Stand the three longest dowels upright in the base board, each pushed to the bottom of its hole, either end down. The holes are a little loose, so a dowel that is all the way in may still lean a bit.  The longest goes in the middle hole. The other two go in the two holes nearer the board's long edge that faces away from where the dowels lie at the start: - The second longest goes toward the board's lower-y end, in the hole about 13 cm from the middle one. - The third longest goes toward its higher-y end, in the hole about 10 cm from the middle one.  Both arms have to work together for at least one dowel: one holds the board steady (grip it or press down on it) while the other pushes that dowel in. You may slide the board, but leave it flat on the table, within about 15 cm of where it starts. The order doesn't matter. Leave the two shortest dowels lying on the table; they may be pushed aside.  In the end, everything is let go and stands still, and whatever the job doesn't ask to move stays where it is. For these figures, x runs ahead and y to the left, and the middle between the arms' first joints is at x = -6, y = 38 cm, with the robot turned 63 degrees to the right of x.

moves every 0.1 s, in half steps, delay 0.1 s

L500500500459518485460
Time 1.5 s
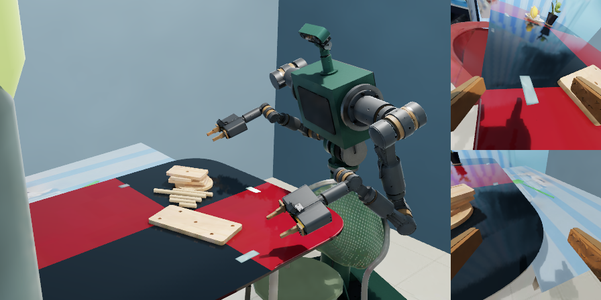C520 R486685804413538469467501594072e611695856 L539686596412537469457470585072e657708643

L501502498415534470460
L467476527444538484460
L434450555485540499468
L423434560499538497479
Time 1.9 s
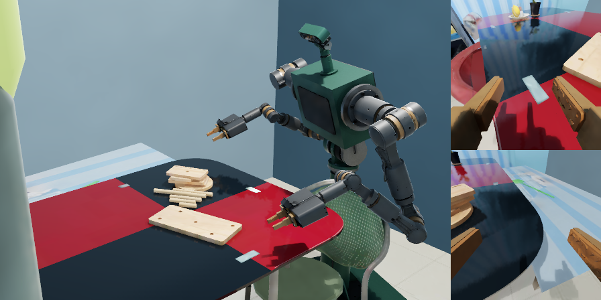C520 R486685804413538469467501594072e611695856 L532682602409536480481507598029e653707625

L425436556501536490491
L422430557504530482500
L424430553504522476500
L419422554504512472500
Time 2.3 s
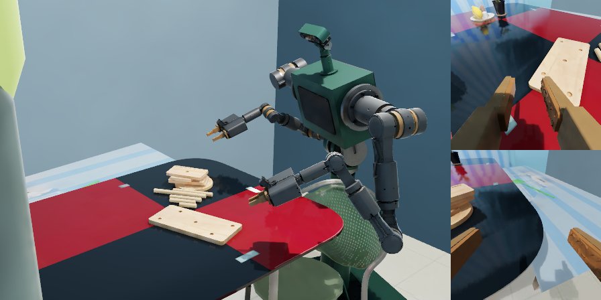C520 R486685804413538469467501594072e611695856 L519672614412548501504504600021e626700604

L421426555503504467500e283384465
L418420558503496467500
L421424555503490467500
L452448534503494484500
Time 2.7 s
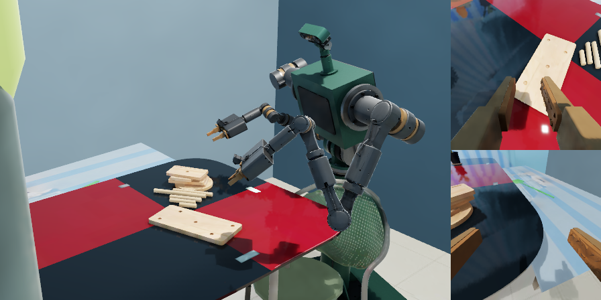C520 R486685804413538469467501594072e611695856 L502658628431572504504499600020e585678598

L482478508
L498500495
L499502496
L499502496
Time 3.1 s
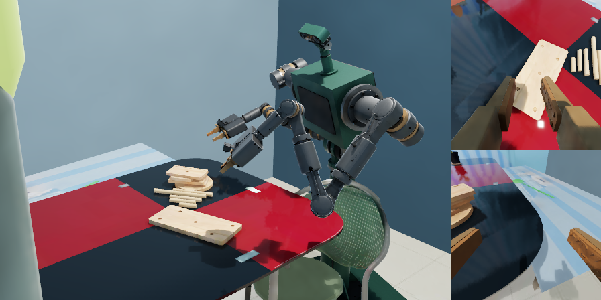C520 R486685804413538469467501594072e611695856 L500654630431572505505498600020e575671602

L498500495
hold
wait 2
L492510510502502501500e501508509
L473534541506506500500e502528537
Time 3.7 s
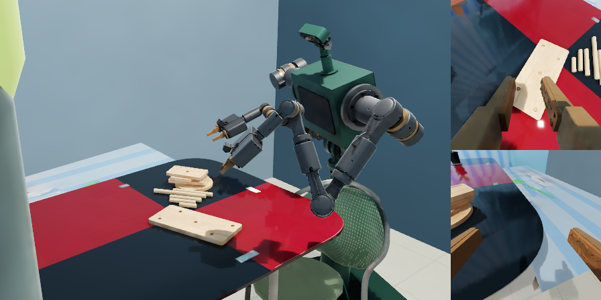C520 R486685804413538469467501594072e611695856 L499655630431572505504498600020e576673605

L451568582516508497500e505552576
L437598624522512497500e513568613
L433618652524514498500e526574641
L443628673525514496500e537568658
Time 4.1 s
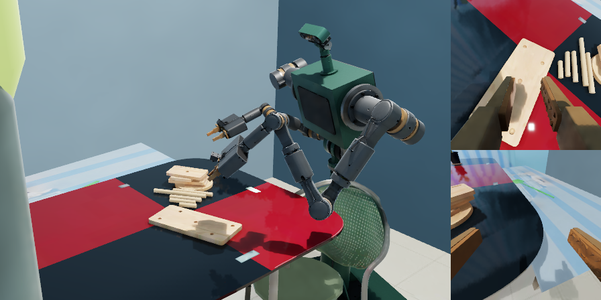C520 R486685804413538469467501594072e611695856 L486673652432570520512484598020e580683623

L457624686524514498500e546554667
L471612689521512501500e554536664
L483594679517512500500e553518650
L495570656515510501500e543502628
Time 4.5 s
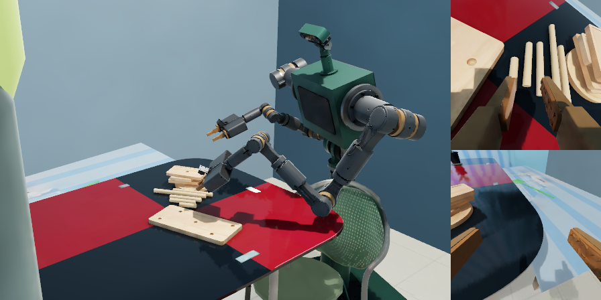C520 R486685804413538469467501594072e611695856 L478696691434566536522471593020e588692654

L501544621512508502500e536494596
L504524573506504500500e520494556
L503510529e507496522
L500502506
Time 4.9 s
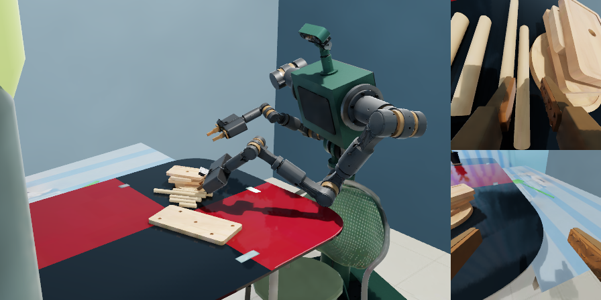C520 R486685804413538469467501594072e611695856 L478702707434563541525467591020e594692669

hold
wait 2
L502502507
L504506514
L503512510
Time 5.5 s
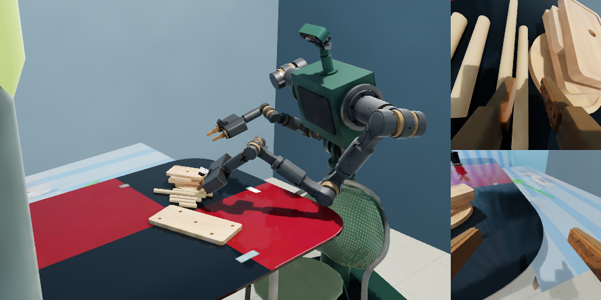C520 R486685804413538469467501594072e611695856 L478702708434563541525467591020e594692670

L501518503
L501516498
L499514497
L499514497483502505500
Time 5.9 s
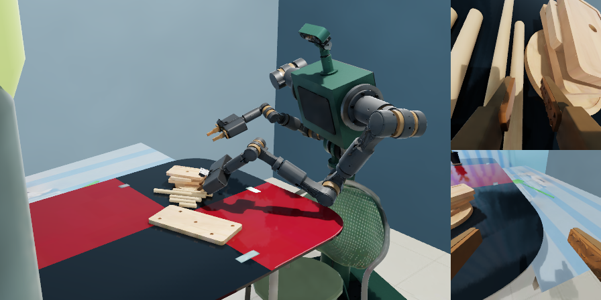C520 R486685804413538469467501594072e611695856 L477704710434562542525466591020e595693670

L499514496469500508500
L500516500465500509500
L502518501465500509500
L501514503472502507500
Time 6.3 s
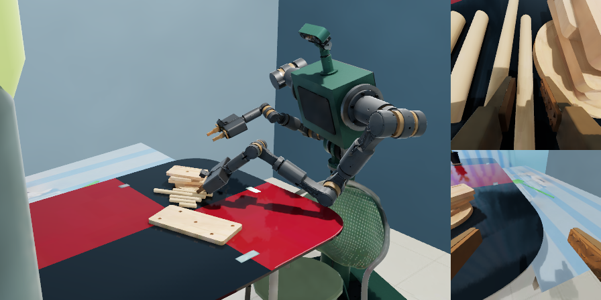C520 R486685804413538469467501594072e611695856 L477707708429566525526491596020e596693671

L503512503479502505500
L501506503490500503480
L501504503497500501479
L500500500500500500487
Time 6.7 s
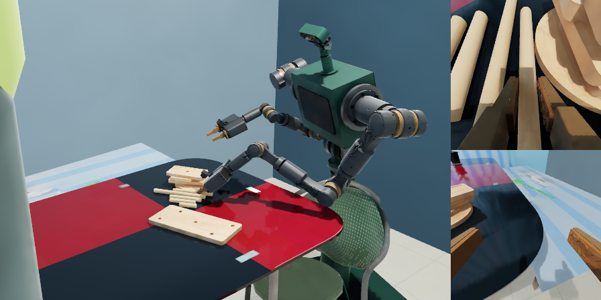C520 R486685804413538469467501594072e611695856 L477709709428566520527501596014e596693671

L500500500500500500487
L501500498500500500487
L500470500
L498440499
L489416483488512504490
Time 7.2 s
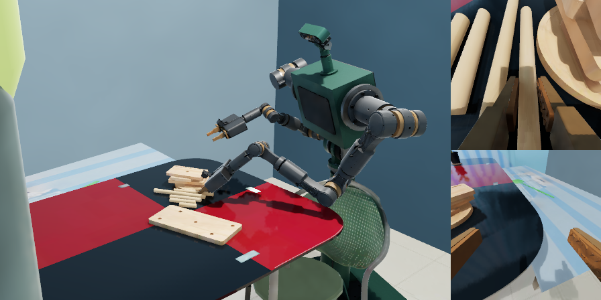C520 R486685804413538469467501594072e611695856 L478706708429568519526501597014e593692670

L478402467476522508490
L469394455473524510490
L470396453473526510490
L467394450473526510490
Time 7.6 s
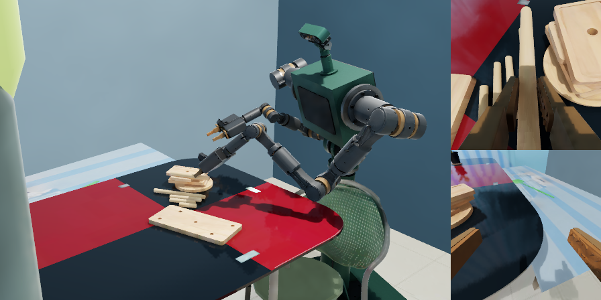C520 R486685804413538469467501594072e611695856 L474684702429567520544520588014e582685664

L466396446473524510490
L480436467450546516490
L493478491427566521490
L498498495422572523490
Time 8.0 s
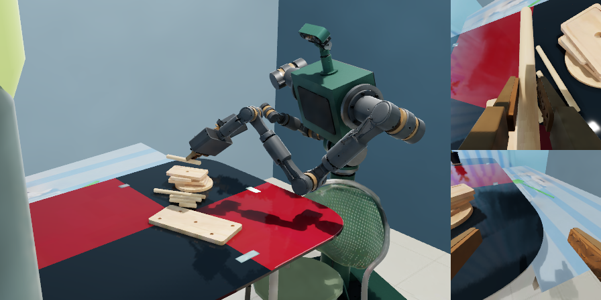C520 R486685804413538469467501594072e611695856 L470671695428567520565553555014e570676651

L498498493422572523490
L499498491422570523490e477470434
L498498495420572522490e481472451
L499498497422572521490
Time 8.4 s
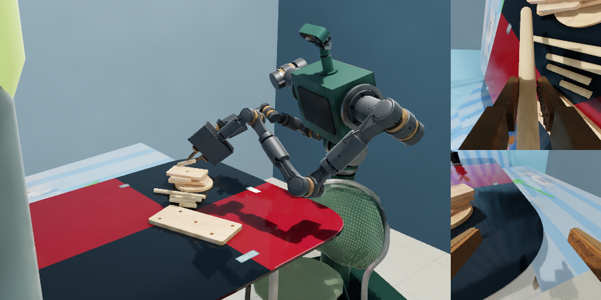C520 R486685804413538469467501594072e611695856 L470672695428567520562574476014e564670636

L499496497422572521490
L498496493455540514490e490480475
L498498493490506505490e502506505
hold
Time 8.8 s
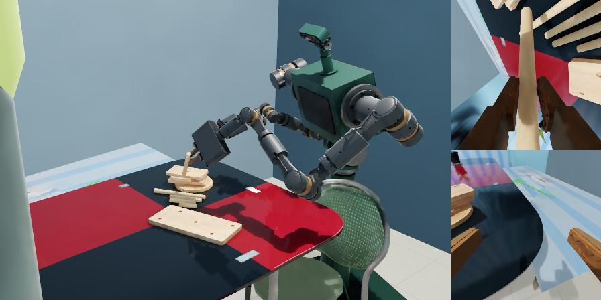C520 R486685804413538469467501594072e611695856 L469671693428566519541563435014e561665628

hold
hold
hold
L478494477496496501490e496496505
L433486419482486504490e493490521
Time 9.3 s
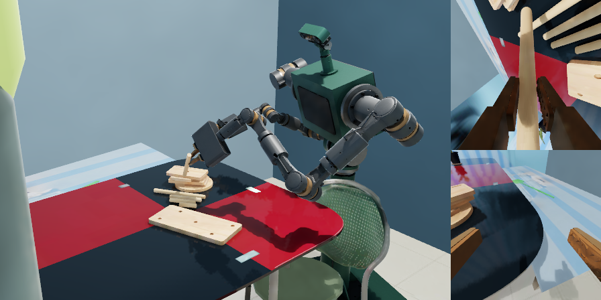C520 R486685804413538469467501594072e611695856 L468672692428567518542563435014e561665630

L402488352467474503490e490488539
L408508317458468492490e490484552
L442536324458472481490e491482556
L478552365466482475490e493486549
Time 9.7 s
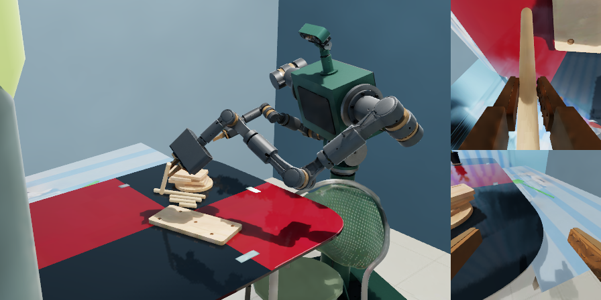C520 R486685804413538469467501594072e611695856 L450674656431570482558540429014e560663637

L499542425480490478490e497490533
L501518475493496491490e497494514
hold
hold
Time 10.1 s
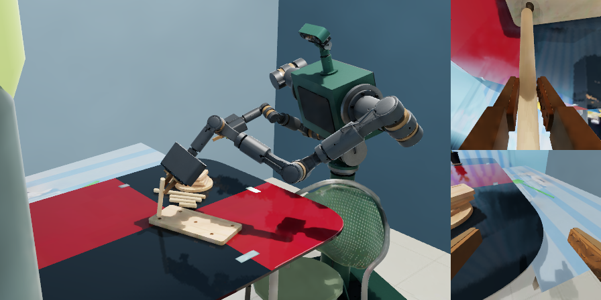C520 R486685804413538469467501594072e611695856 L450680647439574473565527429014e559661643

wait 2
L501510504
L499522508
L500520506
L503516499
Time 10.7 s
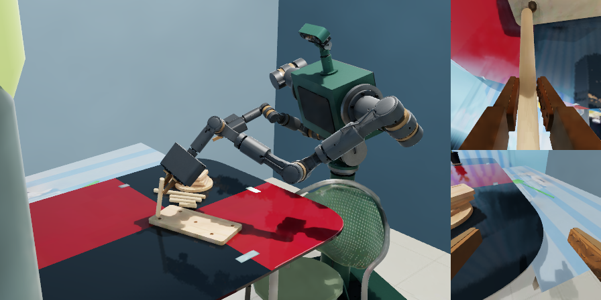C520 R486685804413538469467501594072e611695856 L450681647438574473564527428014e560662643

L504514495
L508512488
L510506484e511518504
L510504484e511516506
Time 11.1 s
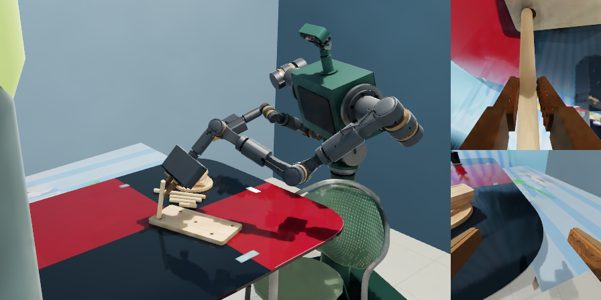C520 R486685804413538469467501594072e611695856 L451683646437573473564528428014e561664643

L501504498497508497490
L493500508489516494490
L492498510487516495490
L493498508491512497490
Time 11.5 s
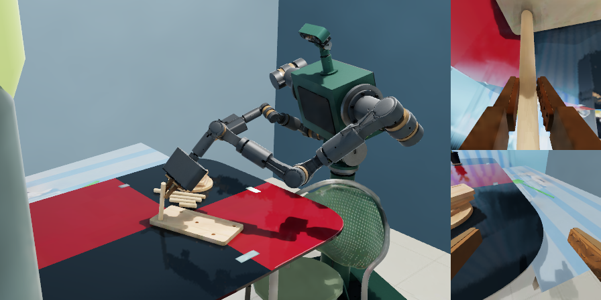C520 R486685804413538469467501594072e611695856 L451684647438574474558521422014e561665643

L494500506491510495490
L495500507491510497490
L495500509491510497490e500498513
L495502509492510497490e498496516
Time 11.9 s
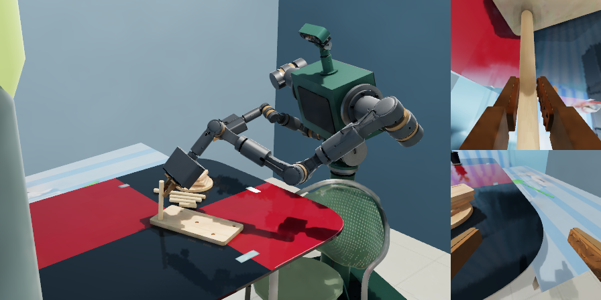C520 R486685804413538469467501594072e611695856 L449684648438574474552514416014e560663643

L495502507493508495490
L496502505495508496490
L498502506494506498490
L499502504494506498490
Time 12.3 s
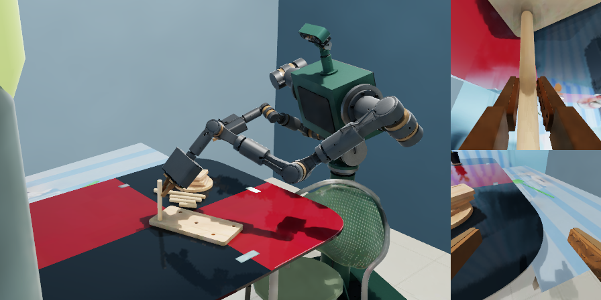C520 R486685804413538469467501594072e611695856 L448684649438574474548509413014e560662644

L498502506496506499490
L496502505496506499490e502502513
L496504505494506498490e501500515
L497504508496506499490
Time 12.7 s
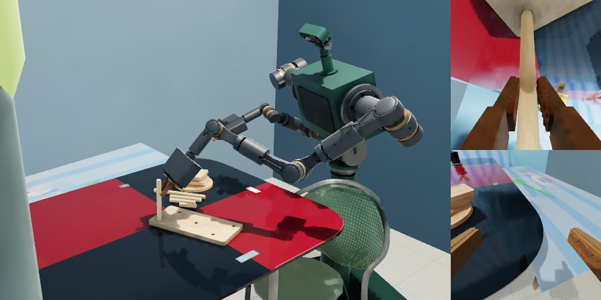C520 R486685804413538469467501594072e611695856 L448684650438574474543504410014e560661645

L498504506496506499490
L499504504494504498490
L499502504494504498490
L499504504497506497490
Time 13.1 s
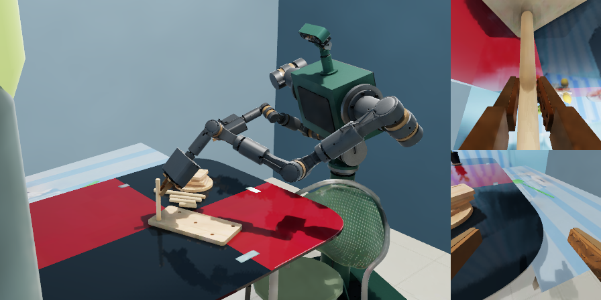C520 R486685804413538469467501594072e611695856 L447684651437573473540501409014e559661646

L499504504
Le502502511
Le504504512
hold
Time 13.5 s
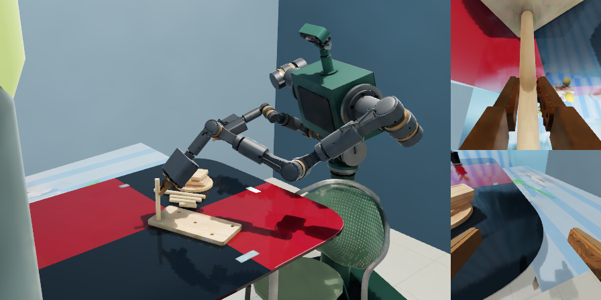C520 R486685804413538469467501594072e611695856 L447684651437573474538500408014e559661646

hold
hold
L500500500500500500521
L500500500500500500521
L500502500500500500516
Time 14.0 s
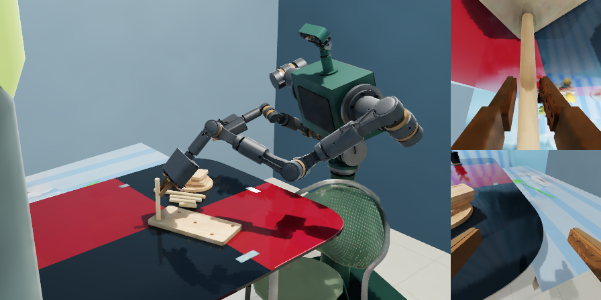C520 R486685804413538469467501594072e611695856 L447685651438574474538500408029e559661647

hold
hold
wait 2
L526470511
L550440522
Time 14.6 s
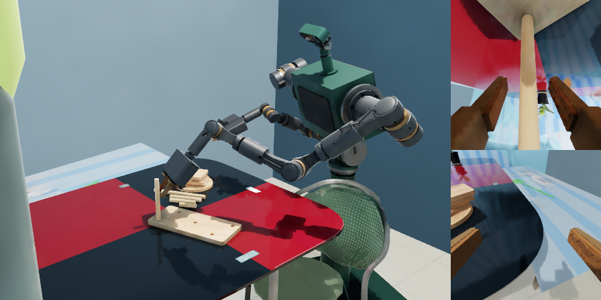C520 R486685804413538469467501594072e611695856 L449683651439574474539500408034e560662648

L562432541511488506500
L569434556520476509500
L541466540543450517485
L507492515563426527485
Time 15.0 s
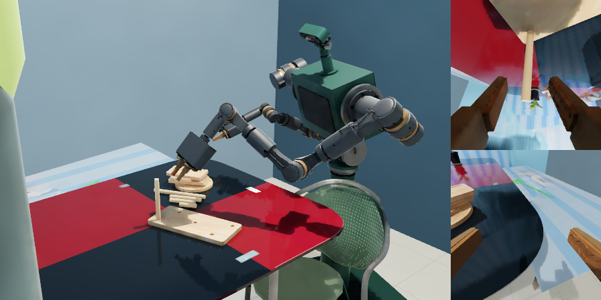C520 R486685804413538469467501594072e611695856 L461670661437573474557520420027e563664656

L503504503568420529493
L503502503566420528500
L502502507566422528500
L501502504566422528500
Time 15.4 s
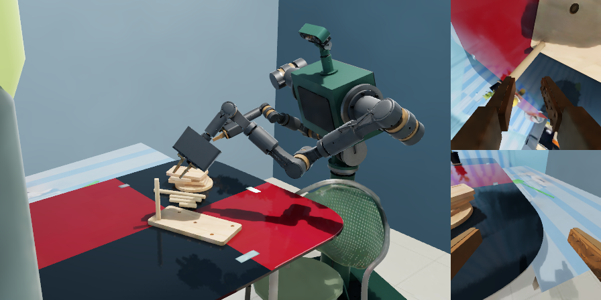C520 R486685804413538469467501594072e611695856 L461670660438573473578561486020e567664669

L501504504569420527500
L501502504568422529500
L501500504566422528500
L501502503567420526500e505492517
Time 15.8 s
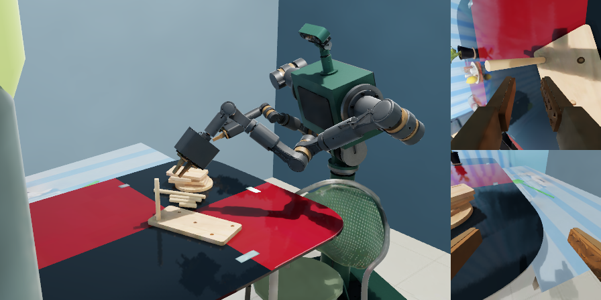C520 R486685804413538469467501594072e611695856 L461671660438574473548562562020e569661677

L501500503537456515500e499500497
L499498502507492505500
hold
hold
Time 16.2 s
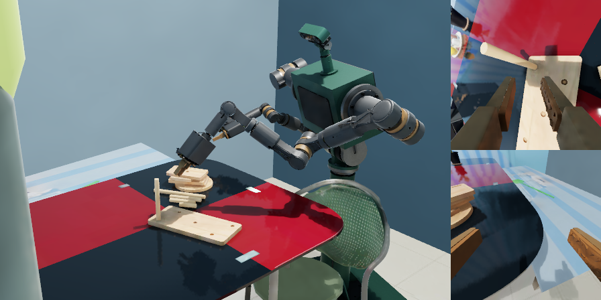C520 R486685804413538469467501594072e611695856 L461671661438574474530553579020e570661679

hold
L495508507503500503500e503508497
L483530530513502511500e512530490
L471562562527504520500e524556479
L477588594541504523500e541578474
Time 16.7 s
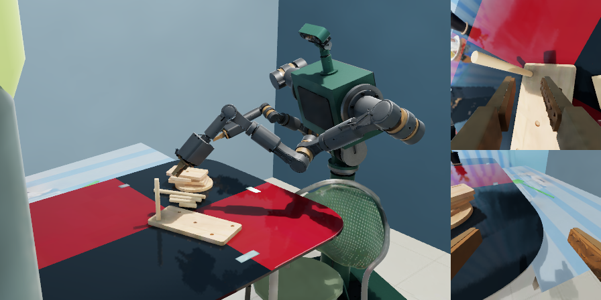C520 R486685804413538469467501594072e611695856 L457676668431570483526547584020e573667677

L495604621550508520500e555588471
L518608640556510516500e565588472
L539600639554510509500e568578477
L549580619545508503500e559560483
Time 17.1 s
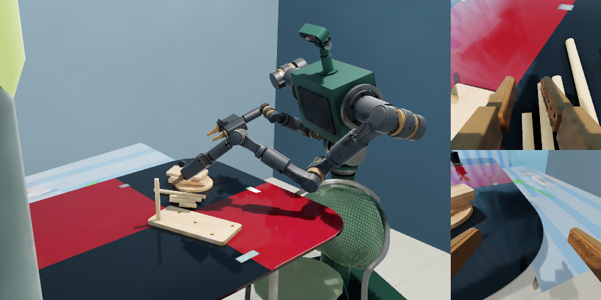C520 R486685804413538469467501594072e611695856 L458695697422561515528513595020e583682672

L537550575528506499500e538536490
L518522528509504499500e516514497
L505506504
hold
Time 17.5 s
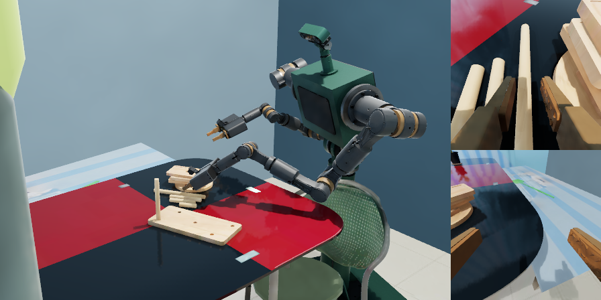C520 R486685804413538469467501594072e611695856 L464703706423559525530500595020e590689671

hold
hold
L499506497
L498512493
L498512493
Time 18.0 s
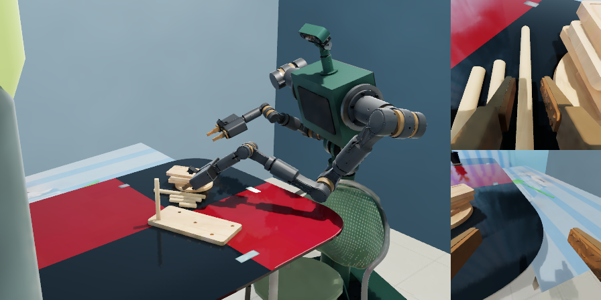C520 R486685804413538469467501594072e611695856 L463703706423559525531500595020e590689670

L499510497
L500518500
L500526500
L500526500
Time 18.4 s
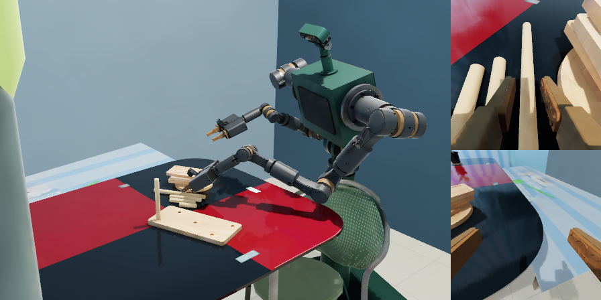C520 R486685804413538469467501594072e611695856 L463706706422558525531501595020e590689670

L500516500
L501512498
L501508498501498498479
L500504500501498498479
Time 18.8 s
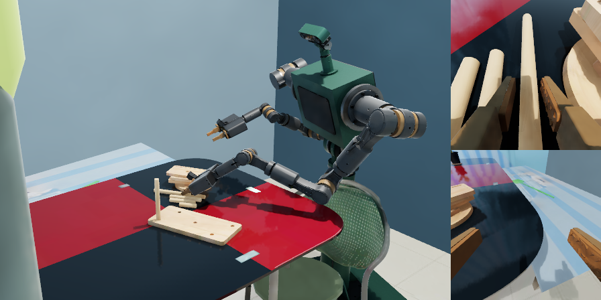C520 R486685804413538469467501594072e611695856 L463708706422558525531501595017e590690669

L499498502502500501486
L500500500500500500486
L501502498500500500486
L500470500
L500440500
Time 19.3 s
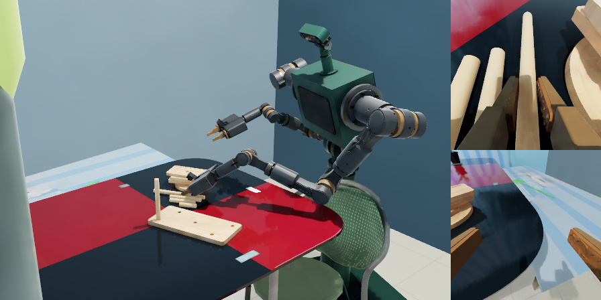C520 R486685804413538469467501594072e611695856 L463708705423559524530501595014e590690669

L501410490487510506490
L503390480475520510490
L503384473471524511490
L502384471471522511490
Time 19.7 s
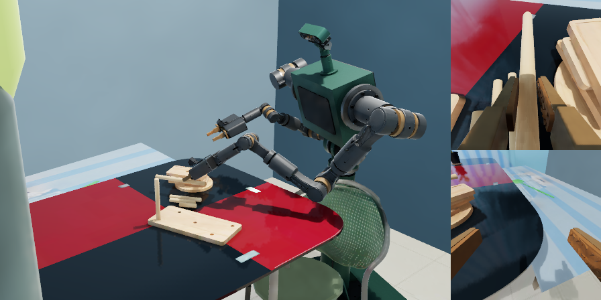C520 R486685804413538469467501594072e611695856 L465688702424560525541515590014e583686666

L501384468470522513490
L503384469470524513490
L500430481446540519490
L498476493423558526490
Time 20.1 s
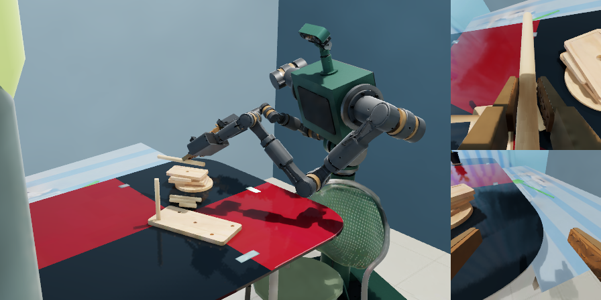C520 R486685804413538469467501594072e611695856 L465665697422557525556545570014e573679654

L498498495416564527490
L498500493416562527490
L498498495414562527490
L498498495414564527490e478466441
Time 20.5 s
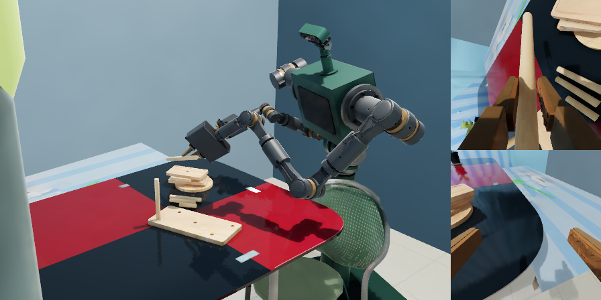C520 R486685804413538469467501594072e611695856 L466668697423559525560580497014e566672637

L498496495416564527490e486472457
L499500497418562528490
L499504496452536515490
L499498496489508502490e498496495
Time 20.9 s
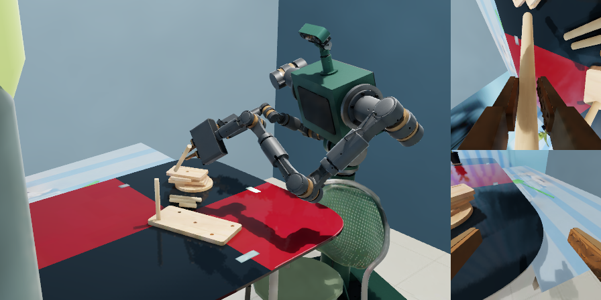C520 R486685804413538469467501594072e611695856 L465668696423558524532569435014e562666627

Le503508510
hold
hold
hold
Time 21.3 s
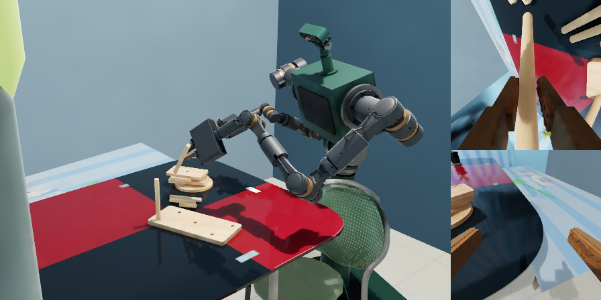C520 R486685804413538469467501594072e611695856 L465667696423559524532569435014e562665626

hold
L498500487497498501490e502504501
L499498451488494498490e506508500
L503500408479490494490e509512499
L511504374472488490490e514518496
L525510352470488483490e515522499
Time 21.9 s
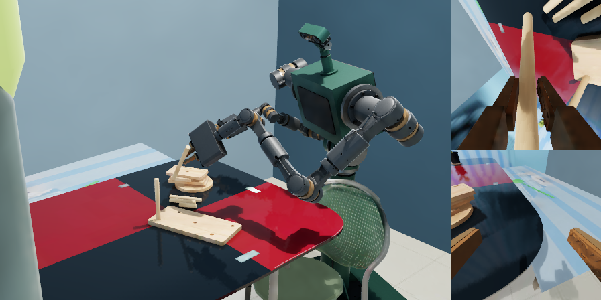C520 R486685804413538469467501594072e611695856 L466668678424564510539557428014e564668626

L541516345470488477490e517524500
L554522354473490474490e517522500
L560524375479492476490e517520500
L553522404487494478490e515518501
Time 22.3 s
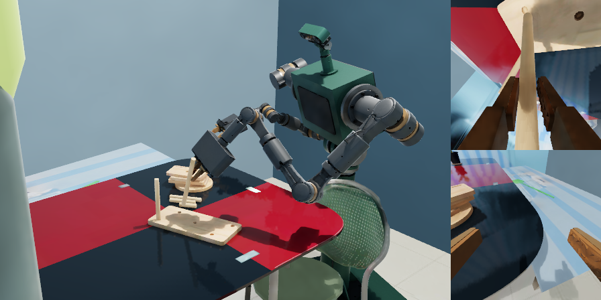C520 R486685804413538469467501594072e611695856 L475671650435576491551535422014e566671625

L535516444493496485490e508510503
L513506481e502504501
hold
hold
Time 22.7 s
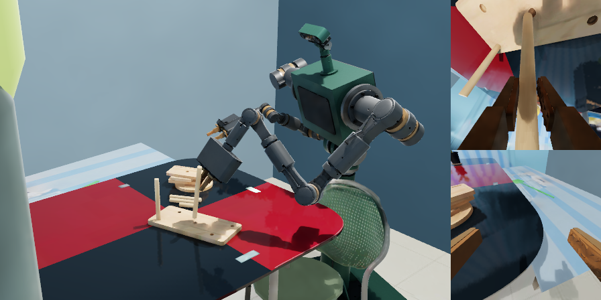C520 R486685804413538469467501594072e611695856 L481674639443581486556526422014e568674626

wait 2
L499512502
L501524503
L502528505
L501518503
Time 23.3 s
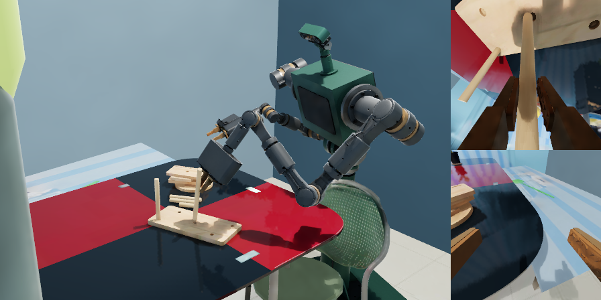C520 R486685804413538469467501594072e611695856 L481677641443581486556526421014e569675626

L503514497
L502514494
L507514487
L508508484
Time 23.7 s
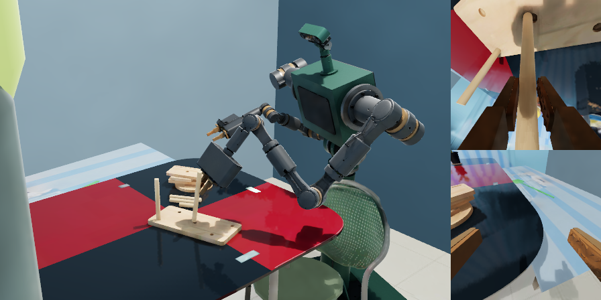C520 R486685804413538469467501594072e611695856 L481678640441580487556528422014e571677625

L507506486
L500504500494510498490
L497502509488518498490
L494500511486518497490
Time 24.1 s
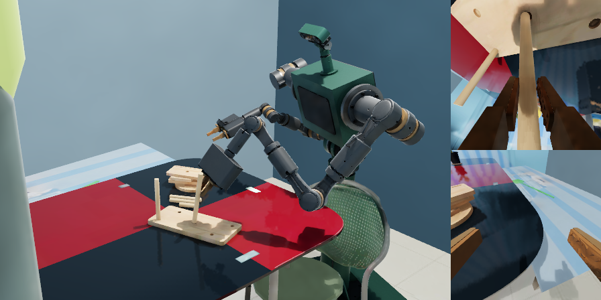C520 R486685804413538469467501594072e611695856 L481678639441579487551524417014e571677623

L495502509491514497490
L497502508492512497490
L497504509491512497490
L497504509491512497490
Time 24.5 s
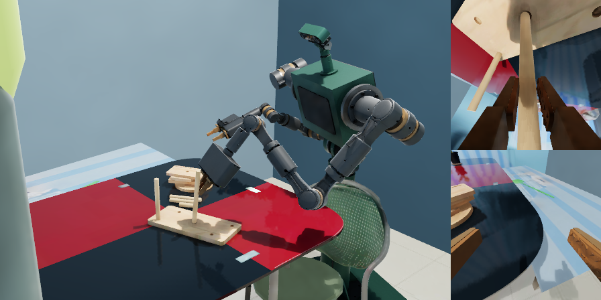C520 R486685804413538469467501594072e611695856 L480678641440579487543517411014e570675622

L497504508492510497490
L497504508494508498490
L499504508494508498490
L501506504496506499490
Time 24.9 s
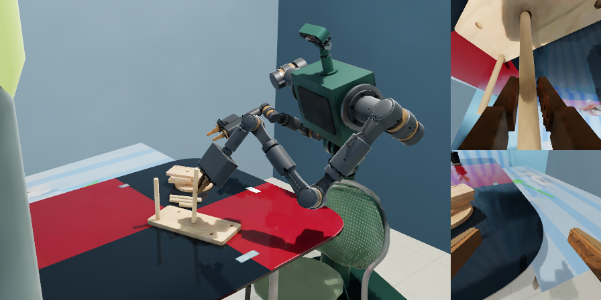C520 R486685804413538469467501594072e611695856 L479678642440579486537512408014e569674621

L501506504497506497490
L501506504497506497490
L501506504494506498490
L500508506494506498490
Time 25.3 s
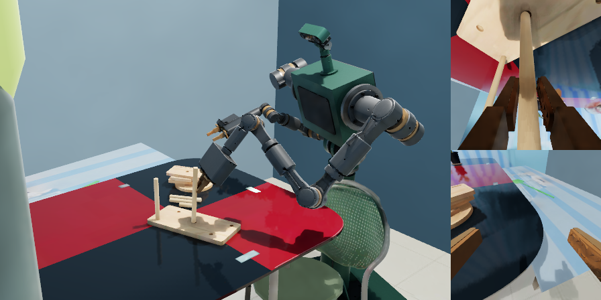C520 R486685804413538469467501594072e611695856 L479678643440579487533509406014e569673621

L500508506496506499490
L500508506497508497490
L500508506495508496490
L500508506494506498490e501504509
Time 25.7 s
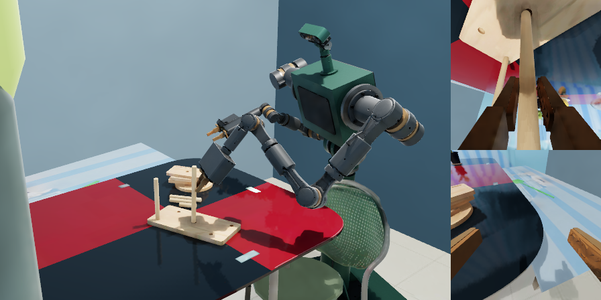C520 R486685804413538469467501594072e611695856 L478677644439578487528506404014e569673620

L502510505494506498490e501506509
L502510505497506497490
L503508503
L504508501
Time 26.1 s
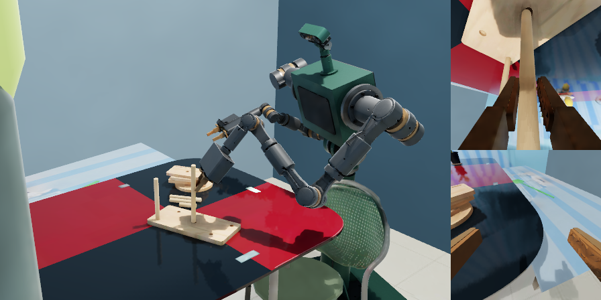C520 R486685804413538469467501594072e611695856 L478677645439578487524503403014e568673621

L502508501
L502508501
L504508501
L504508501
L504508501
L504508501
L502482501
L502456501
L503468497506492500490
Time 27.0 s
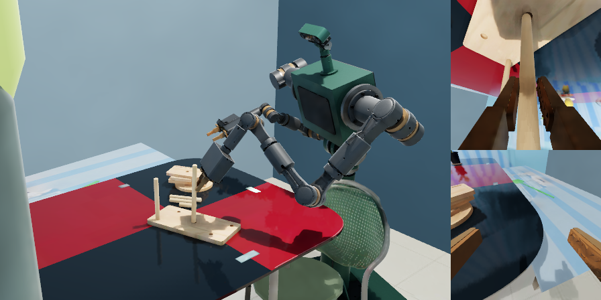C520 R486685804413538469467501594072e611695856 L479677645441580487525502403014e568672621

L502486494511484504490
L504498495512484502490
L501500496510486501490
L501498496510486501490e503510522
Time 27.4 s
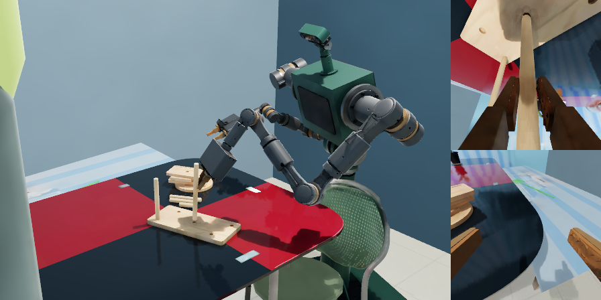C520 R486685804413538469467501594072e611695856 L480675643442580486535509407014e567672623

L501498496510486501490e504512525
L503500497509486503490
L503500497509486503490
L501500496508490501490
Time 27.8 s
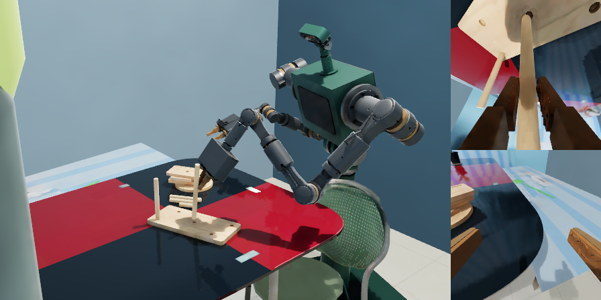C520 R486685804413538469467501594072e611695856 L480674642442580486544516411014e568673626

L501498496508490501490
L502498494509488503490
L501500496509486503490
L503500497510486501490
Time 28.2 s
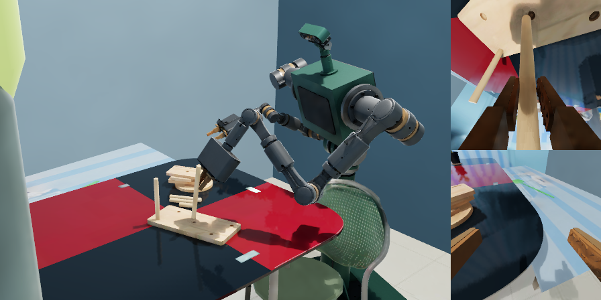C520 R486685804413538469467501594072e611695856 L481674641442580486552523418014e568674628

L503498499508490501490
hold
hold
hold
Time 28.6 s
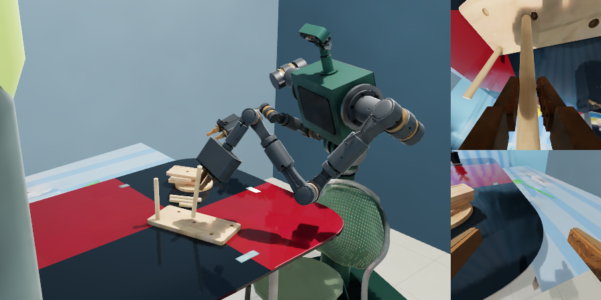C520 R486685804413538469467501594072e611695856 L481674641442581486555526421014e568675630

hold
L501506496503496499490
L502512494505490498490
L502514494506490496490
L501512496506492496490
L501510496505492498490
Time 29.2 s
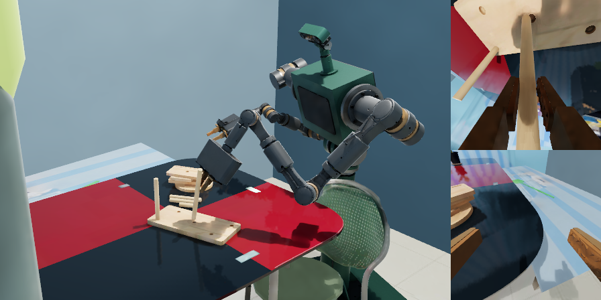C520 R486685804413538469467501594072e611695856 L481676640445582486561528426014e568675631

L501508496505492498490
L501508496
L501508496
L501508496
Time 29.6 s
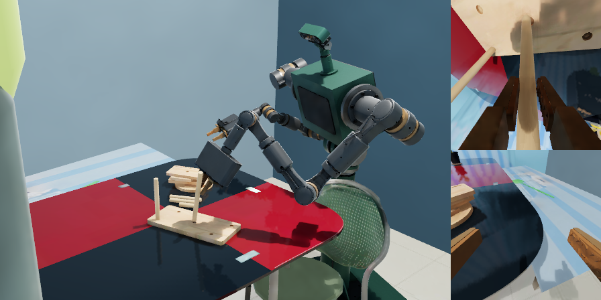C520 R486685804413538469467501594072e611695856 L482678639447583486564529429014e569675632

L501506496
L501506498
L503506499
L503504497
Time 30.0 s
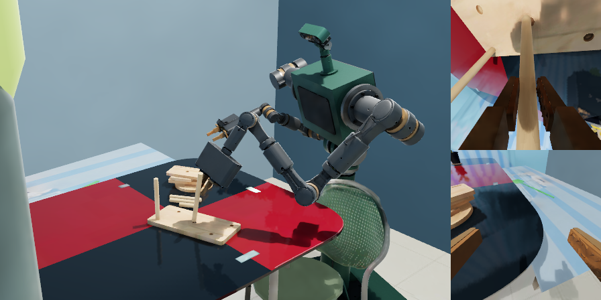C520 R486685804413538469467501594072e611695856 L481678640446583486564530429014e569676632

L504502495
L504502495
L502502494
L502502494
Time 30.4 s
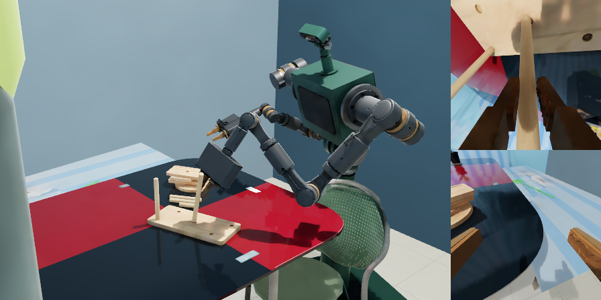C520 R486685804413538469467501594072e611695856 L482678639446583486564530429014e570677631

L504502495
L504504495
L504504495
L503502497
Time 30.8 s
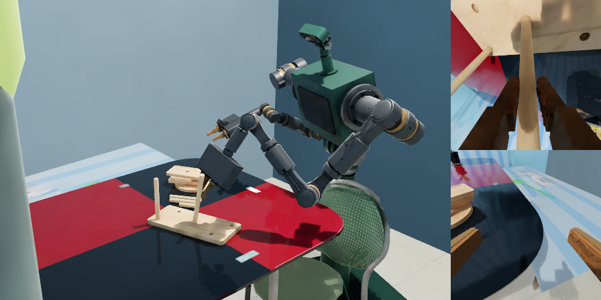C520 R486685804413538469467501594072e611695856 L483679638446583486564530429014e570677631

L501500498
hold
hold
hold
L496500505492512497490
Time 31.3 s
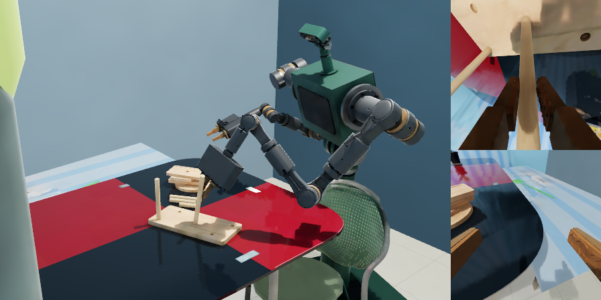C520 R486685804413538469467501594072e611695856 L483680637446583486564530429014e570677630

L490500509486522497490
L491498507488518498490
L495500509489516496490
L494502511488518498490
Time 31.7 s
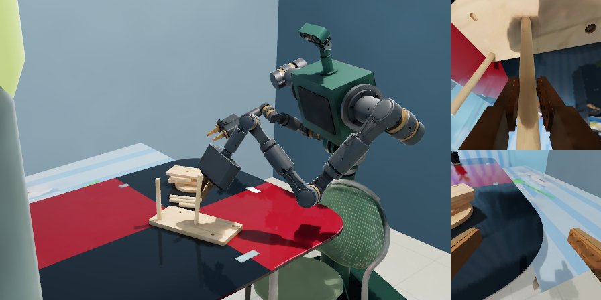C520 R486685804413538469467501594072e611695856 L482680639447583487554521419014e569676628

L492502510490516499490
L495500507492512497490
L495500507492512497490
L495500507492512497490
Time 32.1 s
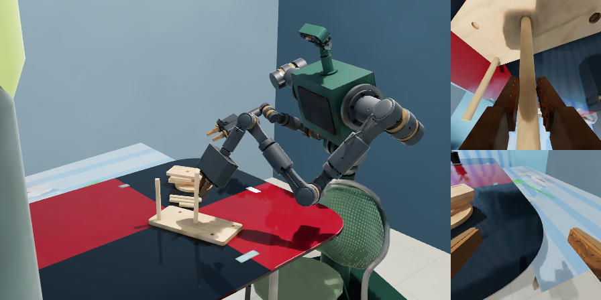C520 R486685804413538469467501594072e611695856 L480679641446583486545515412014e568674627

L498500506492510497490
L498502506494510500490
L496502505494510500490
L498502506494508498490
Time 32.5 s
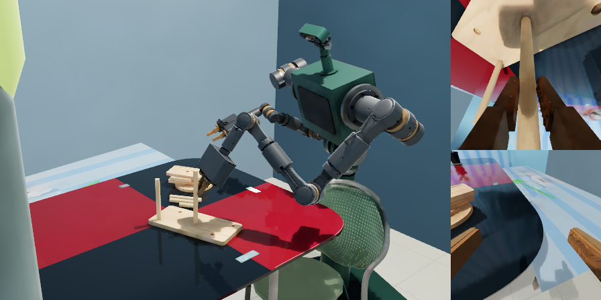C520 R486685804413538469467501594072e611695856 L480679642446583486539510408014e568673626

L499500504
L499500504496504499490
L498502506496508499490
L498502506496508499490
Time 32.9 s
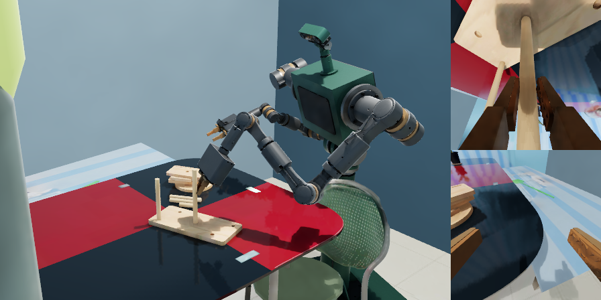C520 R486685804413538469467501594072e611695856 L479679643446583486533506406014e567672625

L499502504494508498490e499502508
L498504506494508498490e501502509
L499504508494508498490
L500502506496508499490
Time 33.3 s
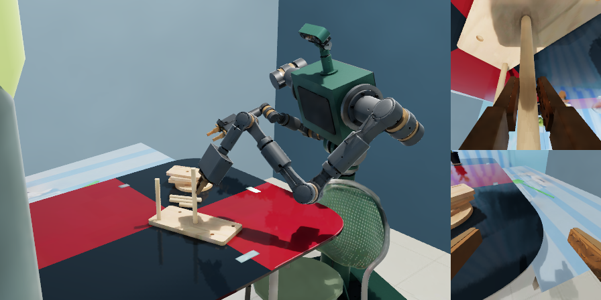C520 R486685804413538469467501594072e611695856 L478679644446583486527502404014e567672626

L499504504496506499490
hold
hold
hold
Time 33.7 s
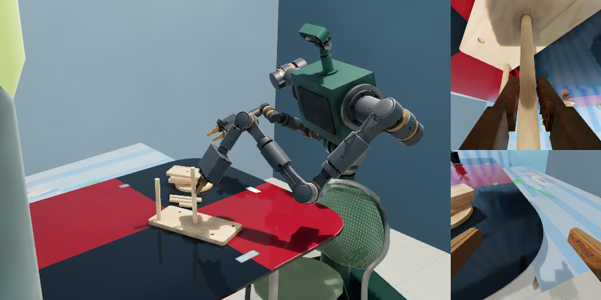C520 R486685804413538469467501594072e611695856 L478679645445583486525500403014e567672625

hold
L502502501500500500521
L502502501500500500521
L502502501501500498516
L500500500
hold
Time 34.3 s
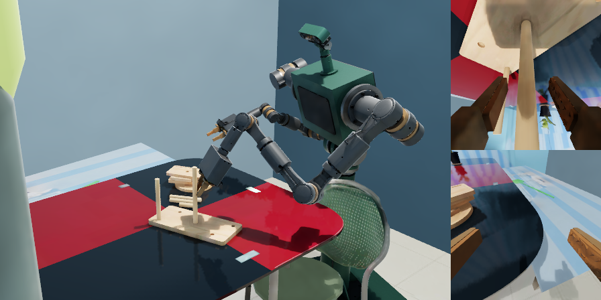C520 R486685804413538469467501594072e611695856 L479681645447584486524500403034e567672625

hold
hold
L521466507
L541432510
L559424532509486505500
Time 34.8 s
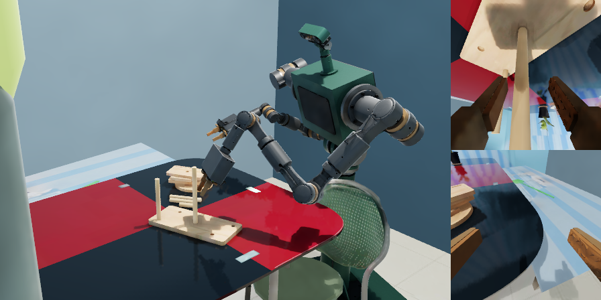C520 R486685804413538469467501594072e611695856 L484676645448584485525499403034e566671628

L571430551519472507500
L558436576521470506500
L541436587521470506500
L520460556536444511485
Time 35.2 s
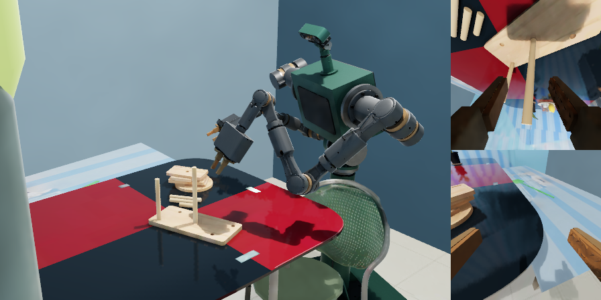C520 R486685804413538469467501594072e611695856 L496662658448584485547514413034e564669641

L504490518554418515485e518510593
L501504504559412515493e524514587
L502506507559410515500
L502502507557412514500
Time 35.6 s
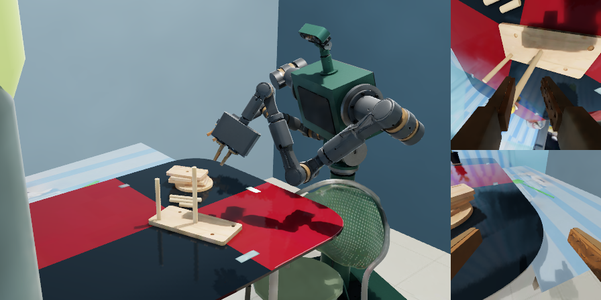C520 R486685804413538469467501594072e611695856 L496658660446583485583549472021e566668660

L502504505559412515500
L501502504559410515500
L502502505559410515500
L502502505533452508500
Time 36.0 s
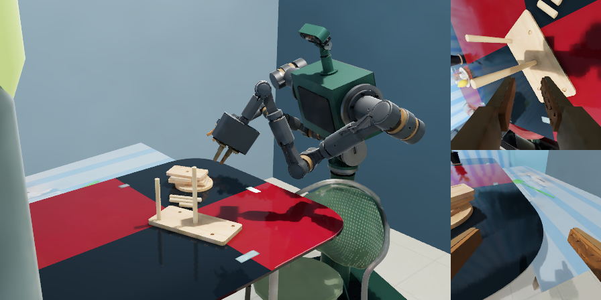C520 R486685804413538469467501594072e611695856 L496658660446583484567553552020e570667673

L502504505508492501500e501500503
Le497502490
hold
hold
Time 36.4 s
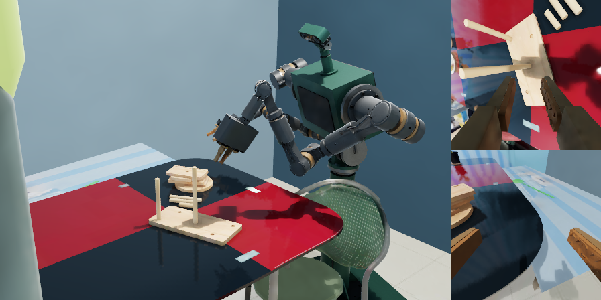C520 R486685804413538469467501594072e611695856 L496659661447584486565551556020e572667677

hold
L496502501e499500497
L483506505503496503500e501504496
L471514511506492506500e505510493
L459524519509490510500e508516490
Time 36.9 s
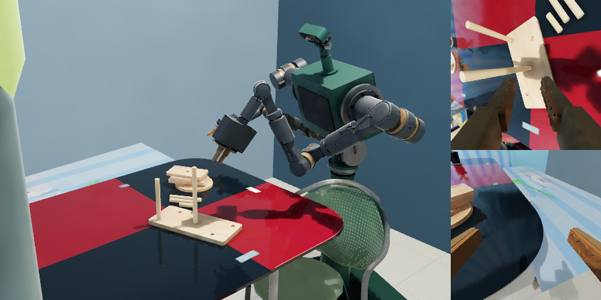C520 R486685804413538469467501594072e611695856 L493659662445582487562551559020e572668676

L450532527513488511500e508522488
L446542534515486512500e512524485
L442550539521486514500e514528484
L443560546525486513500e516530485
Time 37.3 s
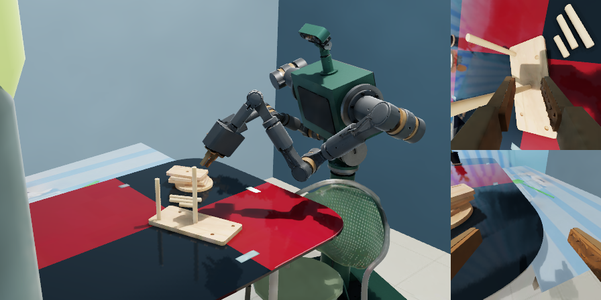C520 R486685804413538469467501594072e611695856 L481667670437578491550548572020e574672673

L448568551528484510500e517530483
L452574557531486507500e517528483
L460576558534486506500e517528483
L469578557535484504500e519528481
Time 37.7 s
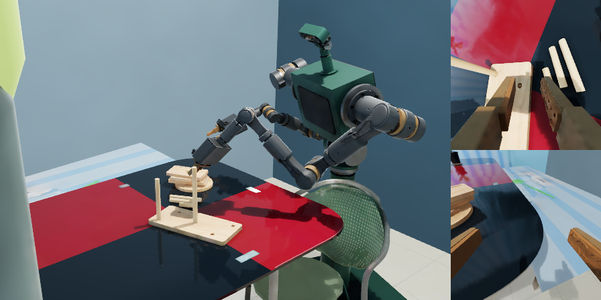C520 R486685804413538469467501594072e611695856 L470681682432574502537532587020e577678670

L476578555533486501500e519526483
L483574549532488501500e518524485
L489564543528488499500e515520486
L496556535524490498500e512516490
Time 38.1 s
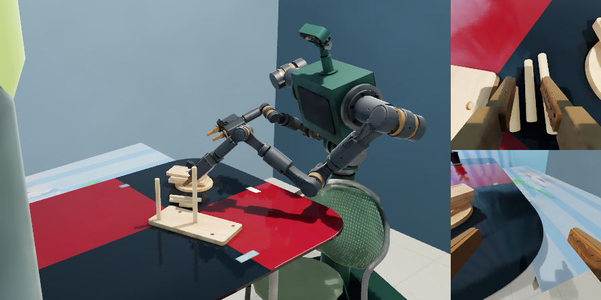C520 R486685804413538469467501594072e611695856 L465696693431571513528510596020e581683667

L498540525518494498500e509512493
L500526513510496497500e504506495
L501510504e501502498
hold
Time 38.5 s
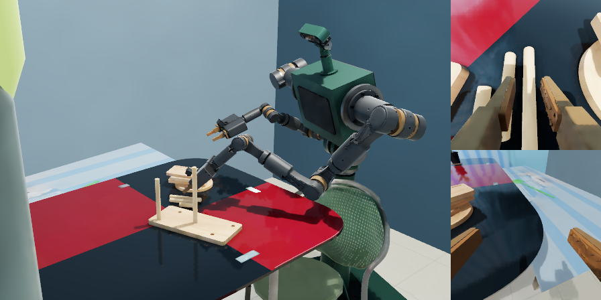C520 R486685804413538469467501594072e611695856 L465702696431571517524501597020e582685666

hold
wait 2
L504510501
L508522503
Re486490540 L508524503500502500500
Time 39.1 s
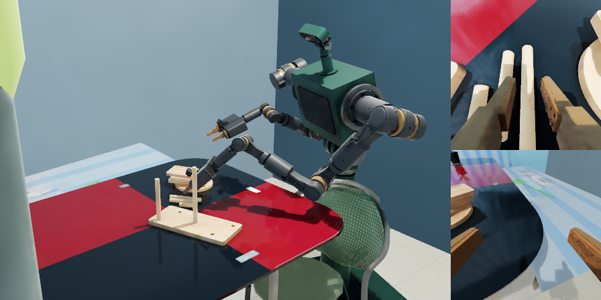C520 R486685804413538469467501594072e610695857 L465704697431570517525501597020e583686665

Re479486552 L504524501
L501528498
L501526498
Re479486546 L501518498
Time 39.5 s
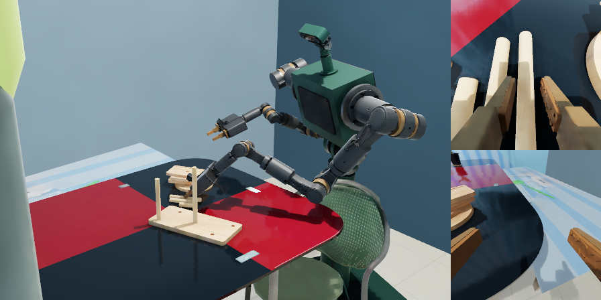C520 R486685804413538469467502594072e608694862 L466709697431570518525501597020e585687665

Re474484554 L501512498
L501506498500500500479
L500502500500500500479
L500500500500500500486
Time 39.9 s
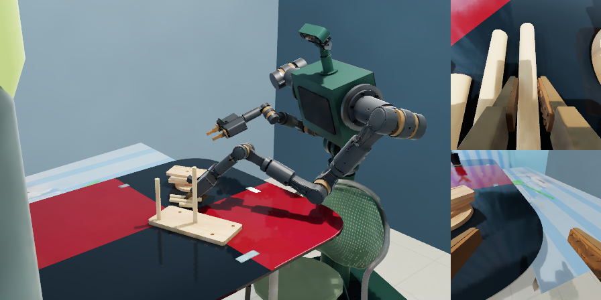C520 R486684804413538469467501594072e606693866 L466710697431570518526501597014e585688664

L500502500500500500486
L500500500500500500486
R466474475500500500460 L502470501
R435446449500500500460 L500440500
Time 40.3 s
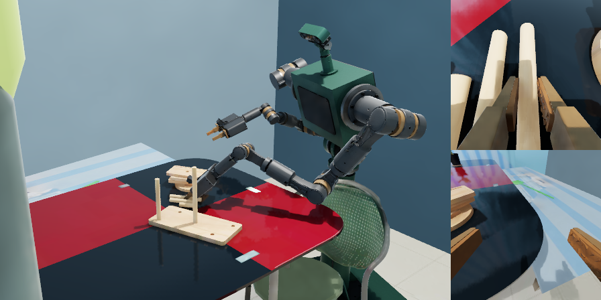C520 R484685802414540470468502595063e596695864 L466709696432571517525501597014e585688664

R421424436499498504460 L527430489490512503490
R421426436499498504460e298526443 L557428478478524507490
R420424439500500506461e309502440 L571432472474526508490
R419426441501500504472 L577436470474526508490
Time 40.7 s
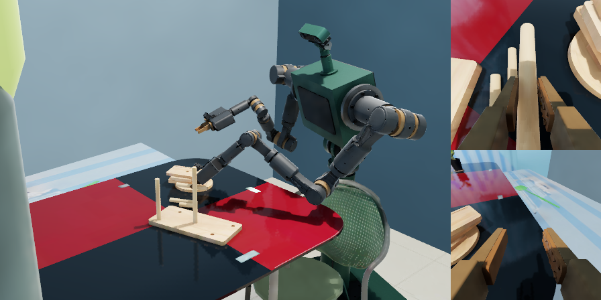C520 R470672791413539468466501594023e564703854 L474695693431571517536512593014e585688661

R422430440499500502484 L581436469474528508490
R422428440499500504495 L584436466474528508490
R453456466 L547462481453550513490
R486486493e471484503 L510490495432572518490
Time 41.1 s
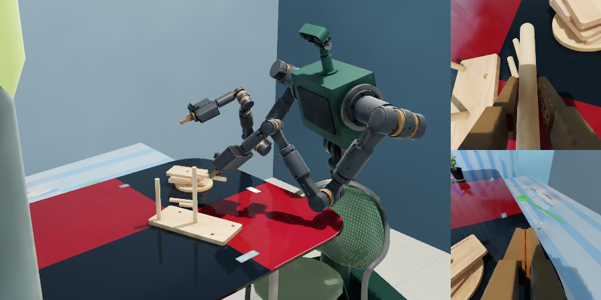C520 R454658778413537468466501594000e535698840 L492683688432571518560539570014e585691650

Re488490517 L498498495425576520490e470482417
L498498495425576520490e474478431
L499498497427576521490
L498498495425576520490
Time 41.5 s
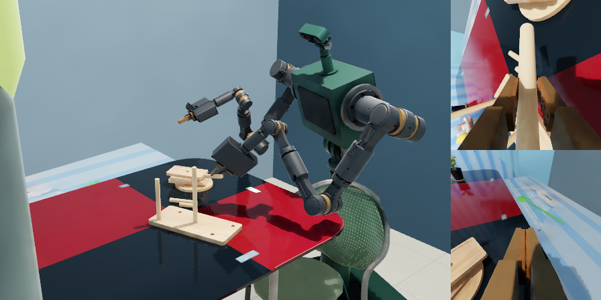C520 R454659778413538468466501594000e533697840 L492683688432571519572570497014e578686634

L498500493425574520490e473464437
L498498493424576522490e481468453
L499498497427576521490
L498498495425574520490
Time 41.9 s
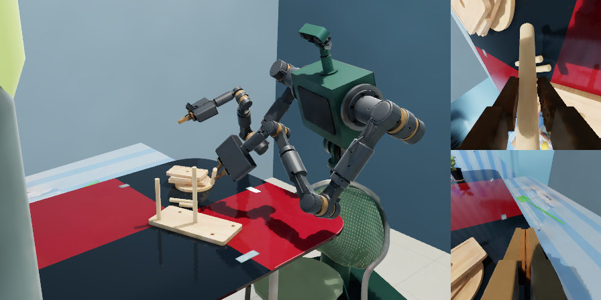C520 R454659778413538469466501594000e533697840 L492684688432571519536555425014e574680621

L496498494458540511490e498498499
Re492494504 L500500500493508502490e504506508
Re492494504
hold
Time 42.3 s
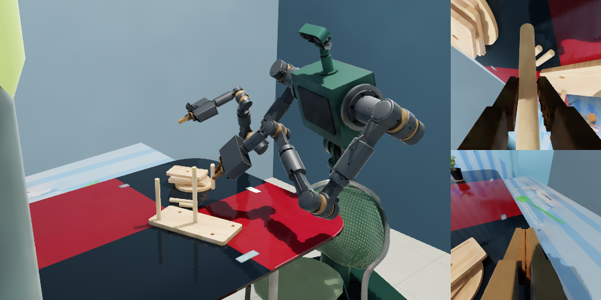C520 R454659779413538469467501594000e532697841 L492683687431570517519541411014e573677617

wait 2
L494508462498496499490e510506483
L488526368497486497490e544522437
L491540263492474497490e583532392
L507538207485468499490e610528371
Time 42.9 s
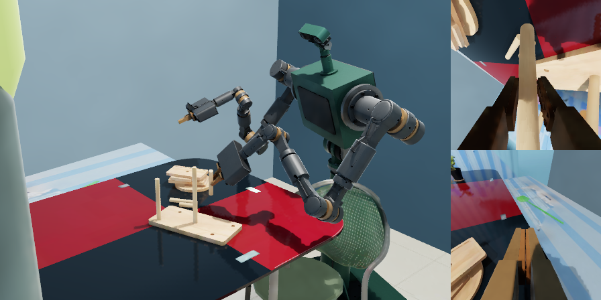C520 R454659779413538469467501594000e532697841 L490687661430571509527539412014e581680607

L526520225482470502490e609514386
L528506315484480503490e576504425
L516502425494492500490e532500469
L504500489
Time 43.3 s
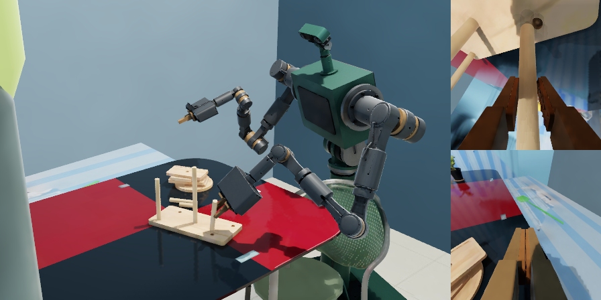C520 R454659779413538469467501594000e532697841 L494689620429570491541530414014e596682590

hold
hold
hold
R498502493e496500492
R492510469501496498500e497500484
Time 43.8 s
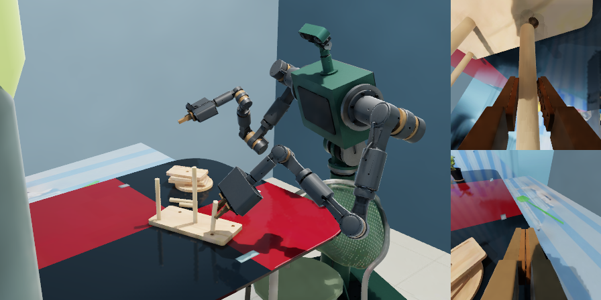C520 R454659778413538469466501594000e532697840 L494689621430570491540530414014e597682590

R484522439501492498500e498502470
R478534412499490497500e500506458
R476546388499486497500e502506446
R479554363501482498500e503506437
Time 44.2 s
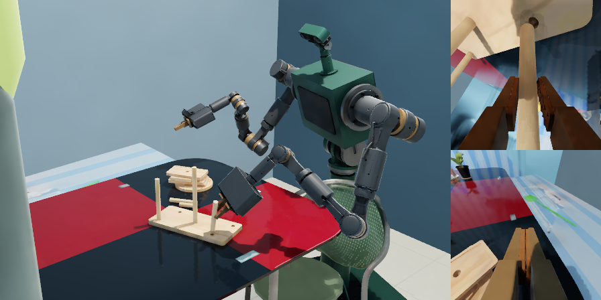C520 R449666761416539462459502591000e532697832 L494689621430570491540530414014e597682590

R486562344501480498500e505502427
R497566331501476498500e507500422
R508570322501474498500e508498418
R523570317501474498500e511494415
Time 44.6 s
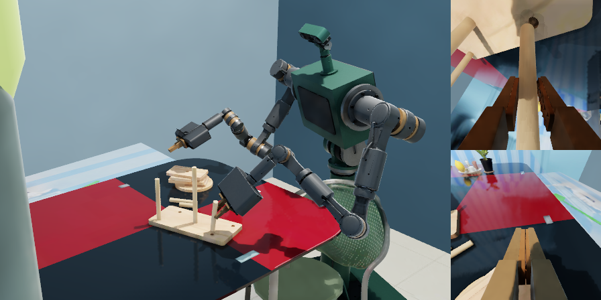C520 R448679725424539448444503583000e533697817 L494689621430570491540530414014e597682590

R537570320500472500500e513490416
R549566326500472500500e516488419
R558562338502474501500e517484421
R564552351501474503500e517482428
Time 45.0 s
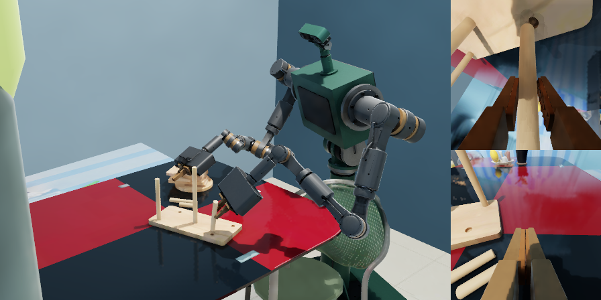C520 R457693688436539434429502570000e536695801 L494689621430570491540530414014e597682590

R565546370501476503500e518482436
R561538394499478502500e519484447
R553530417499482502500e515486457
R540524440501488503500e511488468
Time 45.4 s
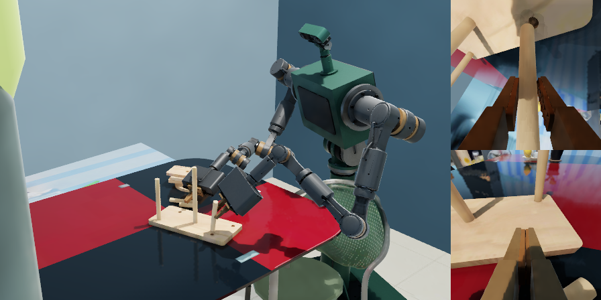C520 R468701667446538425419501559000e539692790 L494689621430570491540530414014e597682590

R525512464500494500500e507492481
R509504486e503498492
hold
hold
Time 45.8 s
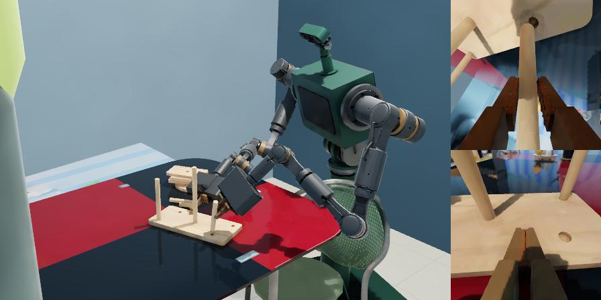C520 R472703660449538423417501555000e541691786 L494689621430570491540530414014e597682590

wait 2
R499504502
R502506501
R502510501
R500508500
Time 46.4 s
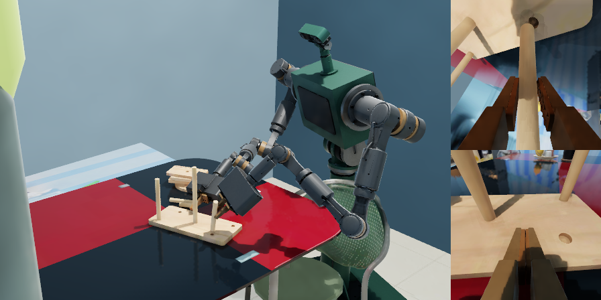C520 R472704660449538423417500555000e541691786 L494689621430570491540530414014e597682590

R499508502
R499506502
R499506502
R500506500
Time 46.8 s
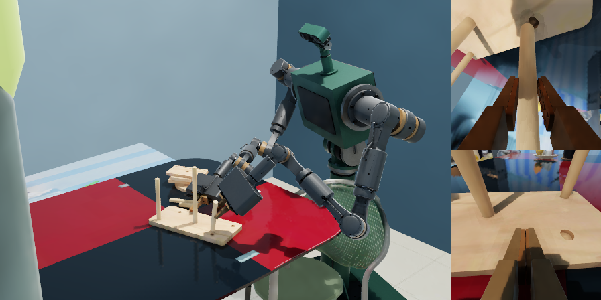C520 R472705660449538423417500555000e541691786 L494689621430570491540530414014e597682590

R500508500
R499508502
R499508502
R500506500
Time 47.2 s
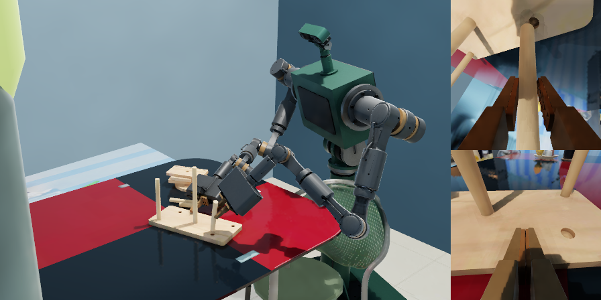C520 R472705660449537422416500555000e542691786 L494689621430570491540530414014e597682590

R502506501
R501508503
R499506502
R500504500
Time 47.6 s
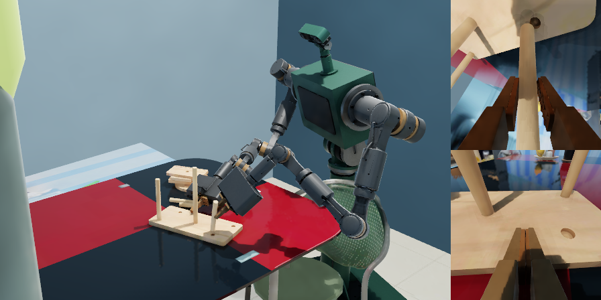C520 R473705660449536422416500555000e542692786 L494689621430570491540530414014e597683590

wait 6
L501512498
L501522498
L501524498
L501520496
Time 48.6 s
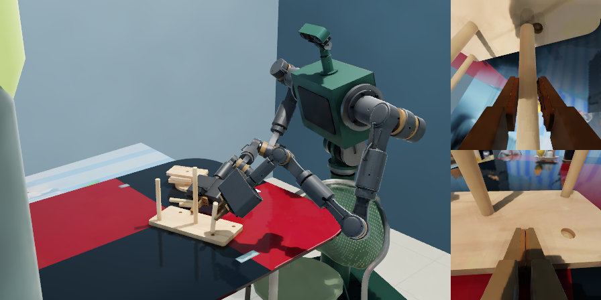C520 R473705660449536422416500555000e542691786 L494692621429570492540531414014e598684590

L503518492
L503512497
L503506492
L505506487
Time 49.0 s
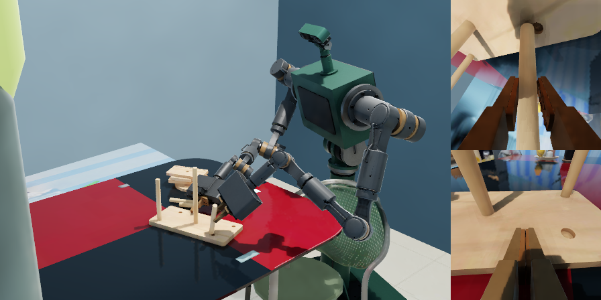C520 R473705660449536422416500555000e542691786 L493693621428569493539532414014e600684590

L505506485
L503504497490508499490
L500504506484516498490
L497504509484516497490
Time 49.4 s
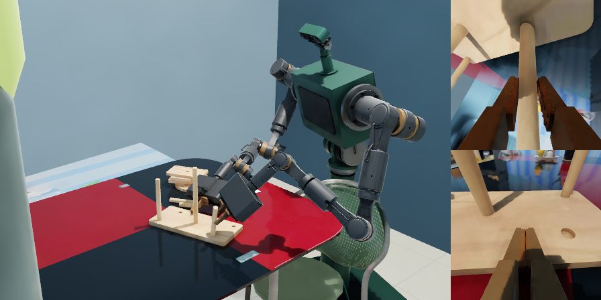C520 R473705660449536422416500555000e542691786 L494694619428569492536528411014e601684588

L498500506488510498490
L498500506490508499490
L498502506490510499490
L497502508490510499490e497504508
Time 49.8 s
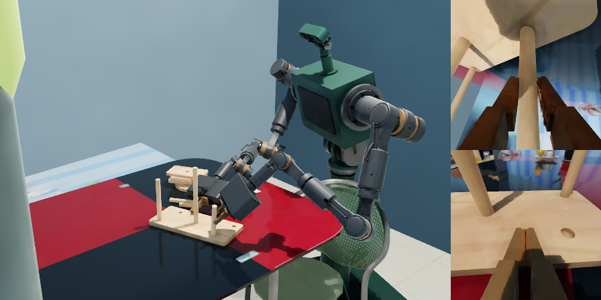C520 R473705660449536422416500555000e542691786 L493694621429570492529519406014e600682587

L498502506490510499490e498508512
L500502506492510499490
L501502504494506500490
L499504504494506498490
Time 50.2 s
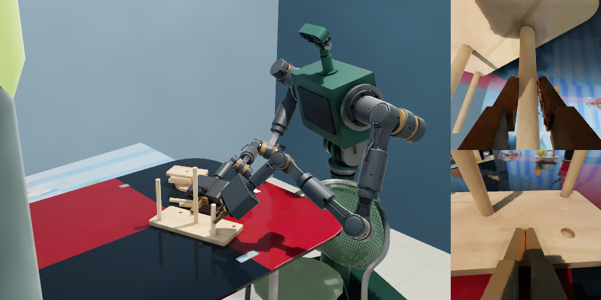C520 R473705660449536422416500555000e542691786 L493694622428569492522511403014e599682587

L498504506494508498490
L498504506492506499490e500510513
L500504506492506499490e500514517
L502508507492508497490
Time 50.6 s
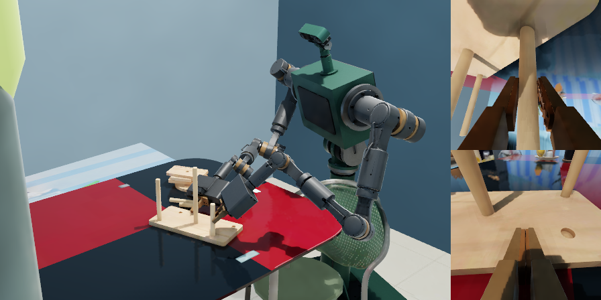C520 R473705660449536422416500555000e542691786 L493694622428569491517506402014e599682587

L500506506494508498490
L501506504494508500490
L501506504496504499490e501512515
L501504503e500514517
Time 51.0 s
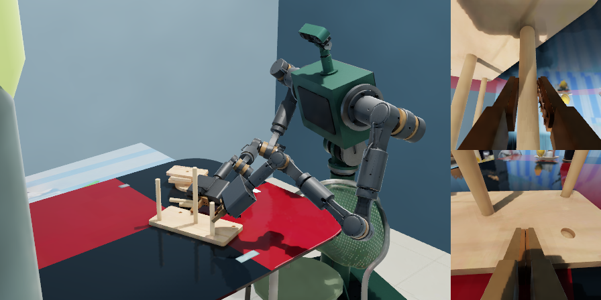C520 R473705660449536422416500555000e542691786 L492694623428569492512501401014e598682588

L501504503
L501504503
L502504501
L502504501
L502504501
L502504501
L502504501
L501504503500500500519
L502504501500500500518
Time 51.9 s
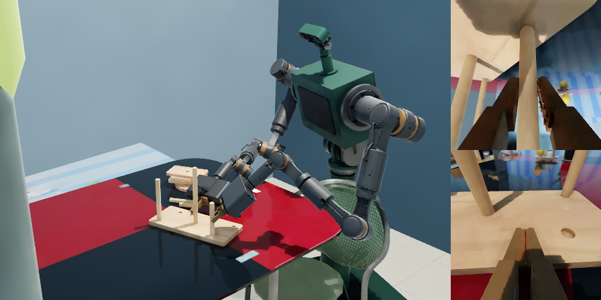C520 R473705660449536422416500555000e542691786 L492695623428569492512500401018e598684590

L502506501501500498513
hold
hold
hold
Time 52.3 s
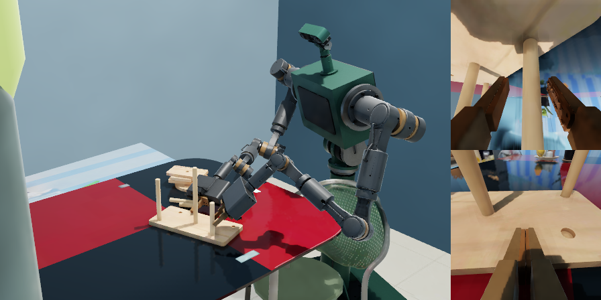C520 R473705660449536422416500555000e542691786 L493697624429570492511500401031e599684590

hold
R499478502 L522478504500500500508
R499454502 L543458505500500500508
R513436522499500502540 L550436507500502500536
R526426541499498502540 L555422507500500500532
R529440544500498500540 L540426506499500502523e476494515
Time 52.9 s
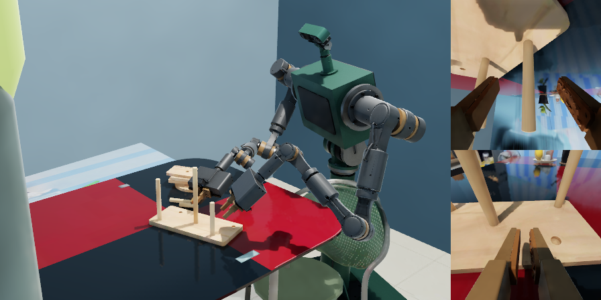C520 R476695665449538422417501555019e540692789 L504685625430571492512500401059e597682589

R526450541500500500540 L526434505499502502512e472496520
R515474522500500500540 L513464507
R504492506499500502531e486498510 L501488503
R500500500500500500519e487496508
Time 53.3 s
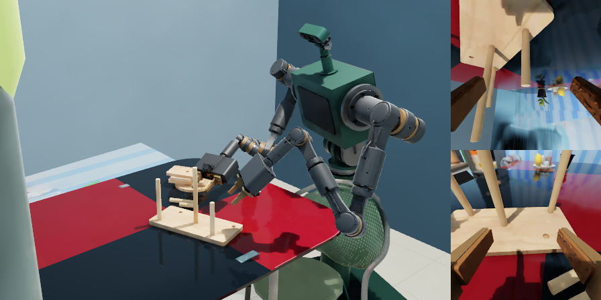C520 R480689670450538422416501555065e540694793 L507676625429570491512499401071e594681590

R500502500500500500508
hold
hold
hold
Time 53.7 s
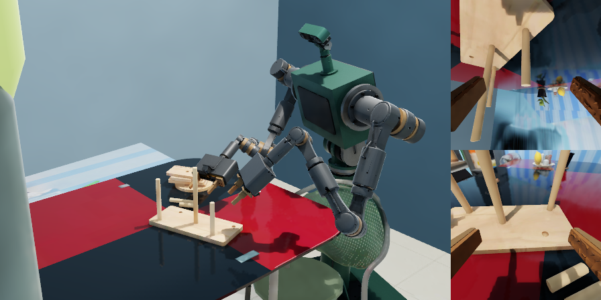C520 R479689670449538423417500555073e538694794 L507676625429570491512500401071e594681590

hold
hold
hold
hold
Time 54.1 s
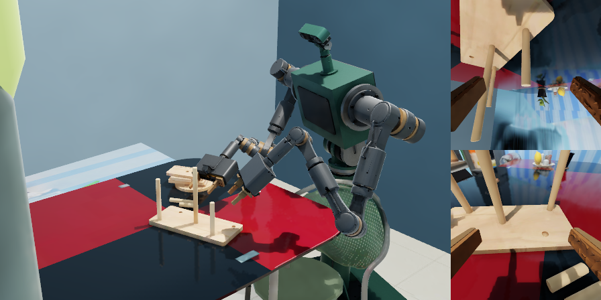C520 R479689670449538423417500555073e538694794 L507676625429570491512499401071e594681590

hold
hold
hold
hold
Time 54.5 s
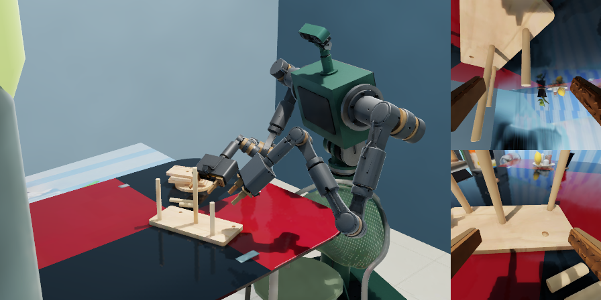C520 R479689670449538423417500555073e538694794 L507676625429570491512499401071e594681590

hold
hold
hold
hold
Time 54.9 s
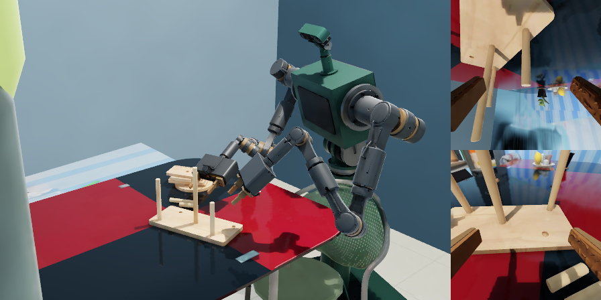C520 R479689670449538423417500555073e538694794 L507676625429570491512499401071e594681590

done
